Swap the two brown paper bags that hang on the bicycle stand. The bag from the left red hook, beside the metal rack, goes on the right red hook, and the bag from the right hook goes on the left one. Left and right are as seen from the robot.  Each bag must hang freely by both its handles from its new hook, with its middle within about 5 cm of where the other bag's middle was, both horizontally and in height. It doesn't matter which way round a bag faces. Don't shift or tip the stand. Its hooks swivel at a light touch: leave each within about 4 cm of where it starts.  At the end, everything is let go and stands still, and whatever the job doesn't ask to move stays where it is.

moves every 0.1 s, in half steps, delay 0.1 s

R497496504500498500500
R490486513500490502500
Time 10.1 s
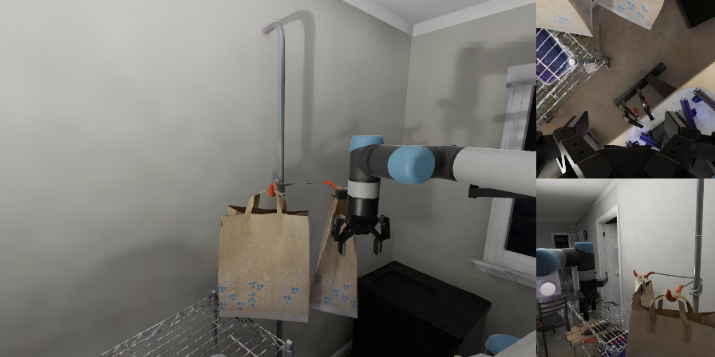C509 R560572415501600501600499508085

R480472525499480504500
R468458538501470506500
R458446550501460506500
R449436559503452507500
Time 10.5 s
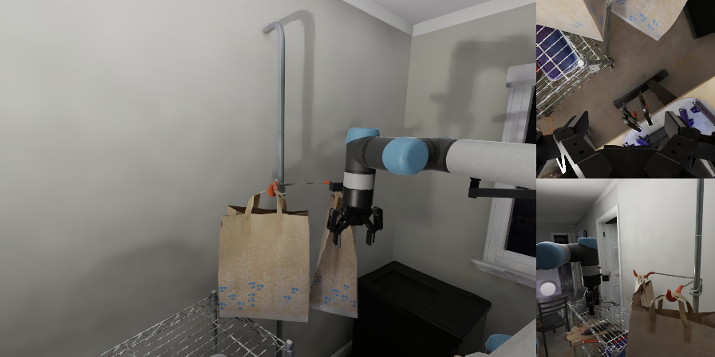C509 R556566420498600502598501520085

R439430568503444509500
R432426573505440509500
R428426578504436511500
R425426580507436509500
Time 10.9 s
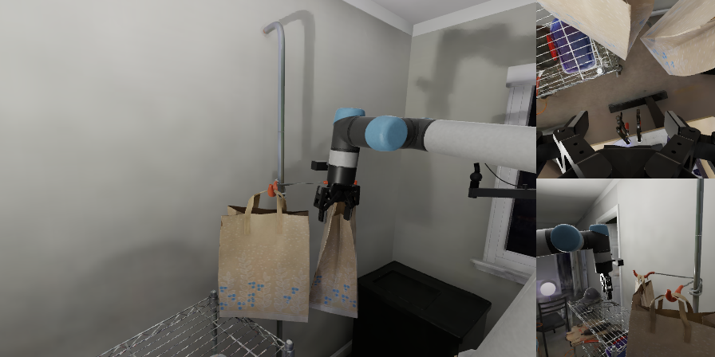C509 R543551435491600504582505556085

R425432580507434509500
R426436578509436509500
R426444574509436509500
R429450568509442509500
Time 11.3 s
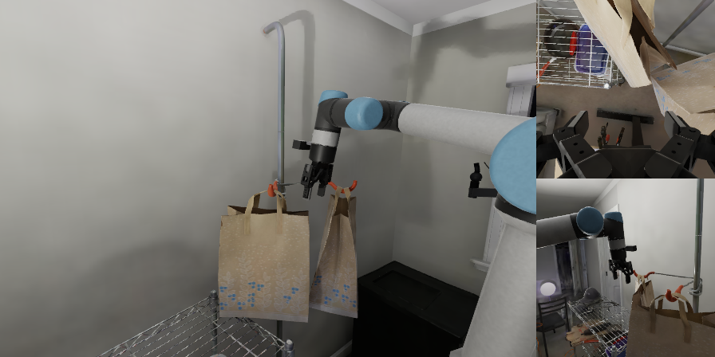C509 R532540448484599504557506582085

R436458561509446507500
R444466552509454505500
R453476542507460505500
R463486529506472503500
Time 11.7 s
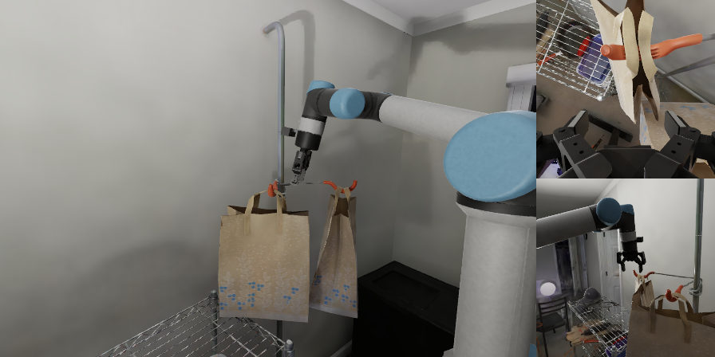C509 R521532459478597505528502596085

R479494517502482502500
R489500506500492500500
R498502502
R498504500
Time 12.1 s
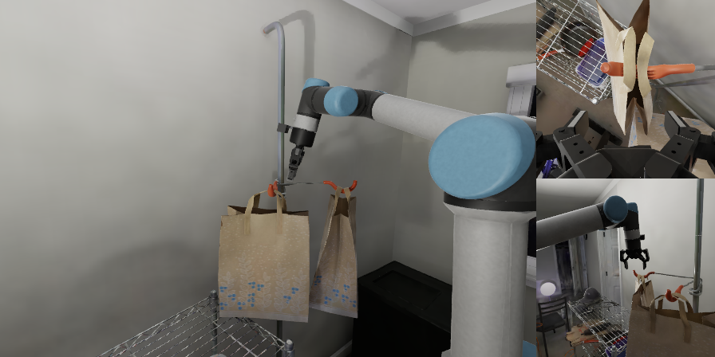C509 R517530462476597505518500598085

R500504500
R500506500
R500506500
R500504500
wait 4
R491506507500502500485
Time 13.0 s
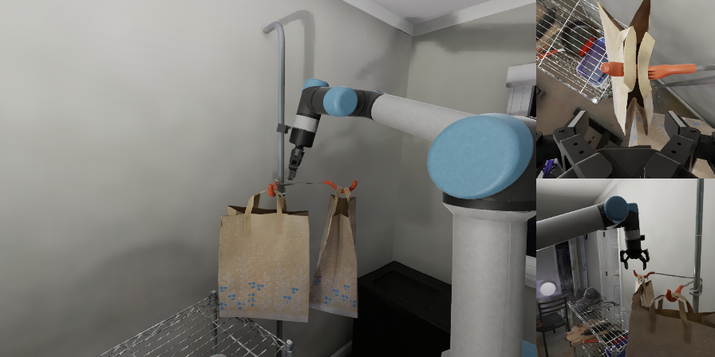C509 R517530462476597504517500598085

R484512514500502500485
R477516519500504500487
R479514519
R481516517
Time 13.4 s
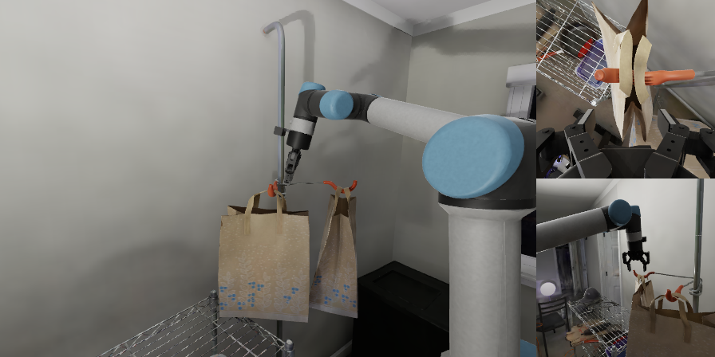C509 R514533465476597504519501598070

R483520516
R484522514502502500500
R484522514
R489522508
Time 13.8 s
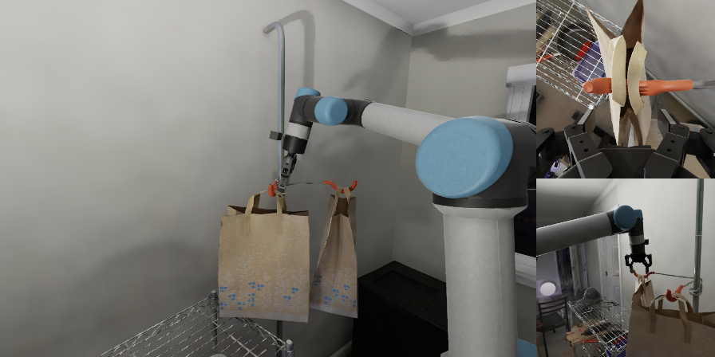C509 R512536467476597504520500598070

R493524505
R496524501
R496520501
R496516501
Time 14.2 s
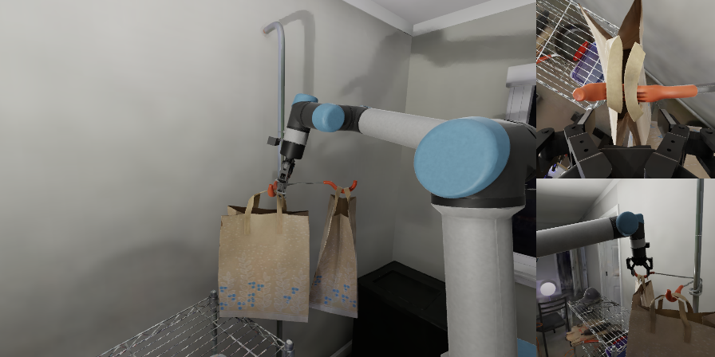C509 R510541468476597505520500598070

R498516500
R498514500
R498514500
R498510500
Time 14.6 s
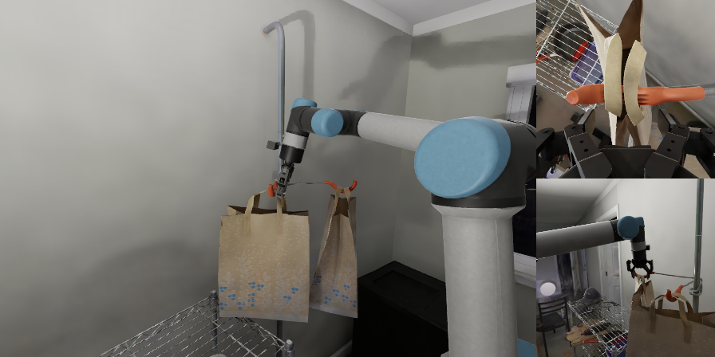C509 R510543468476597505520500598070

R500510500
R500508498
R500506498
R500506498
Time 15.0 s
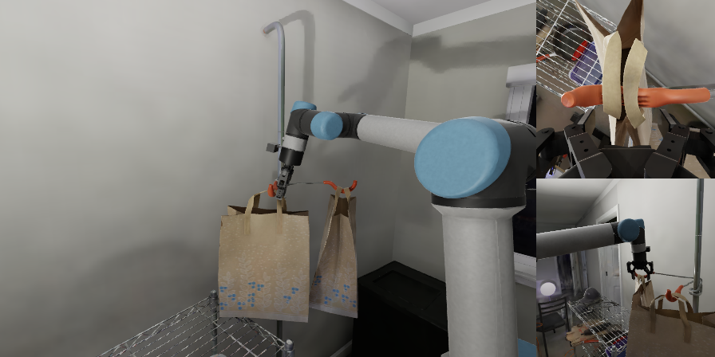C509 R510545468476597504520500598070

R500504500
R500502498
R500500498
R500502498500502500488
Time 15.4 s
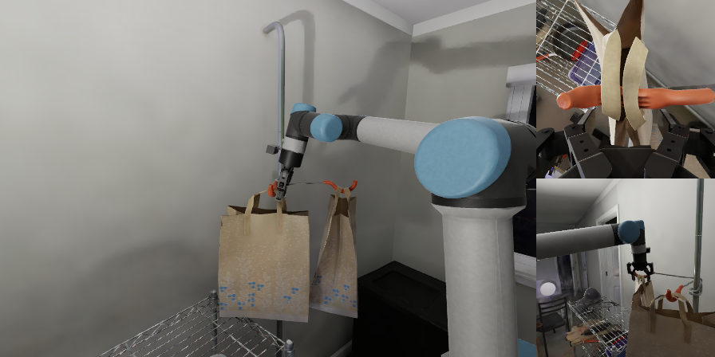C509 R509547468476597504520501598070

R500502498500502500488
R500502498502502500489
R500504498
R500502498
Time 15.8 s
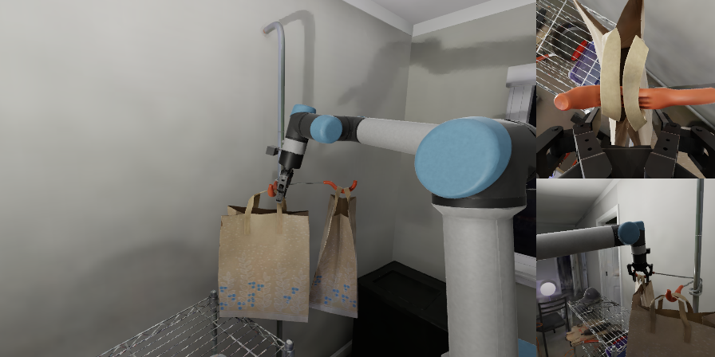C509 R509548468476597505521501598059

R500500498
R500500498
R500500498
R500500498
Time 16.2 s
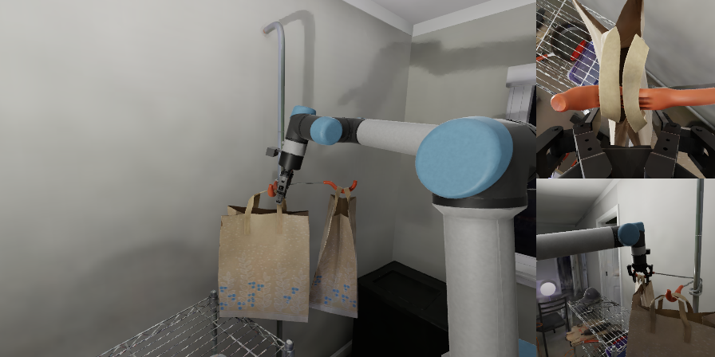C509 R509549468476597505521500598059

R500498498500500500460
R500498498500500500460
R500496498500500500460
R500496500502500500460
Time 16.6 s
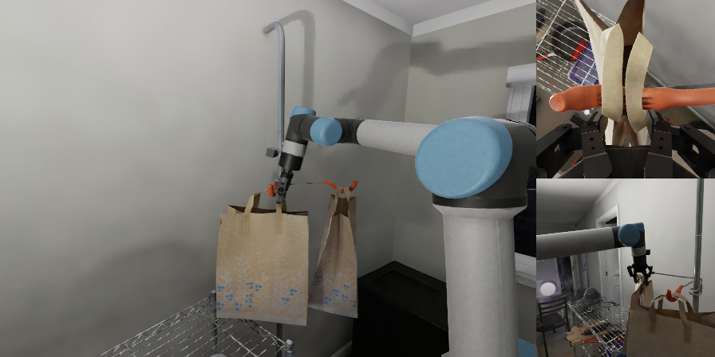C509 R509549468476597504521501598044

R500496498502500500460
R500498500502500500460
hold
R500482498
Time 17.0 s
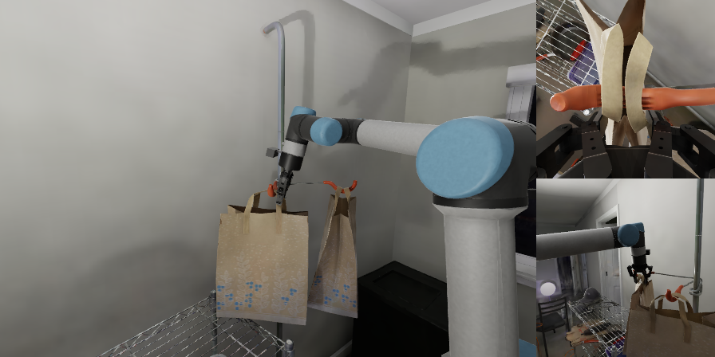C509 R509549468476597505521500598044

R501466496
R501452496
R499452496
R498462490
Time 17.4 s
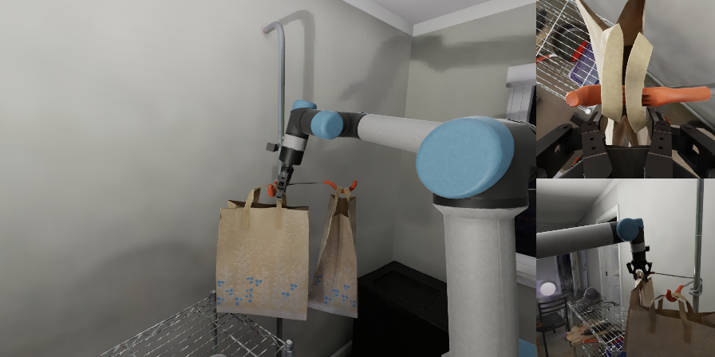C509 R509543468476597505521500598044

R496472483
R496486475
R494490471
R495494469
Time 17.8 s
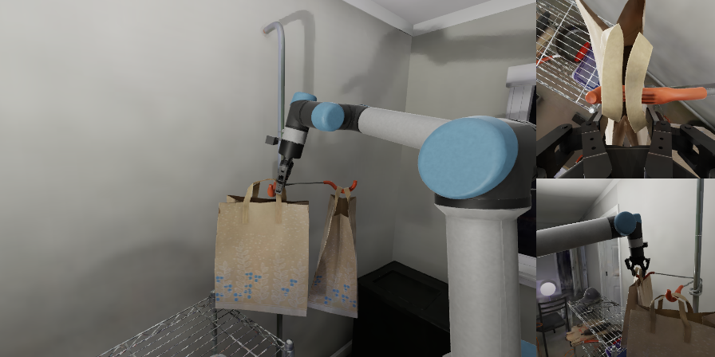C509 R509539464476597505521500598044

R495494469
R495494469
R495496469
R495494469
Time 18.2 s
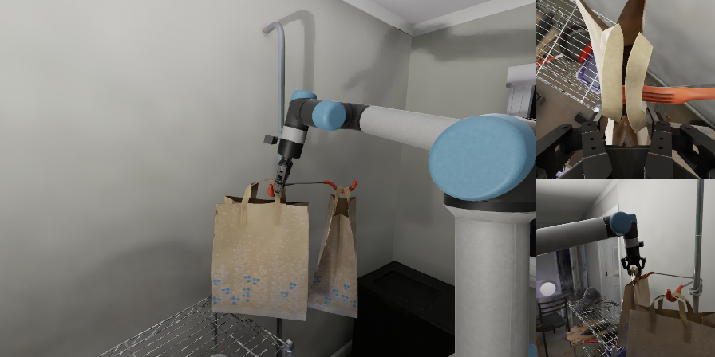C509 R508538459476597505521500598044

R495492469
R493484463
R494476457
R493470450
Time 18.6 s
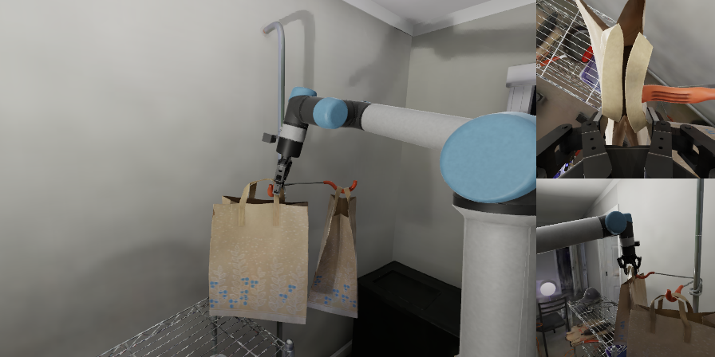C509 R506536452476597505521500598044

R493468450
R490464448
R488460446
R491470462
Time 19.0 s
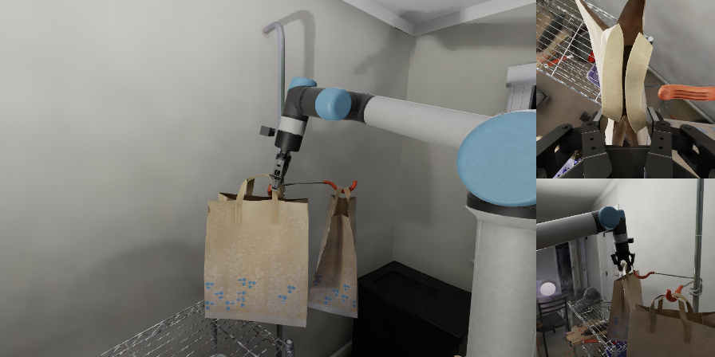C509 R505531443476597505521500598043

R496484483
R500496498
R500496500
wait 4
R474506486500492500490
R403526447500472500490
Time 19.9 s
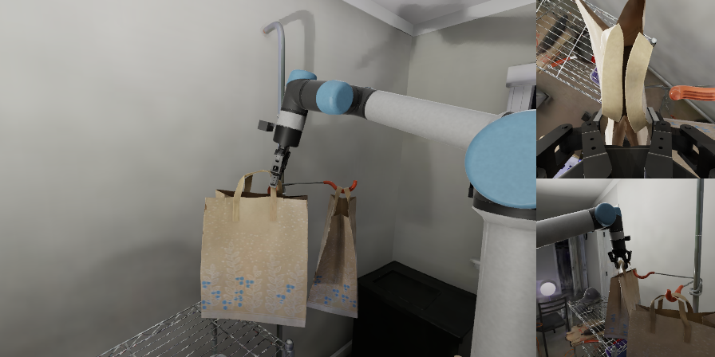C509 R504529441476597505520500598043

R315556385500444500490
R252586319502424500490
R328564363502446500490
R340570339502448498490
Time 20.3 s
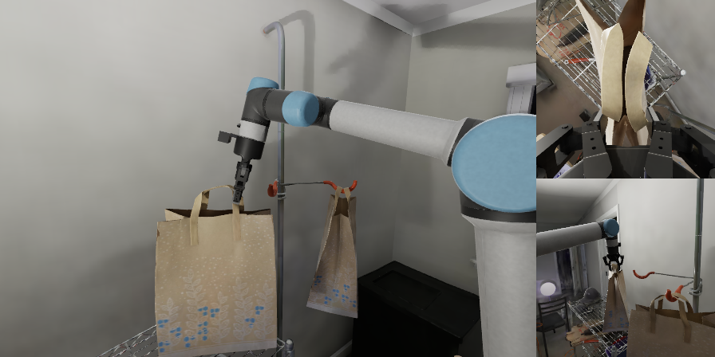C509 R468540415476597497483499598043

R363568334500452498490
R379562350500458500490
R434538411500476500490
R476516470500492500490
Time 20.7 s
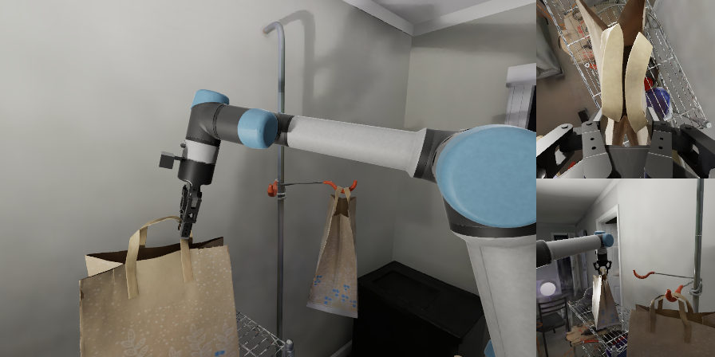C509 R451548394477597493463498593043

R482512475500492500490
R498504500
hold
hold
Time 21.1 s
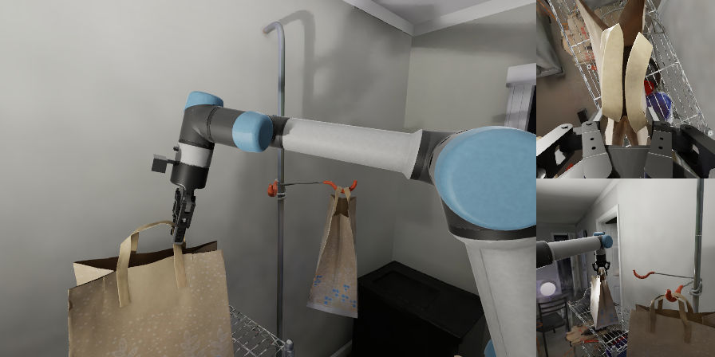C509 R449550391477597492459498591043

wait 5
R500506502
R500508502
R500510500
R500508500
R500508500
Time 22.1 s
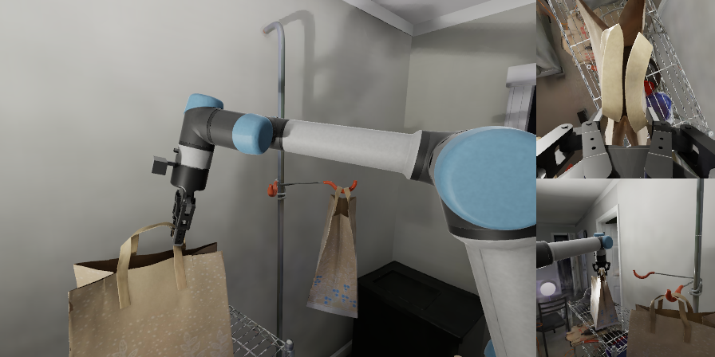C509 R449551391477597492459498591043

R500504500
R500506498
R500504498
R500506498
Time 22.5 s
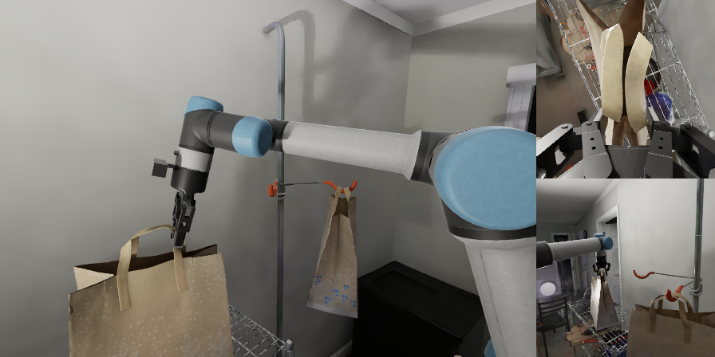C509 R449552391478597492459498591043

R500502498
R500504498
R500502498
R502504498
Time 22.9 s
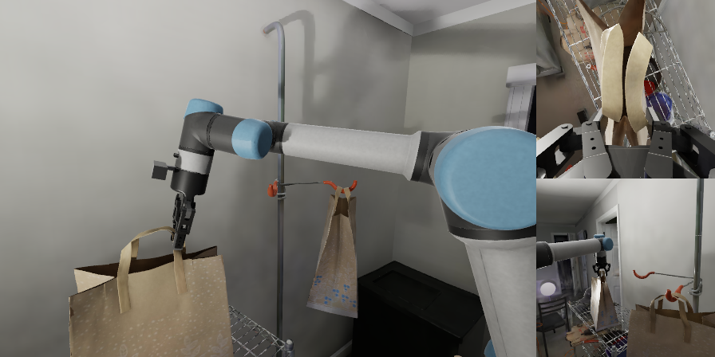C509 R449553391478597492459498591043

R502502498
hold
hold
hold
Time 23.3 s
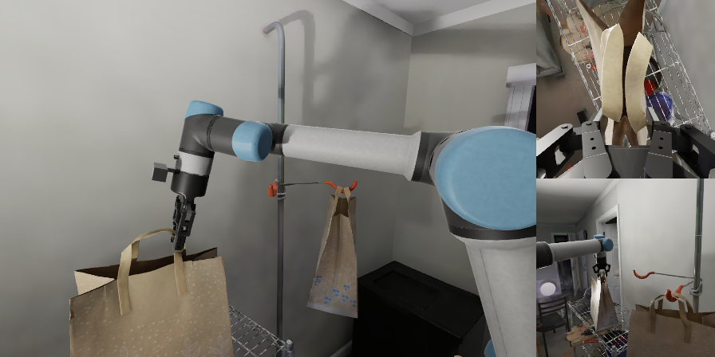C509 R449554391478597492459498591043

hold
R500498498500500500527
R500498500500500500527
R500498500500500500527
R500498500500500500519
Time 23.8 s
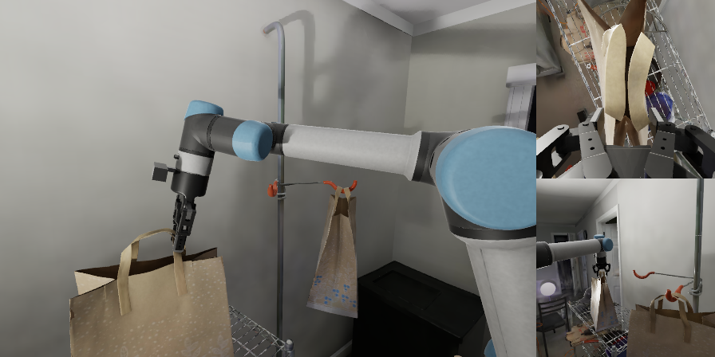C509 R449554391478597492459498591063

R502478500500500500508
R502456500
R514432500500498500515
R523426497500494500515
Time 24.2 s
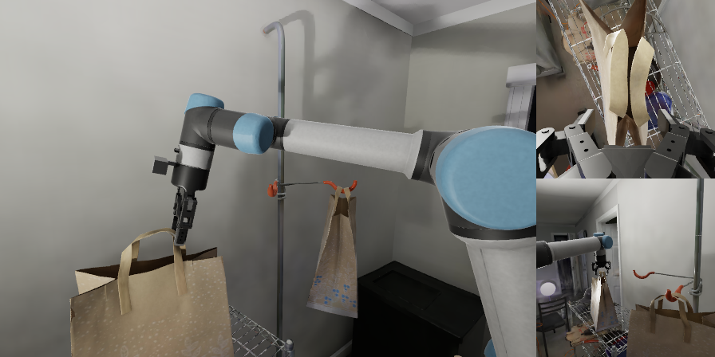C509 R449549391478597492459498591071

R541420494500488500513
R550416489500484500500
R558414489500482500500
R556414488500482500500
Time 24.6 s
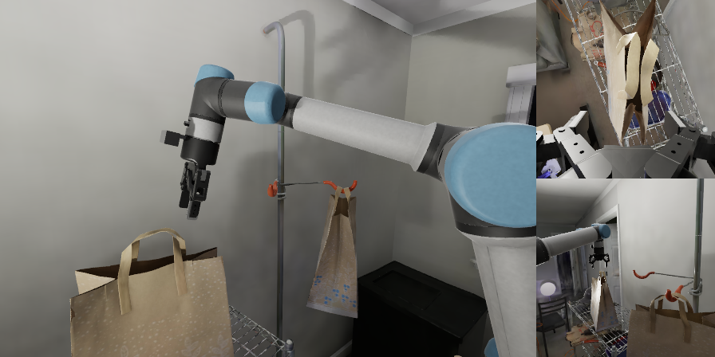C509 R457535389479597490452499588085

R550424491500484500500
R544434492500488500500
R525462496500494500500
R510482500
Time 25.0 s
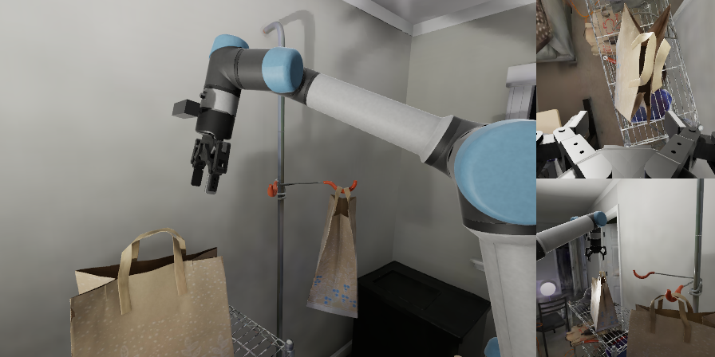C509 R465522387480597488445499583085

hold
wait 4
R501502508
R507502531502498500500
R515504565504494499500
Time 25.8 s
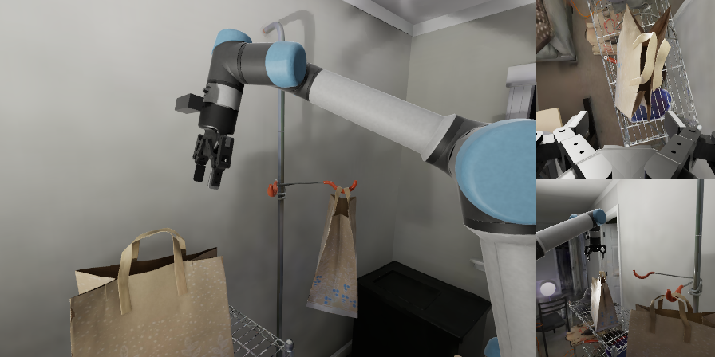C509 R466521389480597488444498583085

R525508601506492499500
R539510631509492497500
R554514656509490497500
R571514676509488495500
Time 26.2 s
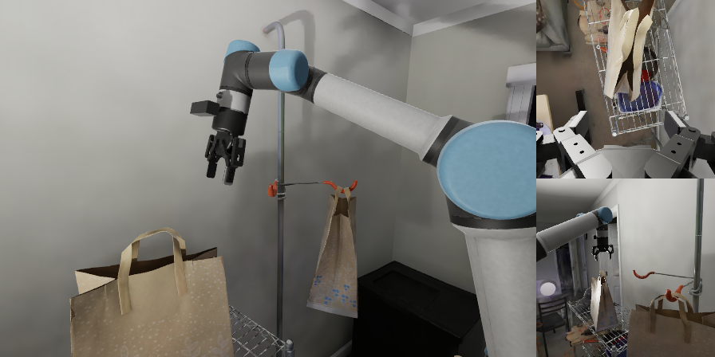C509 R471522406481598491441496580085

R589516691509486493500
R609516700509486493500
R628516701507484491500
R646516698505482491500
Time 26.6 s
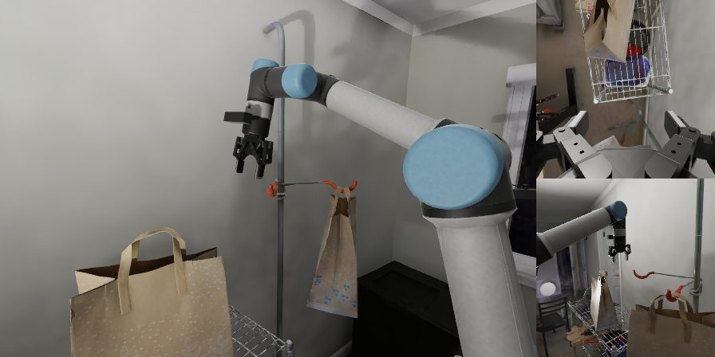C509 R491524444485599495433493574085

R662516690505482491500
R676518678503482492500
R684518661503484492500
R687516641501484492500
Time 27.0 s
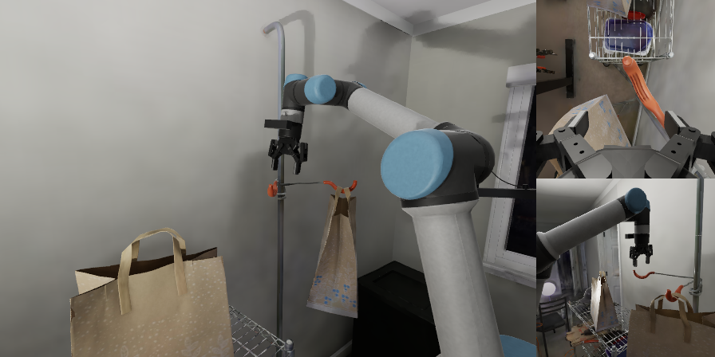C509 R521526477490599497425495566085

R686516623499484492500
R679514604497484493500
R665514583497486495500
R646512564499488496500
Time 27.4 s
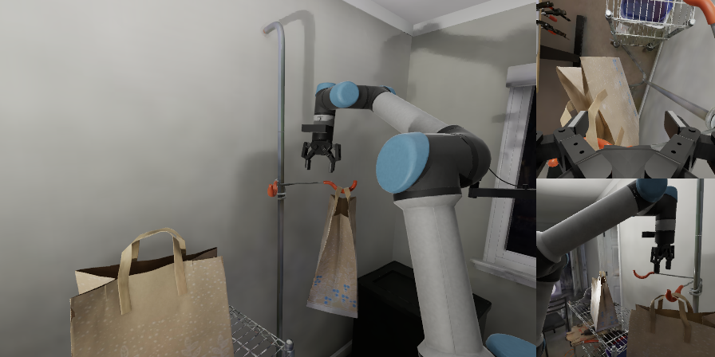C509 R554528496494600495419498558085

R620512548499490496500
R592508534498492498500
R558506521
R527506510
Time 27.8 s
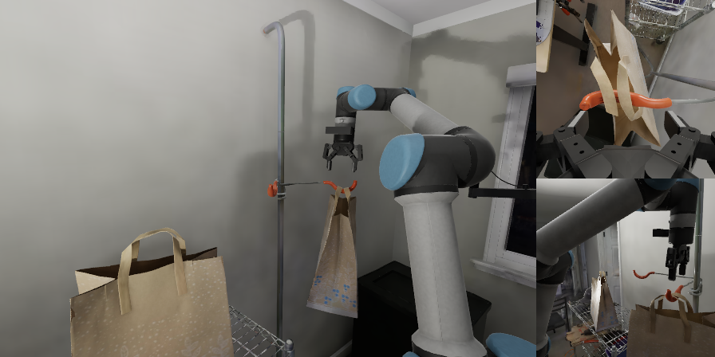C509 R570529502496600495416499554085

R505506505
R500504502
R500504502
R502504502
R500504502
hold
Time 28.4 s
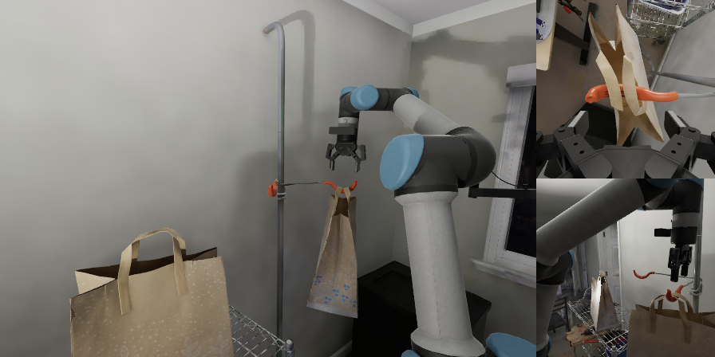C509 R572529503496600494416499554085

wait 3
R498506490498498500500
R495508479
R493510469498496500500
R492506471500496500500
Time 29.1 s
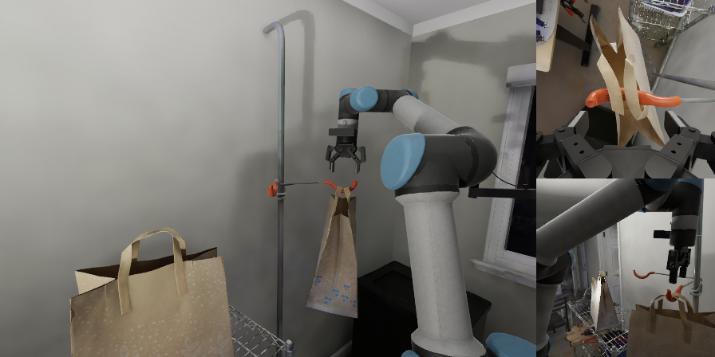C509 R572531501496600493415500553085

R492506471500494500500
R490504470500494502500
R491504466500494502500
R491504464500494502500
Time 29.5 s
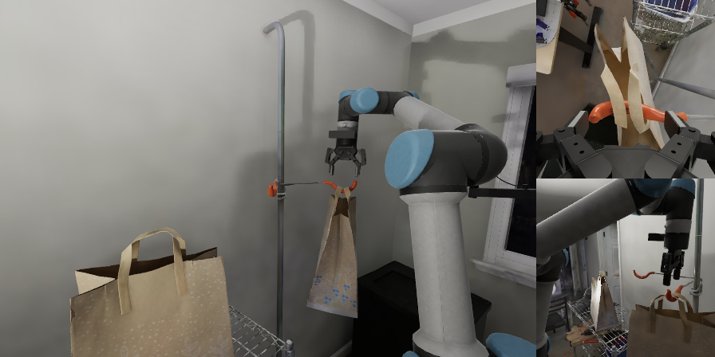C509 R571533496496600492414500550085

R494502473
R493506477
R491510478500496502500
R490516472
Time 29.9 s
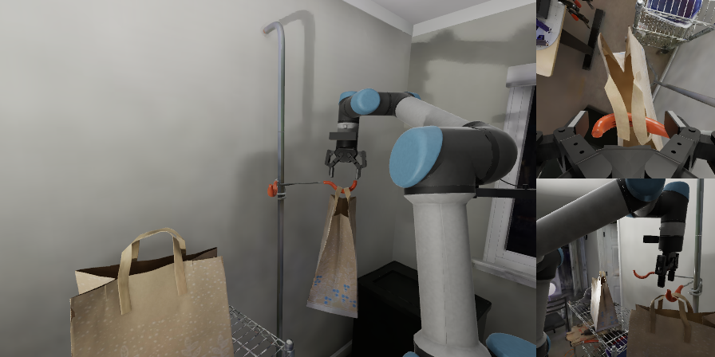C509 R569535492496599491412500548085

R492512474500494502500
R495516481
R494520485
R496524487
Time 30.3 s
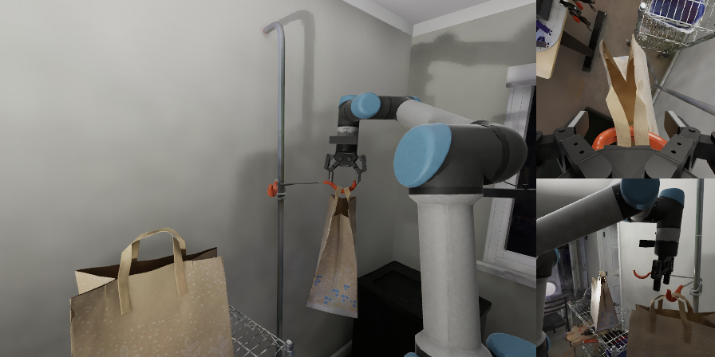C509 R569539489495599490411500546085

R496516489
R497514493
R497514495
R497516495
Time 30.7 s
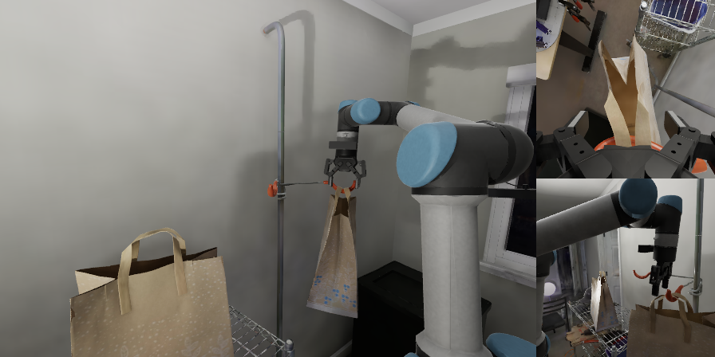C509 R568543488495599490411500546085

R497514493
R497512493
R497510493
R497508495
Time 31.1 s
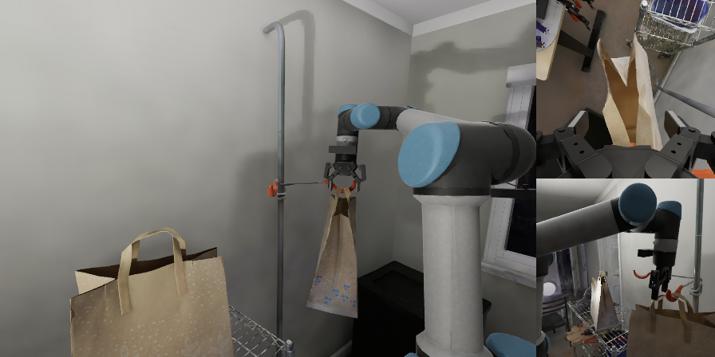C509 R568546487495599490411500546085

R497508495
R499508496
R499506496
R499504496
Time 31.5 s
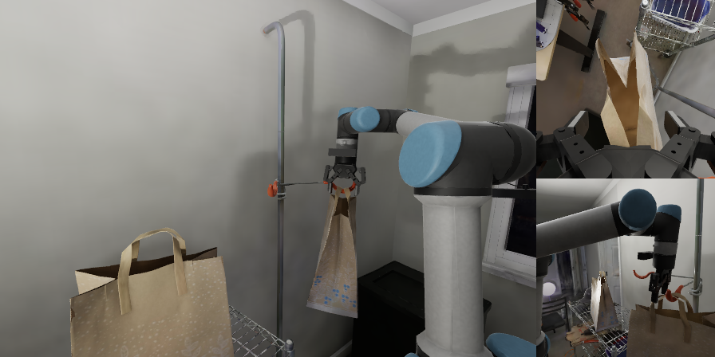C509 R568549487495599490411500546085

R497502495
R497502495
R499502496
R498502498
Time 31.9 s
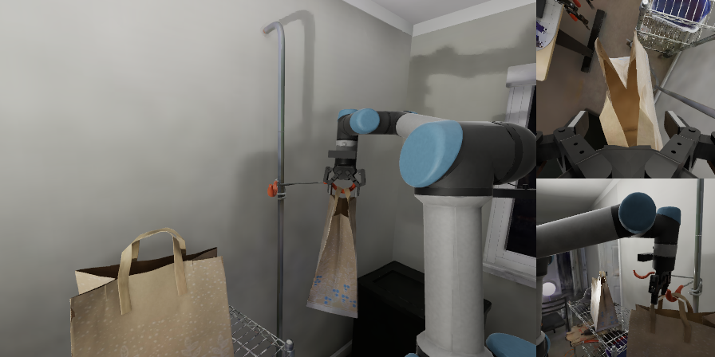C509 R568550487495599490411500546085

hold
R498500498500500500485
R499502496500500500485
R499504496500500500486
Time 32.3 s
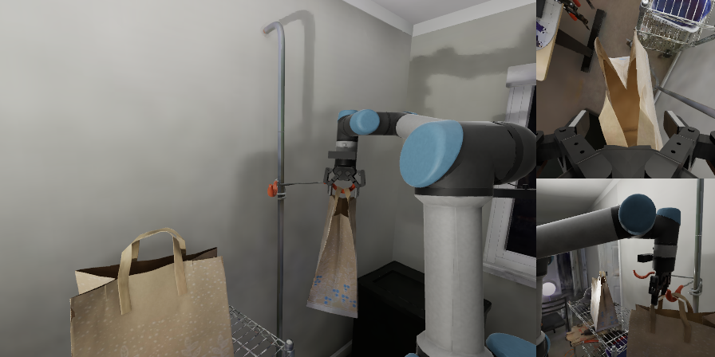C509 R568551487495599490411500546077

R498504498
R498502498
R498502498
R498504498
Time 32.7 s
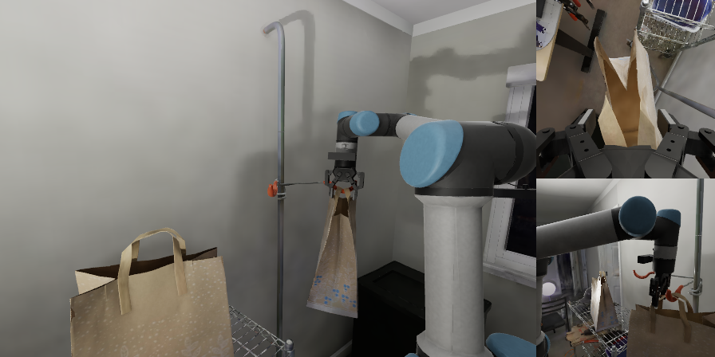C509 R568552487495599490411501546069

R498502498
R498502498
R498500498502500500460
R498498498502500500460
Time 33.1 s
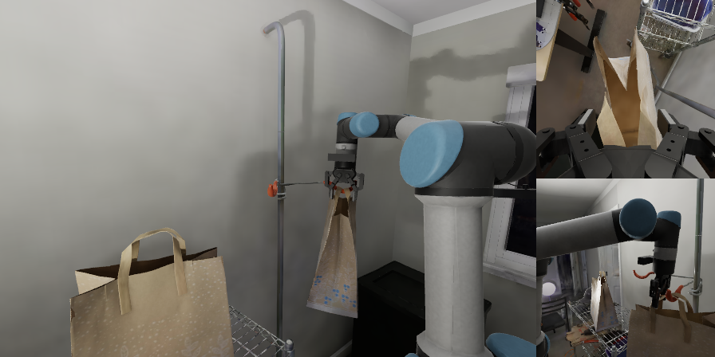C509 R568553487495599490411501546068

R499496496502500500460
R501496496500500500460
R501496496500500500460
R500496498500500500460
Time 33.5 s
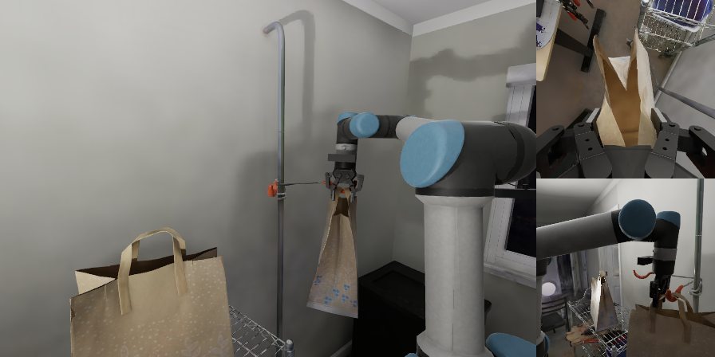C509 R568553487495599490411500546055

hold
R500480498
R502464498
R504450499
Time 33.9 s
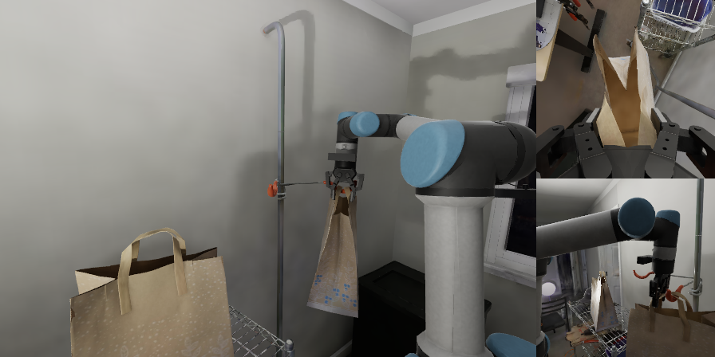C509 R568551486495599490411500546055

R504454499
R513464494
R520476491
R528490488
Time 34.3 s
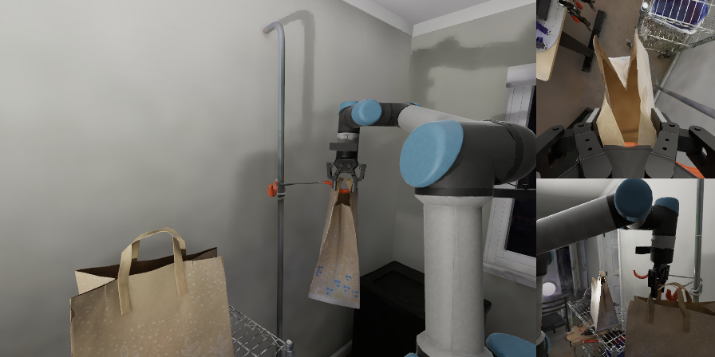C509 R569543485495599490411500546055

R528494486
R529498482
R529498482
R529498482
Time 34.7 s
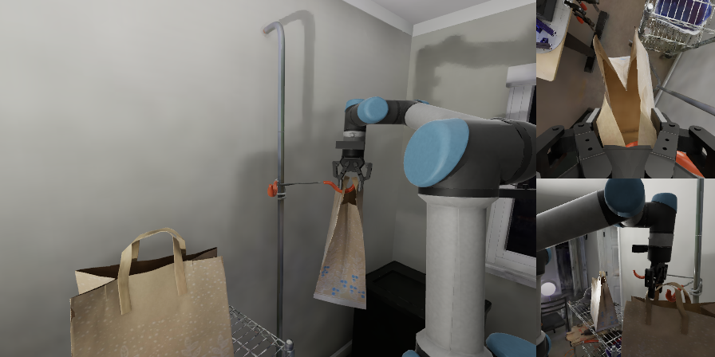C509 R574542482495599490411500546055

R531498484
R531494484
R529490482
R527486484
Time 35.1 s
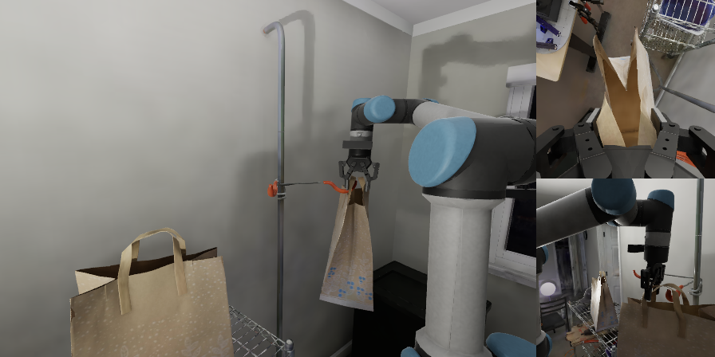C509 R579541480495599490411500546055

R532480478
R538474475
R535472471500508500490
R527474472500514500490
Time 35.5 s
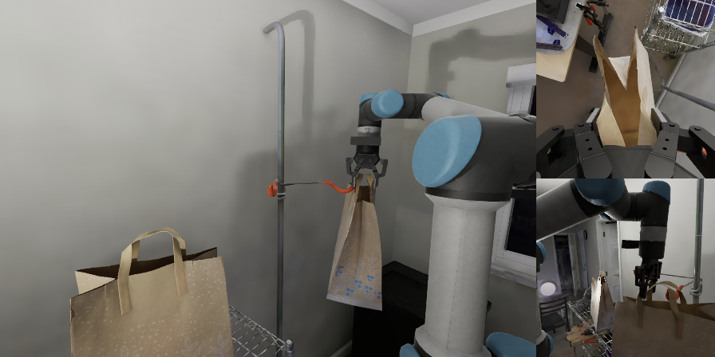C509 R585537475495599490411500546055

R522470463500528500490
R523466453500536500490
R522462445500544500490
R523462443500544500490
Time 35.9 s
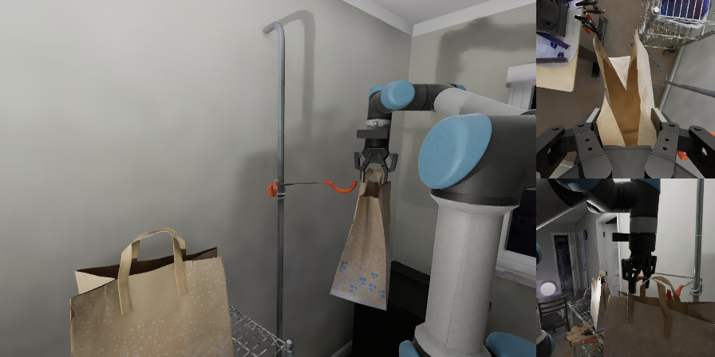C509 R589531468494599492423500563055

R523462443500546500490
R525462443500546502490
R523462443500546502490
R523462443500544502490
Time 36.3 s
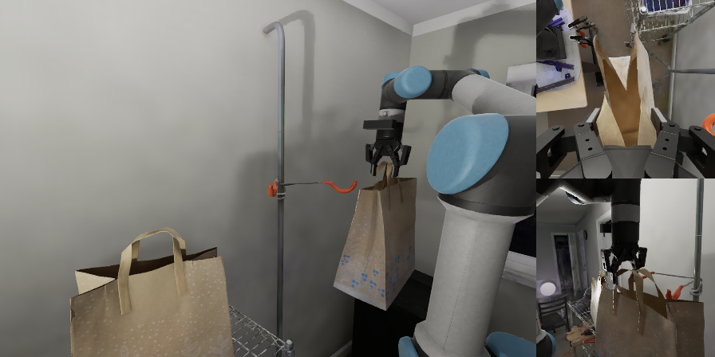C509 R593524458491599494444500583055

R523462443498544500490
R523462443498544500490
R523462443500546500490
R523462443500544500490
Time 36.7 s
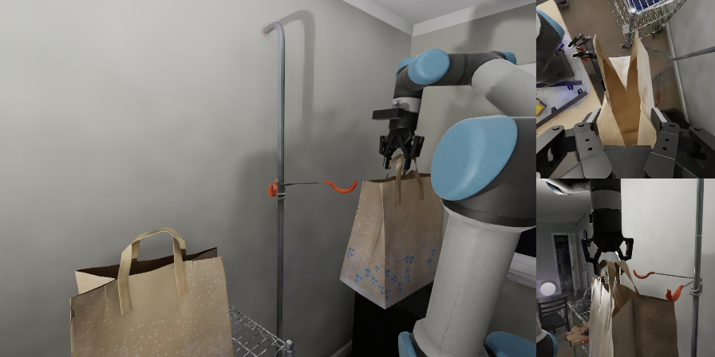C509 R597517448490599496468500595055

R522464449500540500490
R519468454500536500490
R510480473500522500490
R504490488500510502490
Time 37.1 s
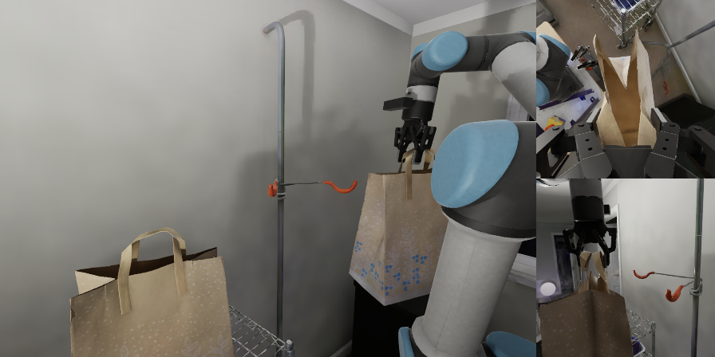C509 R600511439490600499490500600055

hold
hold
hold
hold
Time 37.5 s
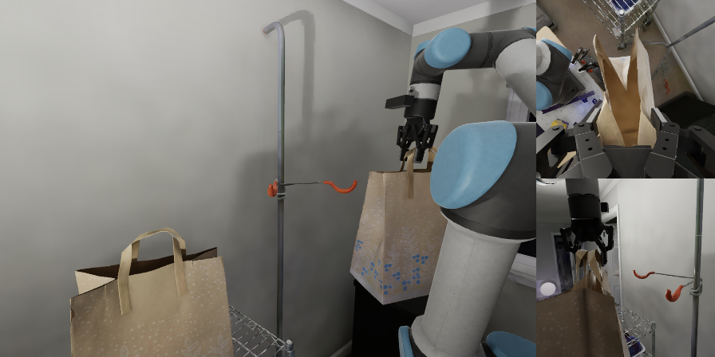C509 R600511439489599499490500600055

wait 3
R495502505
R475506518
R444514538500498498490
R407522553502496498490
R372530560502494498490
R338538557502492500490
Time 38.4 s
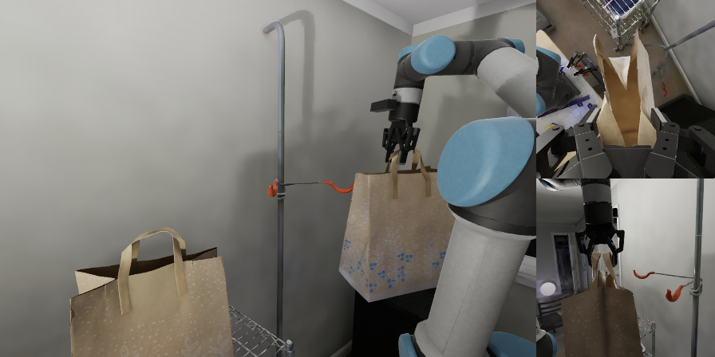C509 R589514446490599499489500599055

R305548546500492502490
R280554526500492502490
R261558501500492502490
R258560472500492502490
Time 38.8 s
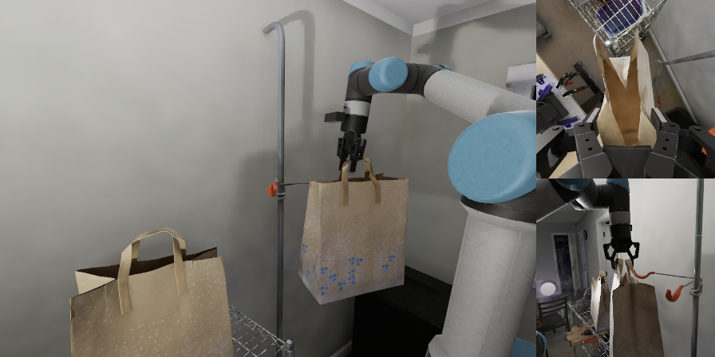C509 R549523453489599499483499599055

R265562447500492502490
R286558429500494502490
R317552424500494502490
R361540431
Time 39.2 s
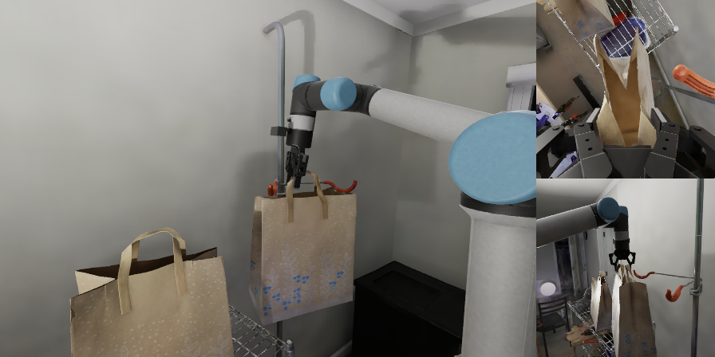C509 R513533443488599498480500598055

R414526453
R461512478
R490504497
hold
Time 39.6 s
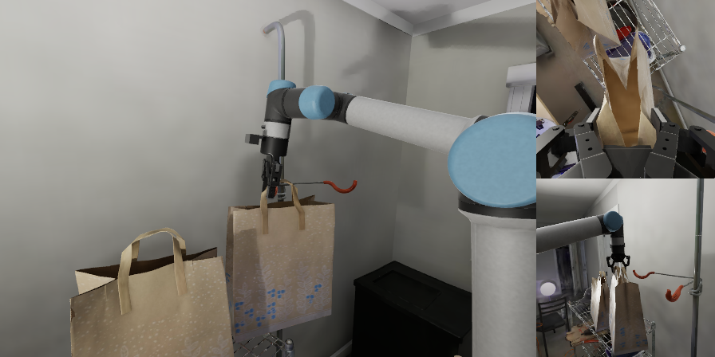C509 R499537436488599498478500598055

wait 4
R491502509500508502490
R483502518500516502490
R478502525500524500490
R485500518500518500490
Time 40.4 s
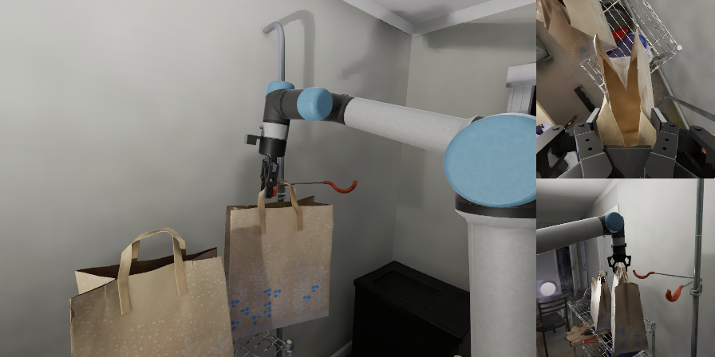C509 R497537438487599499486499599055

R485500518500518500490
R483500520500518500490
R478502525500524500490
R483502518500518500490
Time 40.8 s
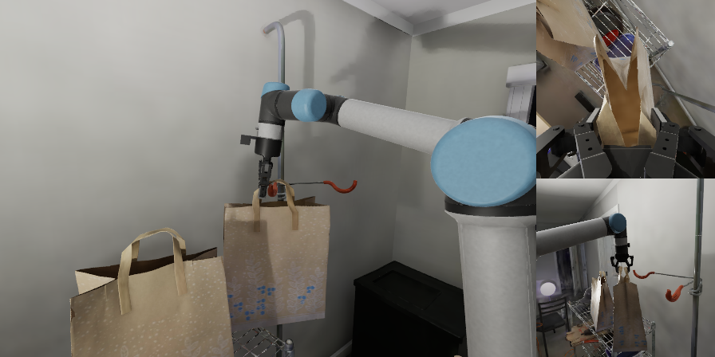C509 R494537441487599500497499600055

R487502520500520500490
R486500524500522500490
R484500528500528500490
R487500530500518500490
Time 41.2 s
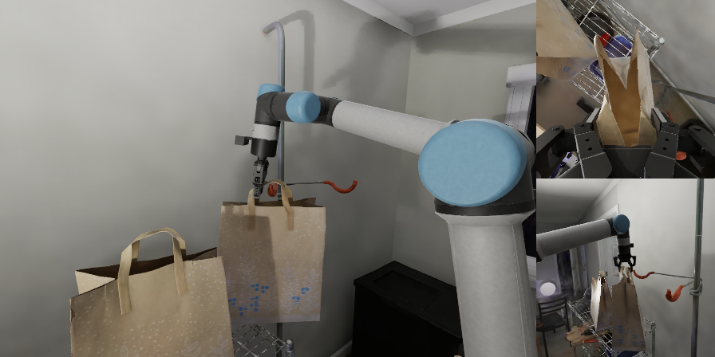C509 R491538445487599502510499599055

R493502531500508500490
R496502526
R500502524
R502502527
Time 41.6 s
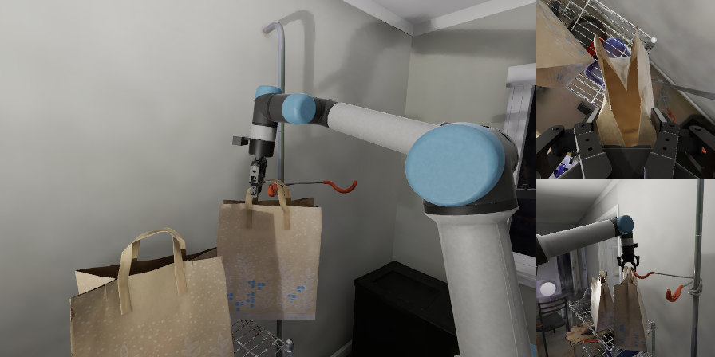C509 R490538450487599503516499599055

R504502525
R504502525
R506502527
R506502525
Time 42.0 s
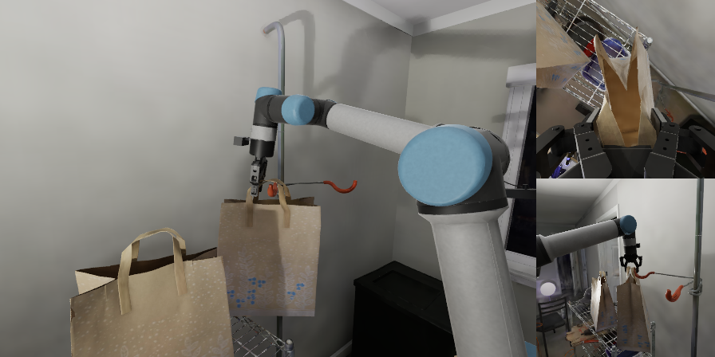C509 R490539455487599503516499599055

R506502525
R504502525
R505502533
R505502531
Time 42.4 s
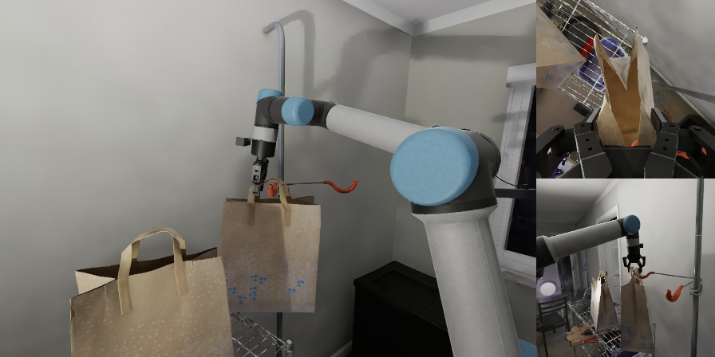C509 R491539459487599503516499599055

R505500521
R505502519
R505502521
R505504521
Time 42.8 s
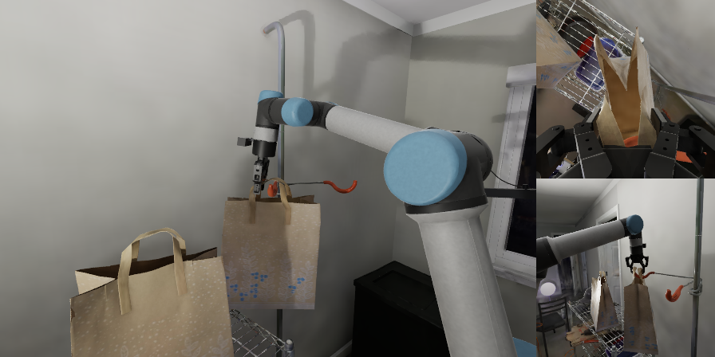C509 R492540464487599503516499599055

R504508515
R502514510
R502518512
R502514510
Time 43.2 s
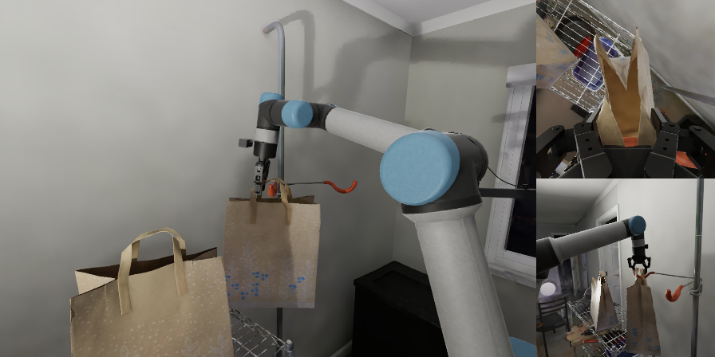C509 R492541467487599503516499599055

R503514507
R502516502
R502518502
R502512500
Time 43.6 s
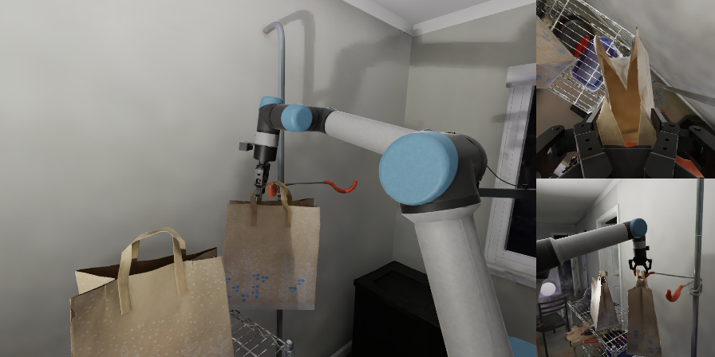C509 R492544468487599503516499599055

R502508500
R502506498
R502504498
R502504498
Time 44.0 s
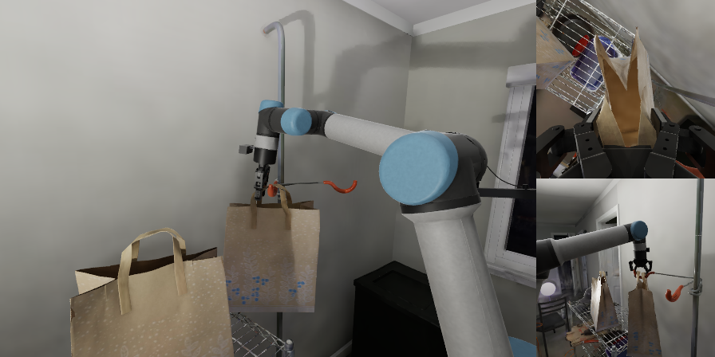C509 R492546468488599502516500599055

R502502498
R502502498
R502500498
R502500498
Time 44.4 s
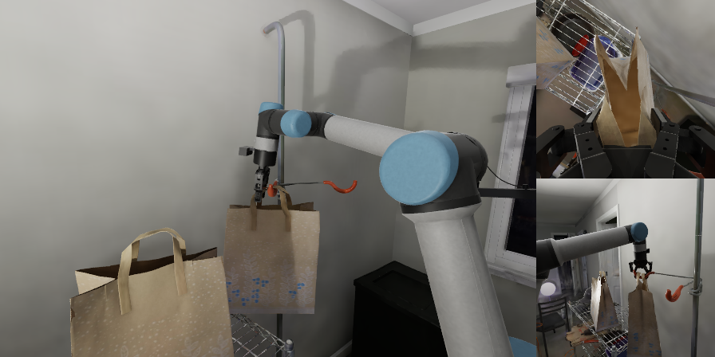C509 R492547468488599502516500599055

R502500498
R504502499
hold
R504500499
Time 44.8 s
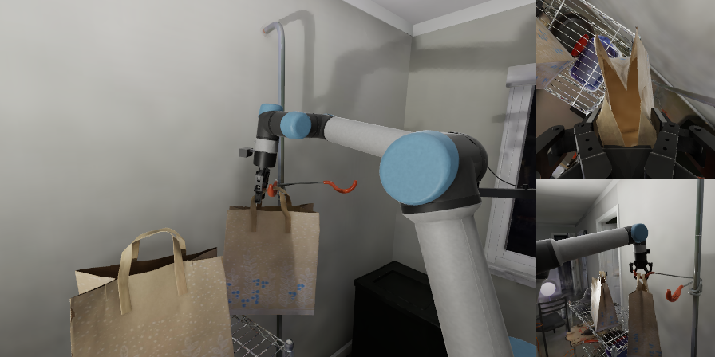C509 R492548468488599502516500599055

R502500498
hold
R502500498
hold
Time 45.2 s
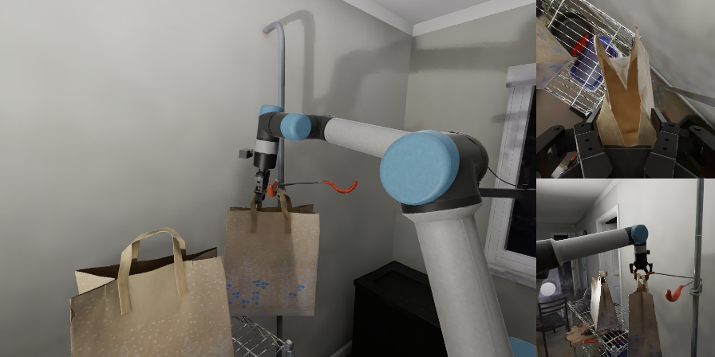C509 R492549468488599502516500599055

hold
R503496496
R503496496
R502496498
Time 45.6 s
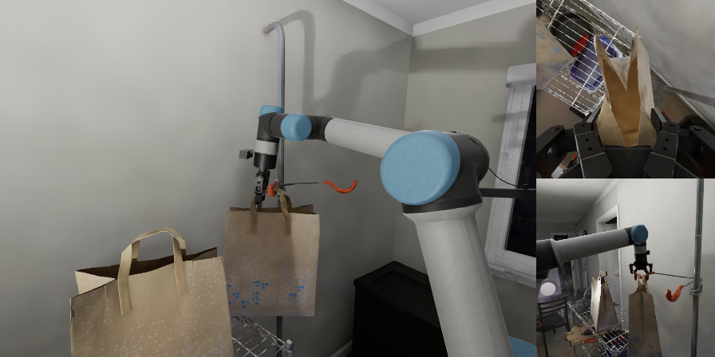C509 R492549468487599502516500599055

hold
hold
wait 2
R500500500500500500527
R500500500500500500527
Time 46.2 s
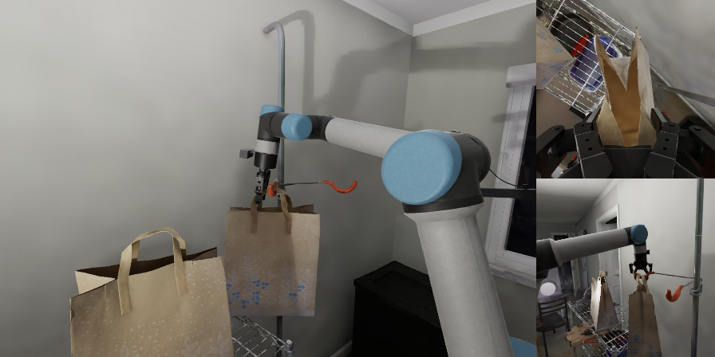C509 R493549468487599503516499599055

R500500500500500500527
R500498500500500500520
R502478500500500500508
R504456499
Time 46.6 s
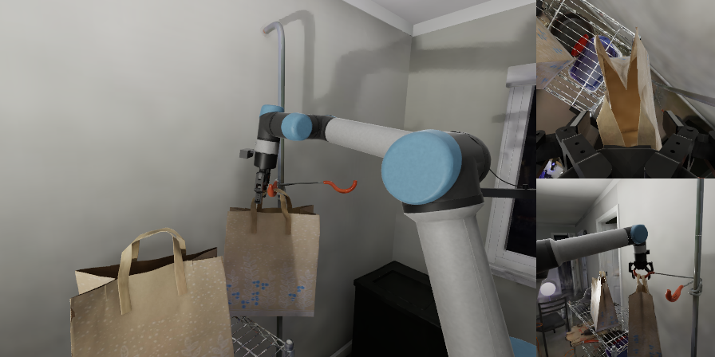C509 R493548468487599503516499599082

R505432497
R505426495
R505422481498500500488
R503426464498500500488
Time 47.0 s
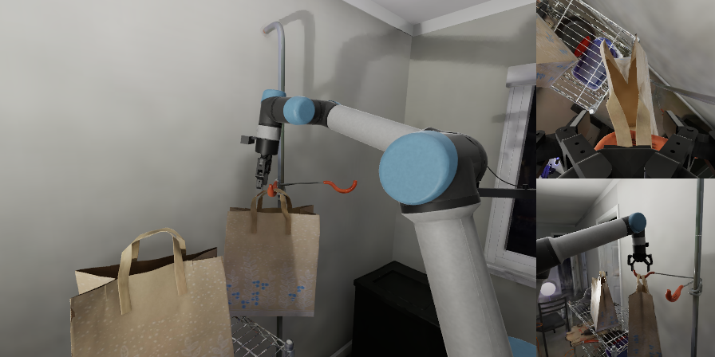C509 R494536467487599503516499599081

R501438454498500500489
R501448452
R500470470
R500488486
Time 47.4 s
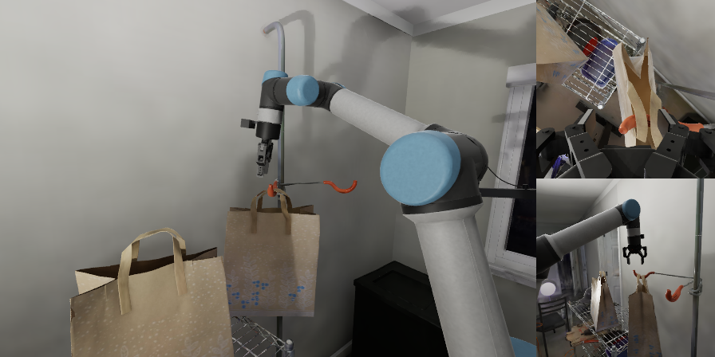C509 R495524458487599502516500599070

R498500500
hold
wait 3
R484508485500498498500
R443520447500490498500
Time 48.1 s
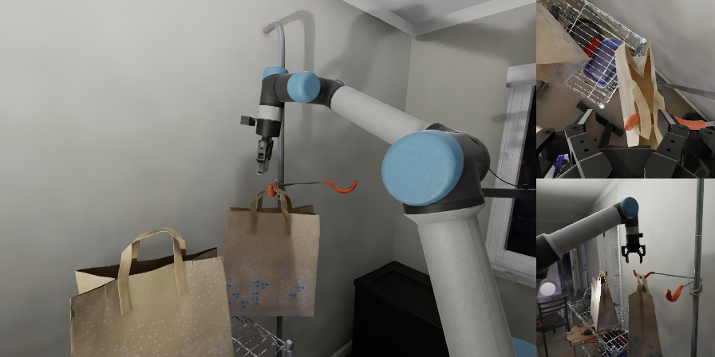C509 R494524458487599502516500599070

R391536389499480496500
R351552332499472494500
R340562288499466492500
R347564265499466494500
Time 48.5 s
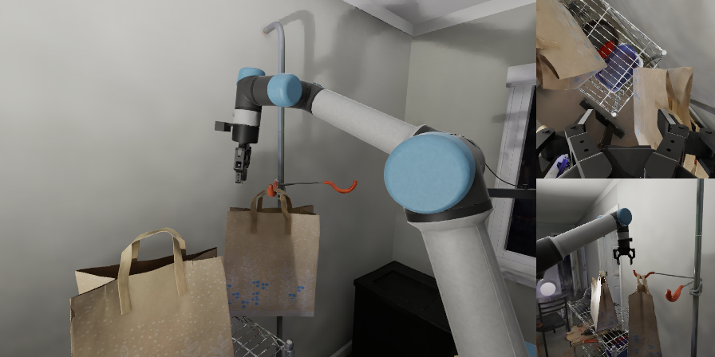C509 R472531432490599500500500600070

R373562267499468494500
R405554300501474494500
R444538364501482496500
R475522438500492498500
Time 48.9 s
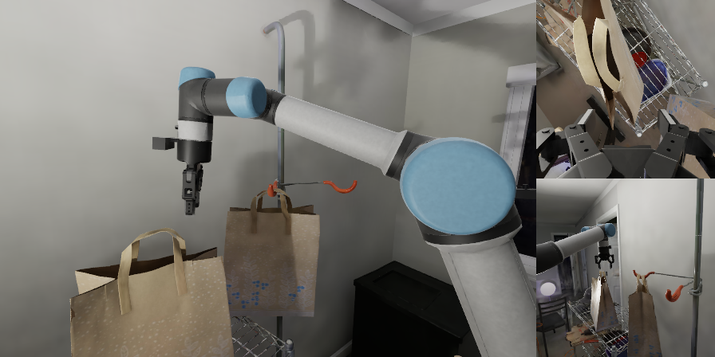C509 R453540395493600499483500599070

R494510485
R498506502
R498504502
R500504500
R500504500
hold
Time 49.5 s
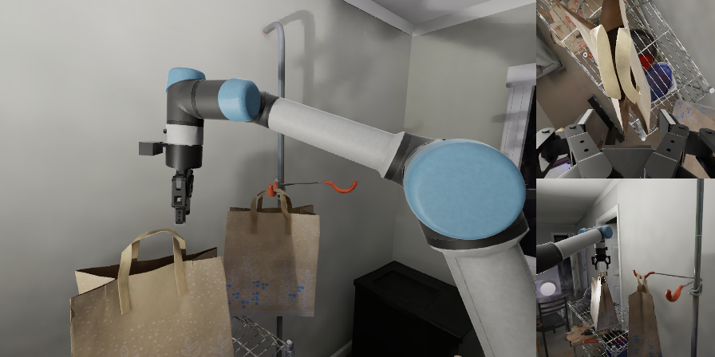C509 R452541393493600499482500598070

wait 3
R494510499
R490518499
R486524498
R490520499
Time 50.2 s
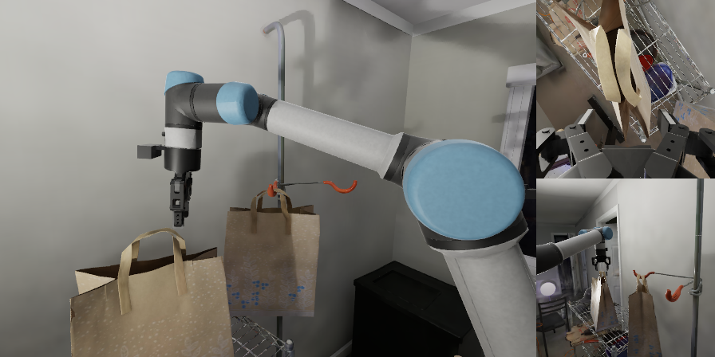C509 R451542393493600499482500598070

R494520499
R496520499
R496522499
R496518497
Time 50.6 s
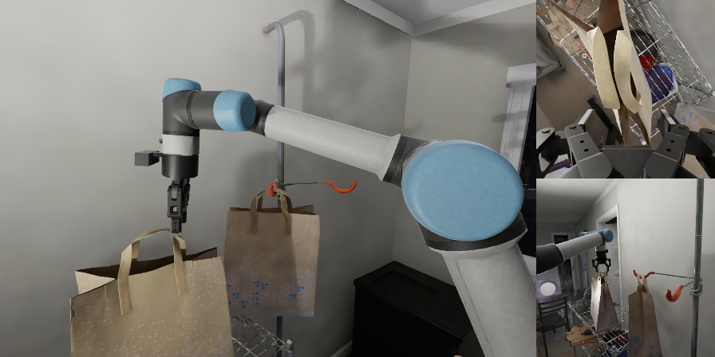C509 R450546393493600499482500598070

R498514498
R500512498
R500510500
R500510500
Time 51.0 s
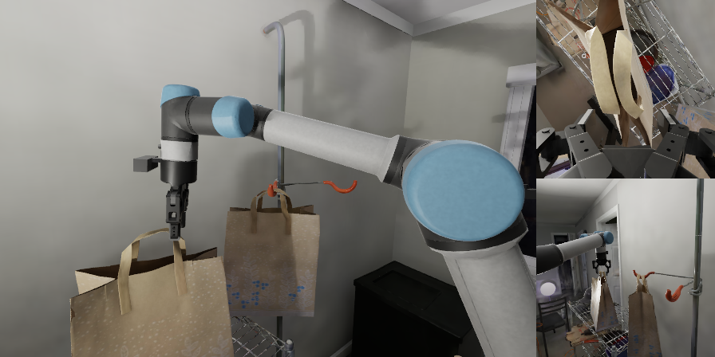C509 R449549392493600499482500598070

R500506500
R500506498
R502506498
R502504498
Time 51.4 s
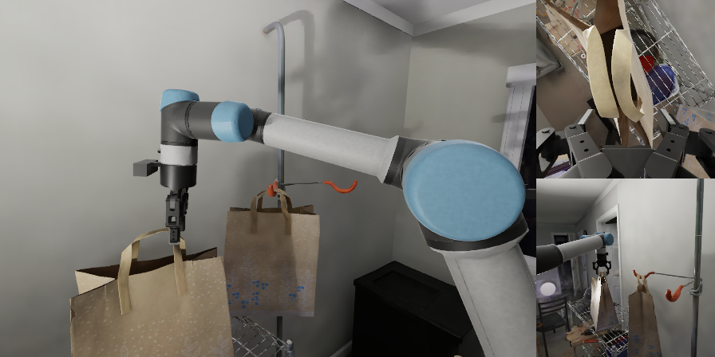C509 R449551392494600499482500598070

R502504500
R500502500
hold
R502500498500500500488
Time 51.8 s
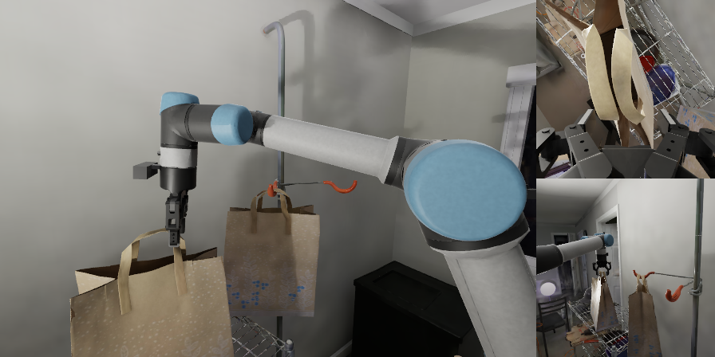C509 R449552392493600499482500598070

R502500498500500500488
R502502498500500500489
R502504500
R502504500
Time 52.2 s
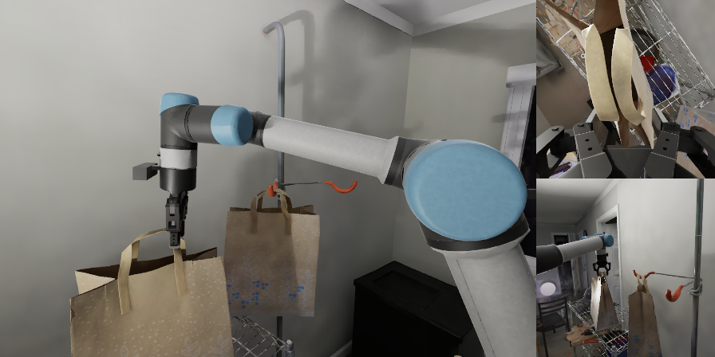C509 R449553392494600498482500598058

R502502500
R502502498
R504502501
R504500501
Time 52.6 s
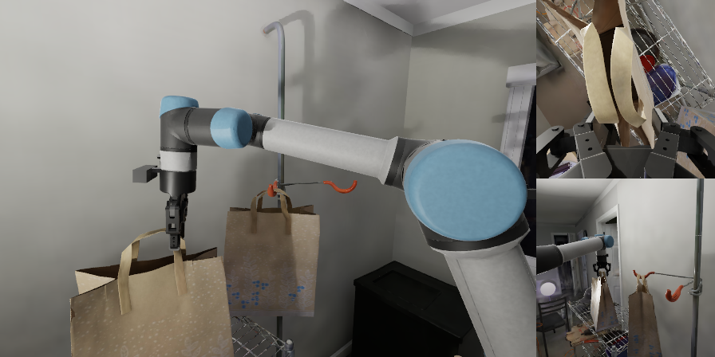C509 R449554392494600498482501598058

R502498500500500502460
R502496498500500502460
R502496498500500502460
R504496501500500500460
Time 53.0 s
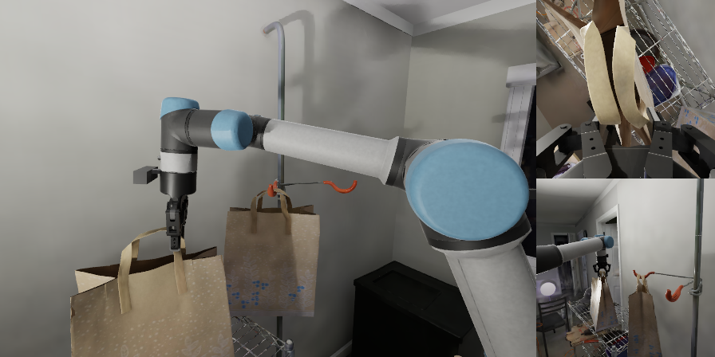C509 R449554392493600498482500598045

R502496500500500500460
R502496500500500500460
hold
R502480500
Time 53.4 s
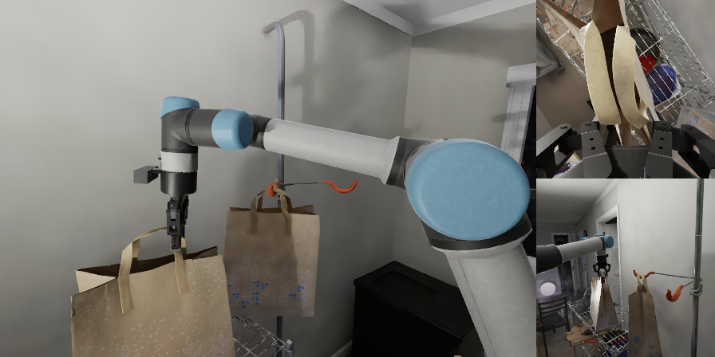C509 R449554392493600498482501598044

R504464499
R519454495500498500490
R531462493
R554458488500494500490
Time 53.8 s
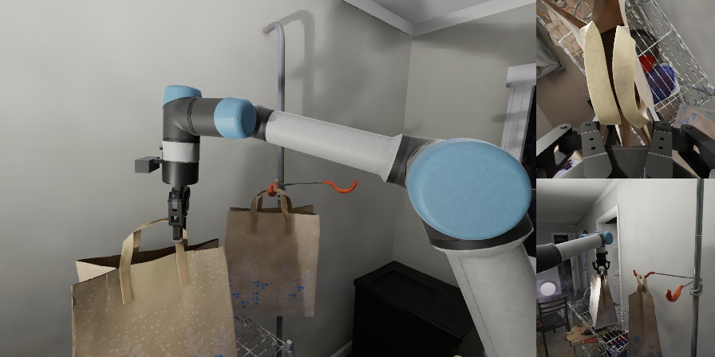C509 R451548392493600498482500598044

R569452484
R586444479500492500490
R593440475500494500490
R597438474500492500490
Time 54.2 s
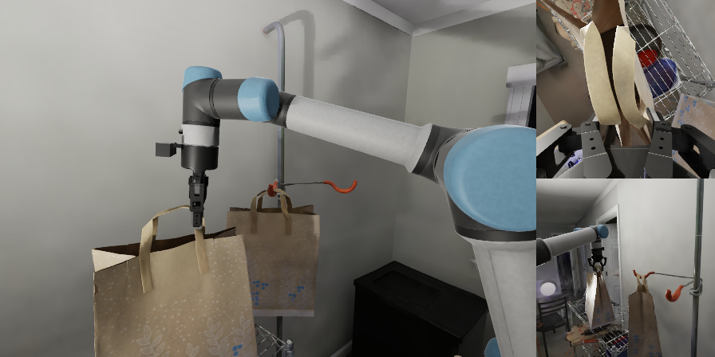C509 R463539389493600498478500598044

R597436476500494500490
R597438476500492500490
R597436476500492500490
R595438476500492500490
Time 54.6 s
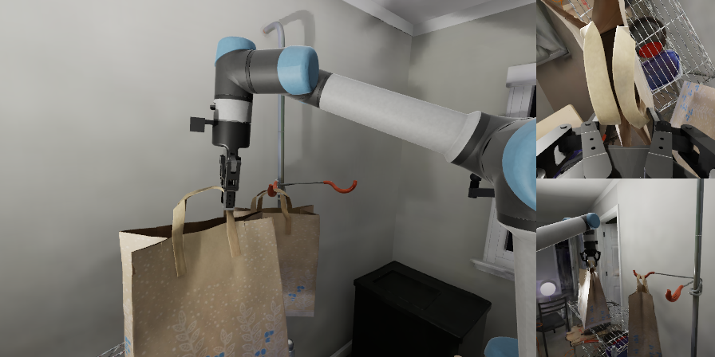C509 R481528384493600498474500597044

R593440475500494498490
R582448480500494498490
R571456482
R540474492
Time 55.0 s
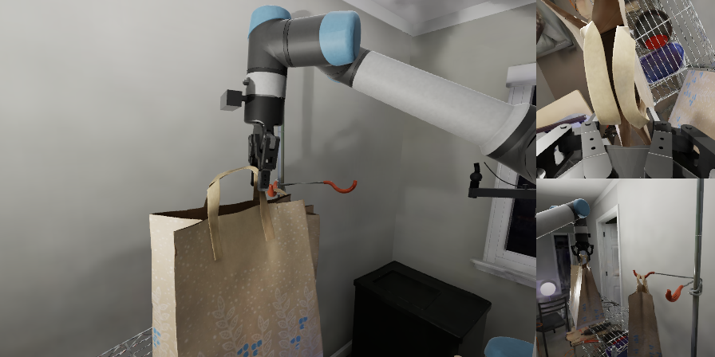C509 R498517380494600498470500595044

R517488496
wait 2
R505500509
R524502532
R551506564500498500490
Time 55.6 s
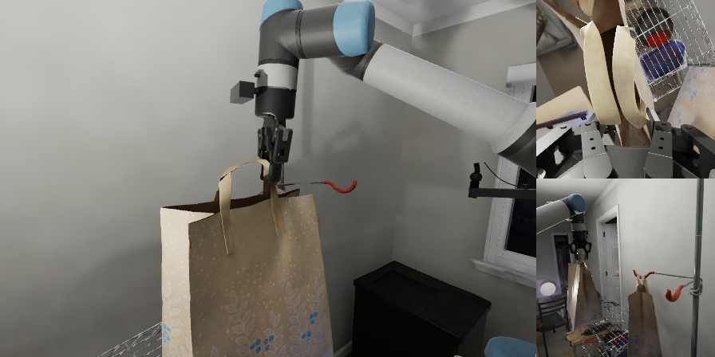C509 R501515380494600498470500595044

R583512595
R609518611
R632522617500498500490
R649528609
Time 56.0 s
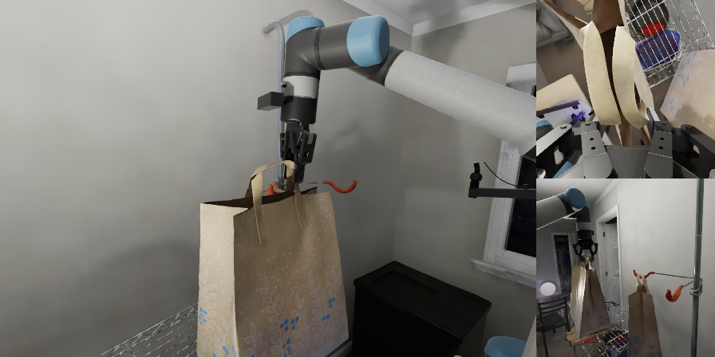C509 R519518399494600498469500595044

R659534599
R662540581500498500490
R655542562
R643542542500496500490
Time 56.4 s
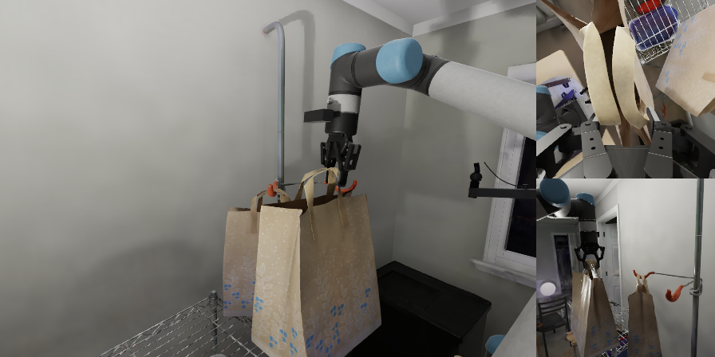C509 R544524414494600498467500595044

R625540527
R603538515
R576530507
R546520503
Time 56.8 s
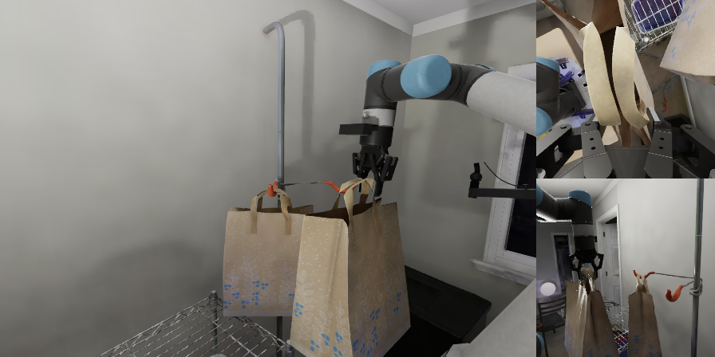C509 R566530418494600498466500594044

R520510501
R504504501
hold
hold
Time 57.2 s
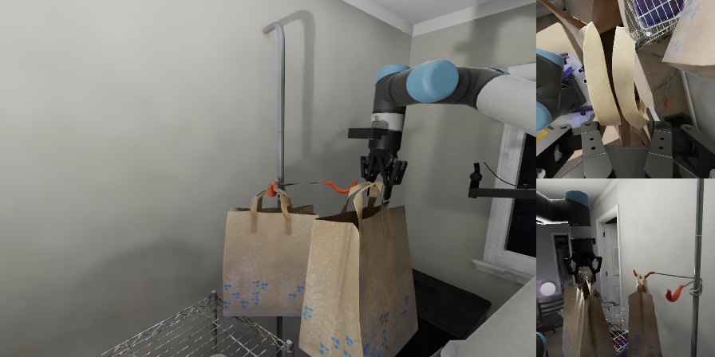C509 R570532419494600498466500594044

hold
R501502508498498502490
R504498525498492502490
R508494552498482500490
R514490581498474500490
R522492607498468500490
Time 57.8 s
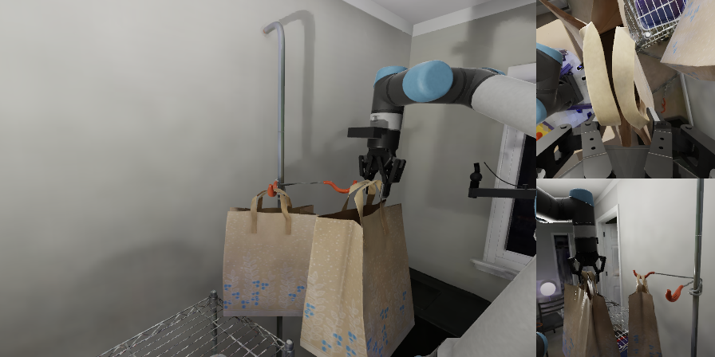C509 R571531426494600497458500591044

R532494626498464502490
R539500641498458502490
R548506651498454502490
R555514656498454502490
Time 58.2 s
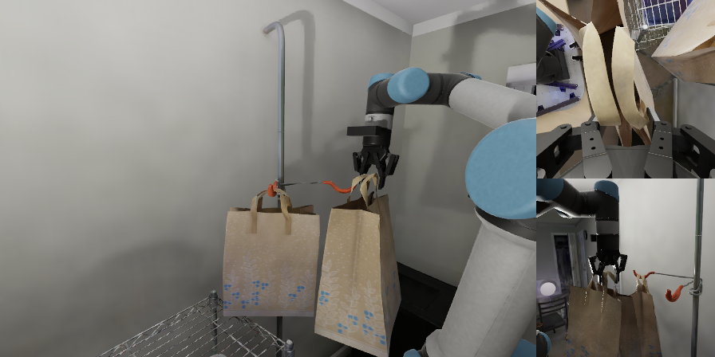C509 R576531446494600494440501580044

R564522653497454504490
R569528646497456504490
R571532634497458504490
R567534617497464504490
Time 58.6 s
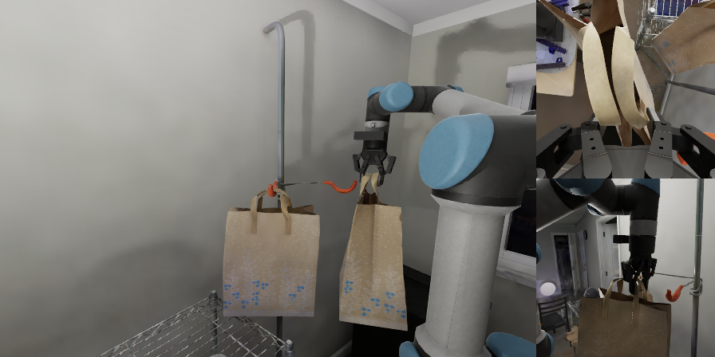C509 R587535473494599491420501559044

R562532598497470504490
R550528574497476504490
R531518547500484502490
R515510522500492500490
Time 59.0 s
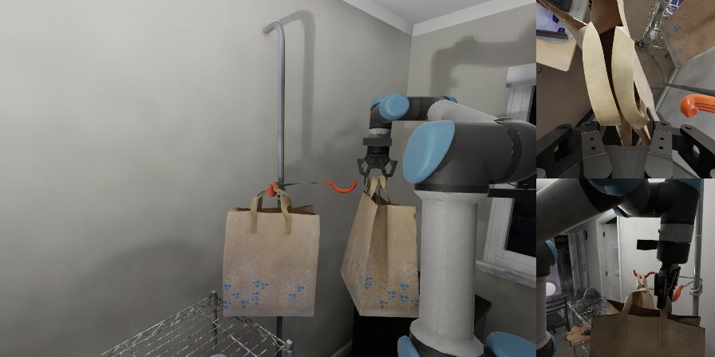C509 R598540490493599488410499543044

R505504507
R504502503
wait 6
R489500506
R480502513500502502490
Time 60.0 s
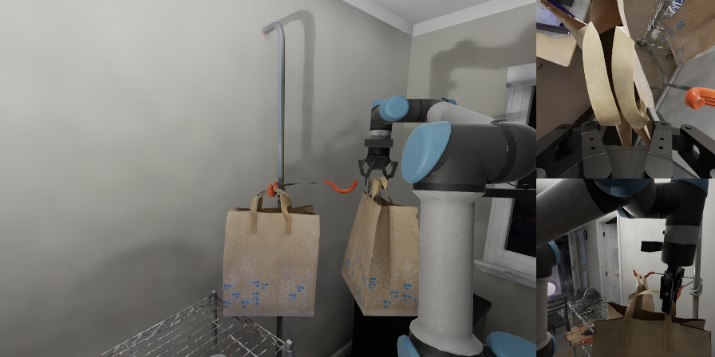C509 R599541491494599488409499542044

R471504518
R478504513
R476502511
R474502512500502502490
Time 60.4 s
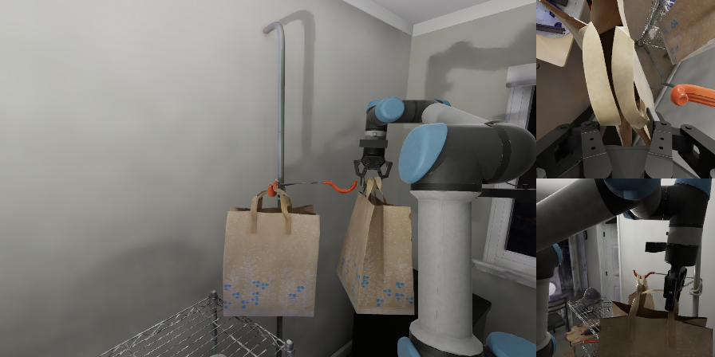C509 R595541493493599488410499543044

R467502515
R476502513
R476502513498502502490
R474504512
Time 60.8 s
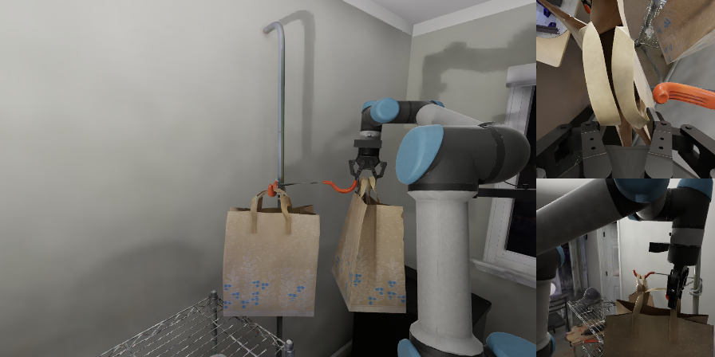C509 R591541496492599488410498543044

R472504512
R474504512
R474502514
R476502513
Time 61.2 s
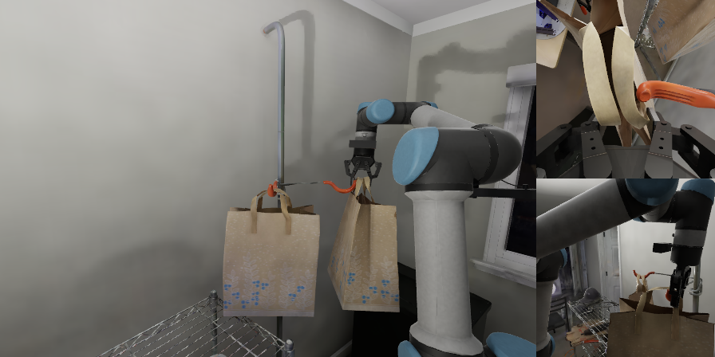C509 R587542498492599487410498544044

R474504510
R474504512
R474504510
R476502513
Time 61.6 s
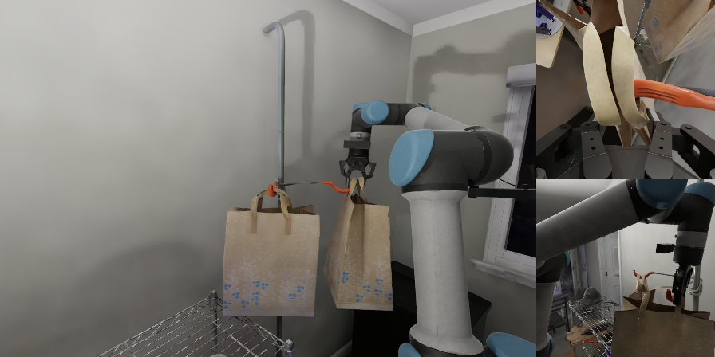C509 R582542501492599487410498544044

R474502512
R478502511
R476502509
R476502511
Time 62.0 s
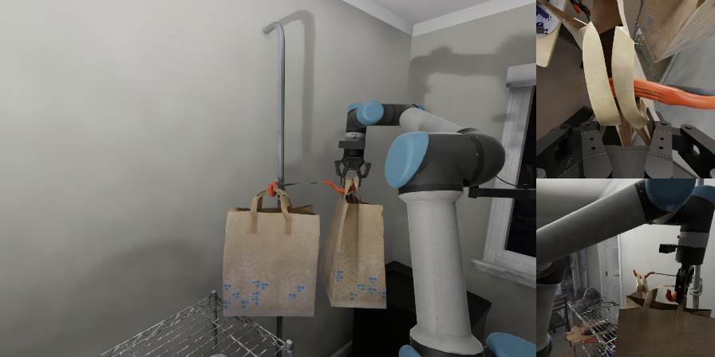C509 R579543503492599487410498544044

R478502511
R480502509
R478502509
R478502509
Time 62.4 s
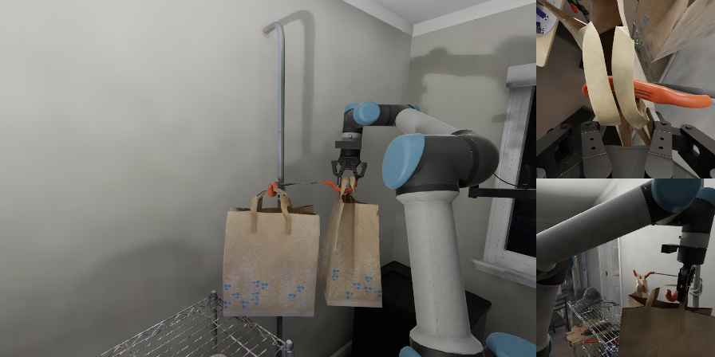C509 R576543505492599487410498544044

R483508508
R485512504
R483516506
R487514504
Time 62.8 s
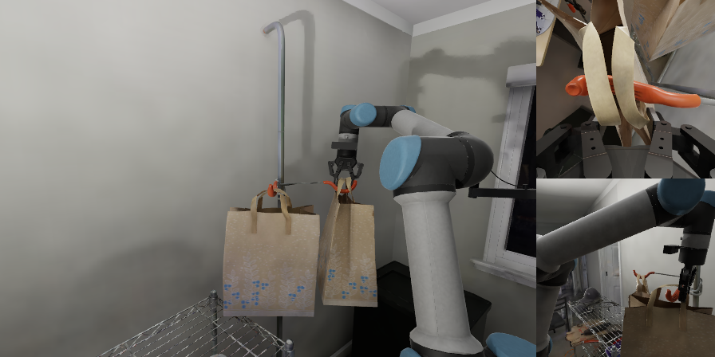C509 R573544507492599488410498544044

R491514503
R494516499
R494518499
R494516499
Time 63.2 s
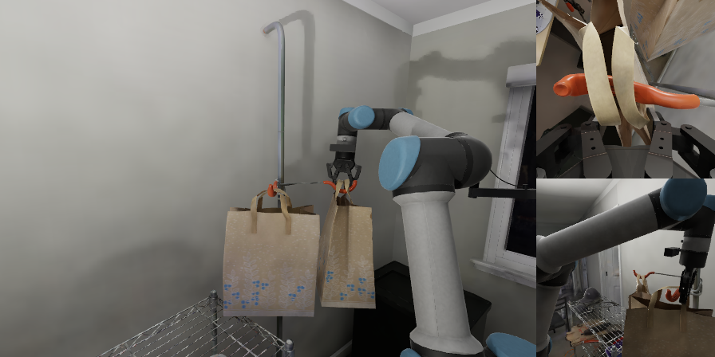C509 R572546507492599487410498544044

R494510497
R494508497
R496506497
R496504497
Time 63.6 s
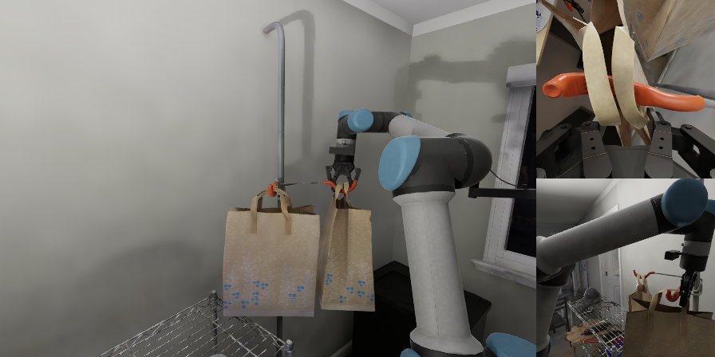C509 R572549508492599487410498544044

R497506495
R497506495
R497504495
R496502497
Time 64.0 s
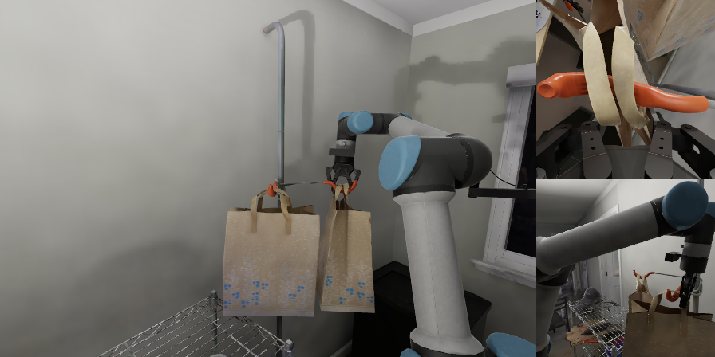C509 R572550508492599487410498544044

R497502495
R495502495
R495502495
R495502495
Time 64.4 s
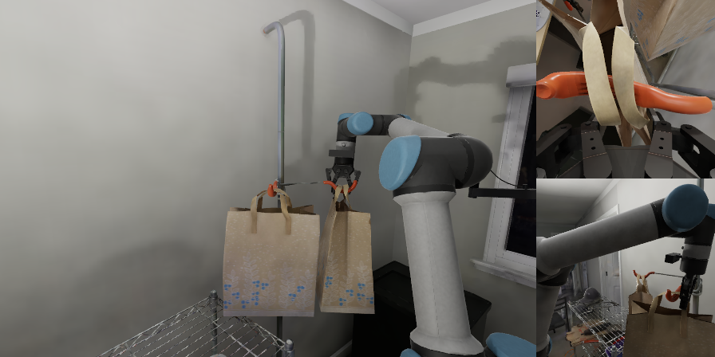C509 R572551508492599487410498544044

R497502495
R497502495
R496502497
R497502495
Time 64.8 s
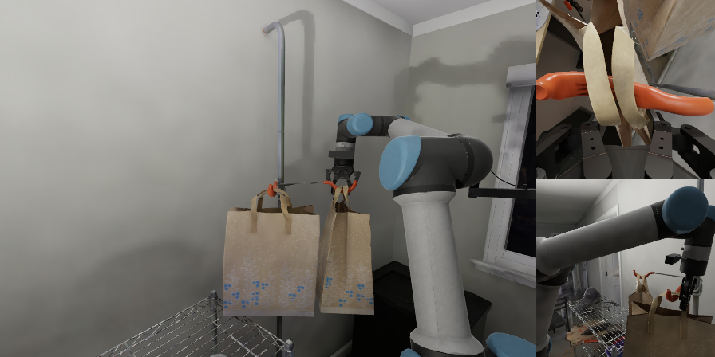C509 R572552508492599487410498544044

R497500495
R497498495
R497498495
R497498495
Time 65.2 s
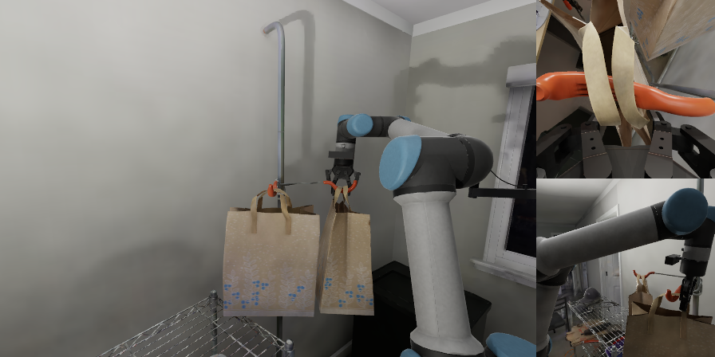C509 R571553508492599487410498544044

R497498495
hold
hold
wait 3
R500500500500500500526
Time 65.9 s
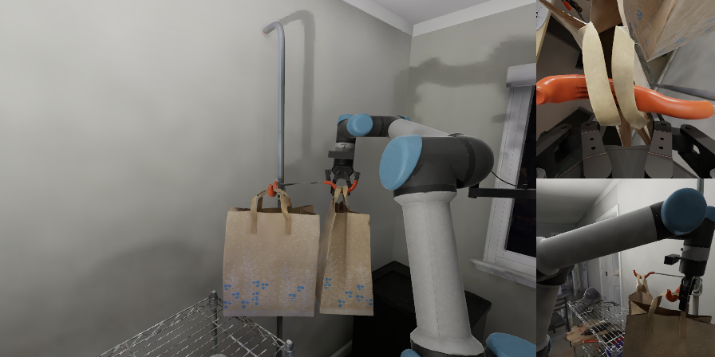C509 R571552508492599487410498544044

R500498500500500500526
R500498500500500500526
R500498500500500500519
R502478502500500500506
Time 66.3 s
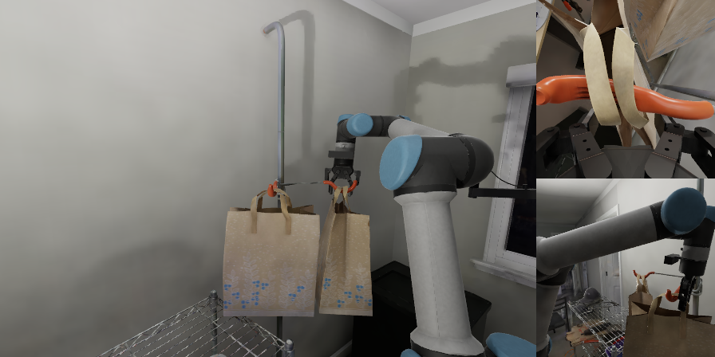C509 R571552507492599487410498544070

R501456504
R503430507
R503424507
R504416499505502497500
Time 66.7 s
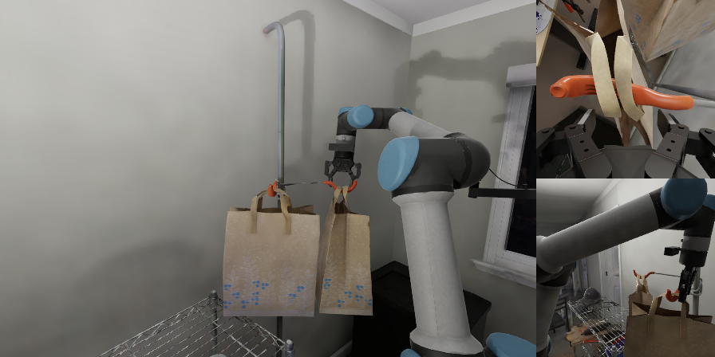C509 R571541508492599487410498544070

R505416491509504493500
R507424483514504488500
R507430479516504488500
R504460484509502491500
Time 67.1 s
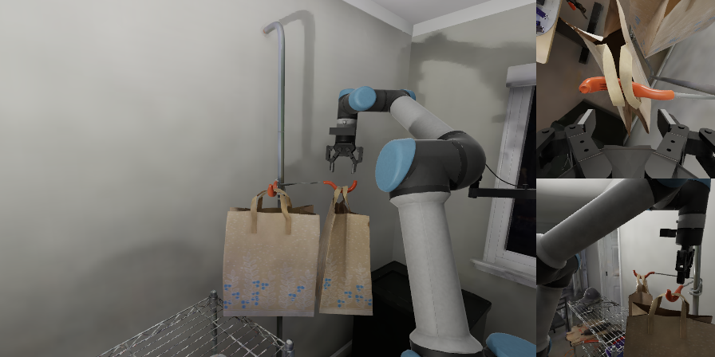C509 R572527505497600495411500546070

R503480492505502497500
hold
hold
hold
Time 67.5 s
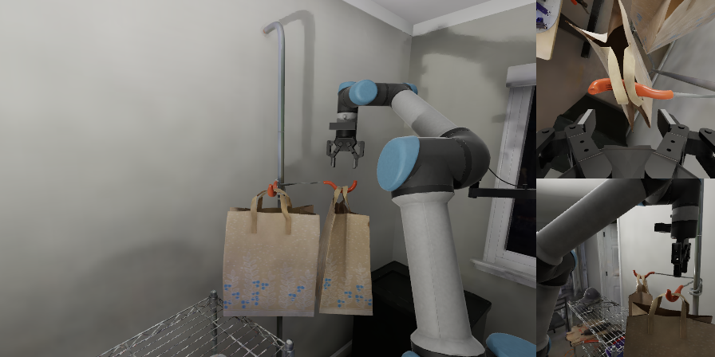C509 R572525504498600497412500547070

hold
hold
hold
hold
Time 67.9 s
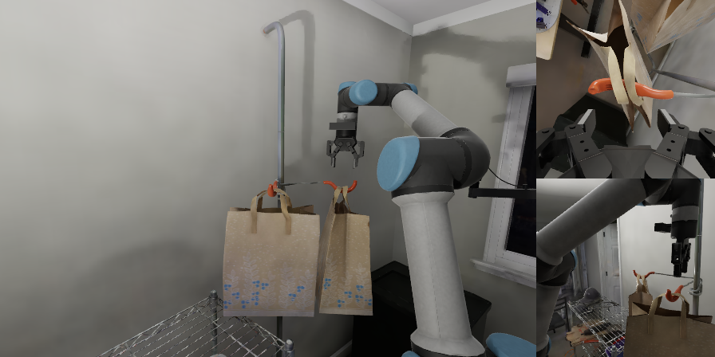C509 R572525504498600497412500547070

hold
hold
hold
hold
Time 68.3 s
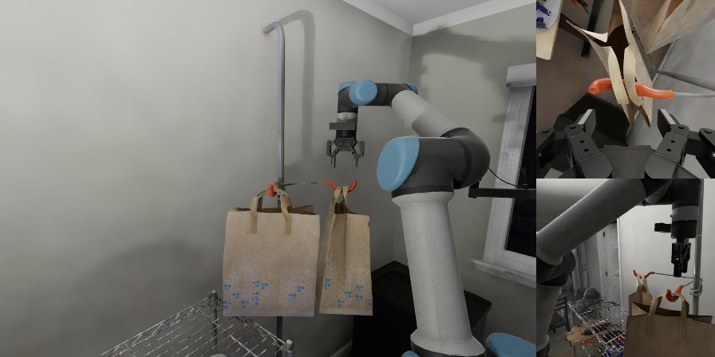C509 R572525504498600497412500547070

hold
hold
hold
hold
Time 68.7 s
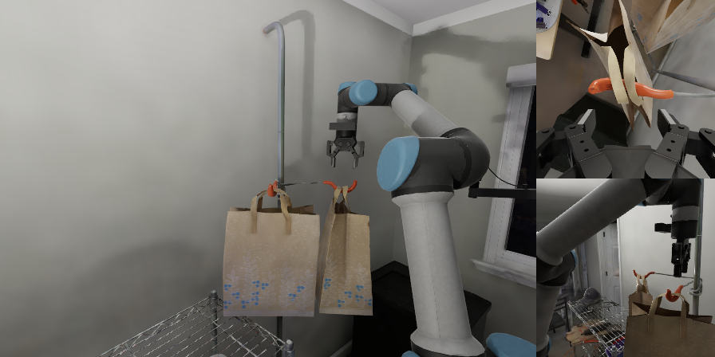C509 R572525504498600497412500547070

done
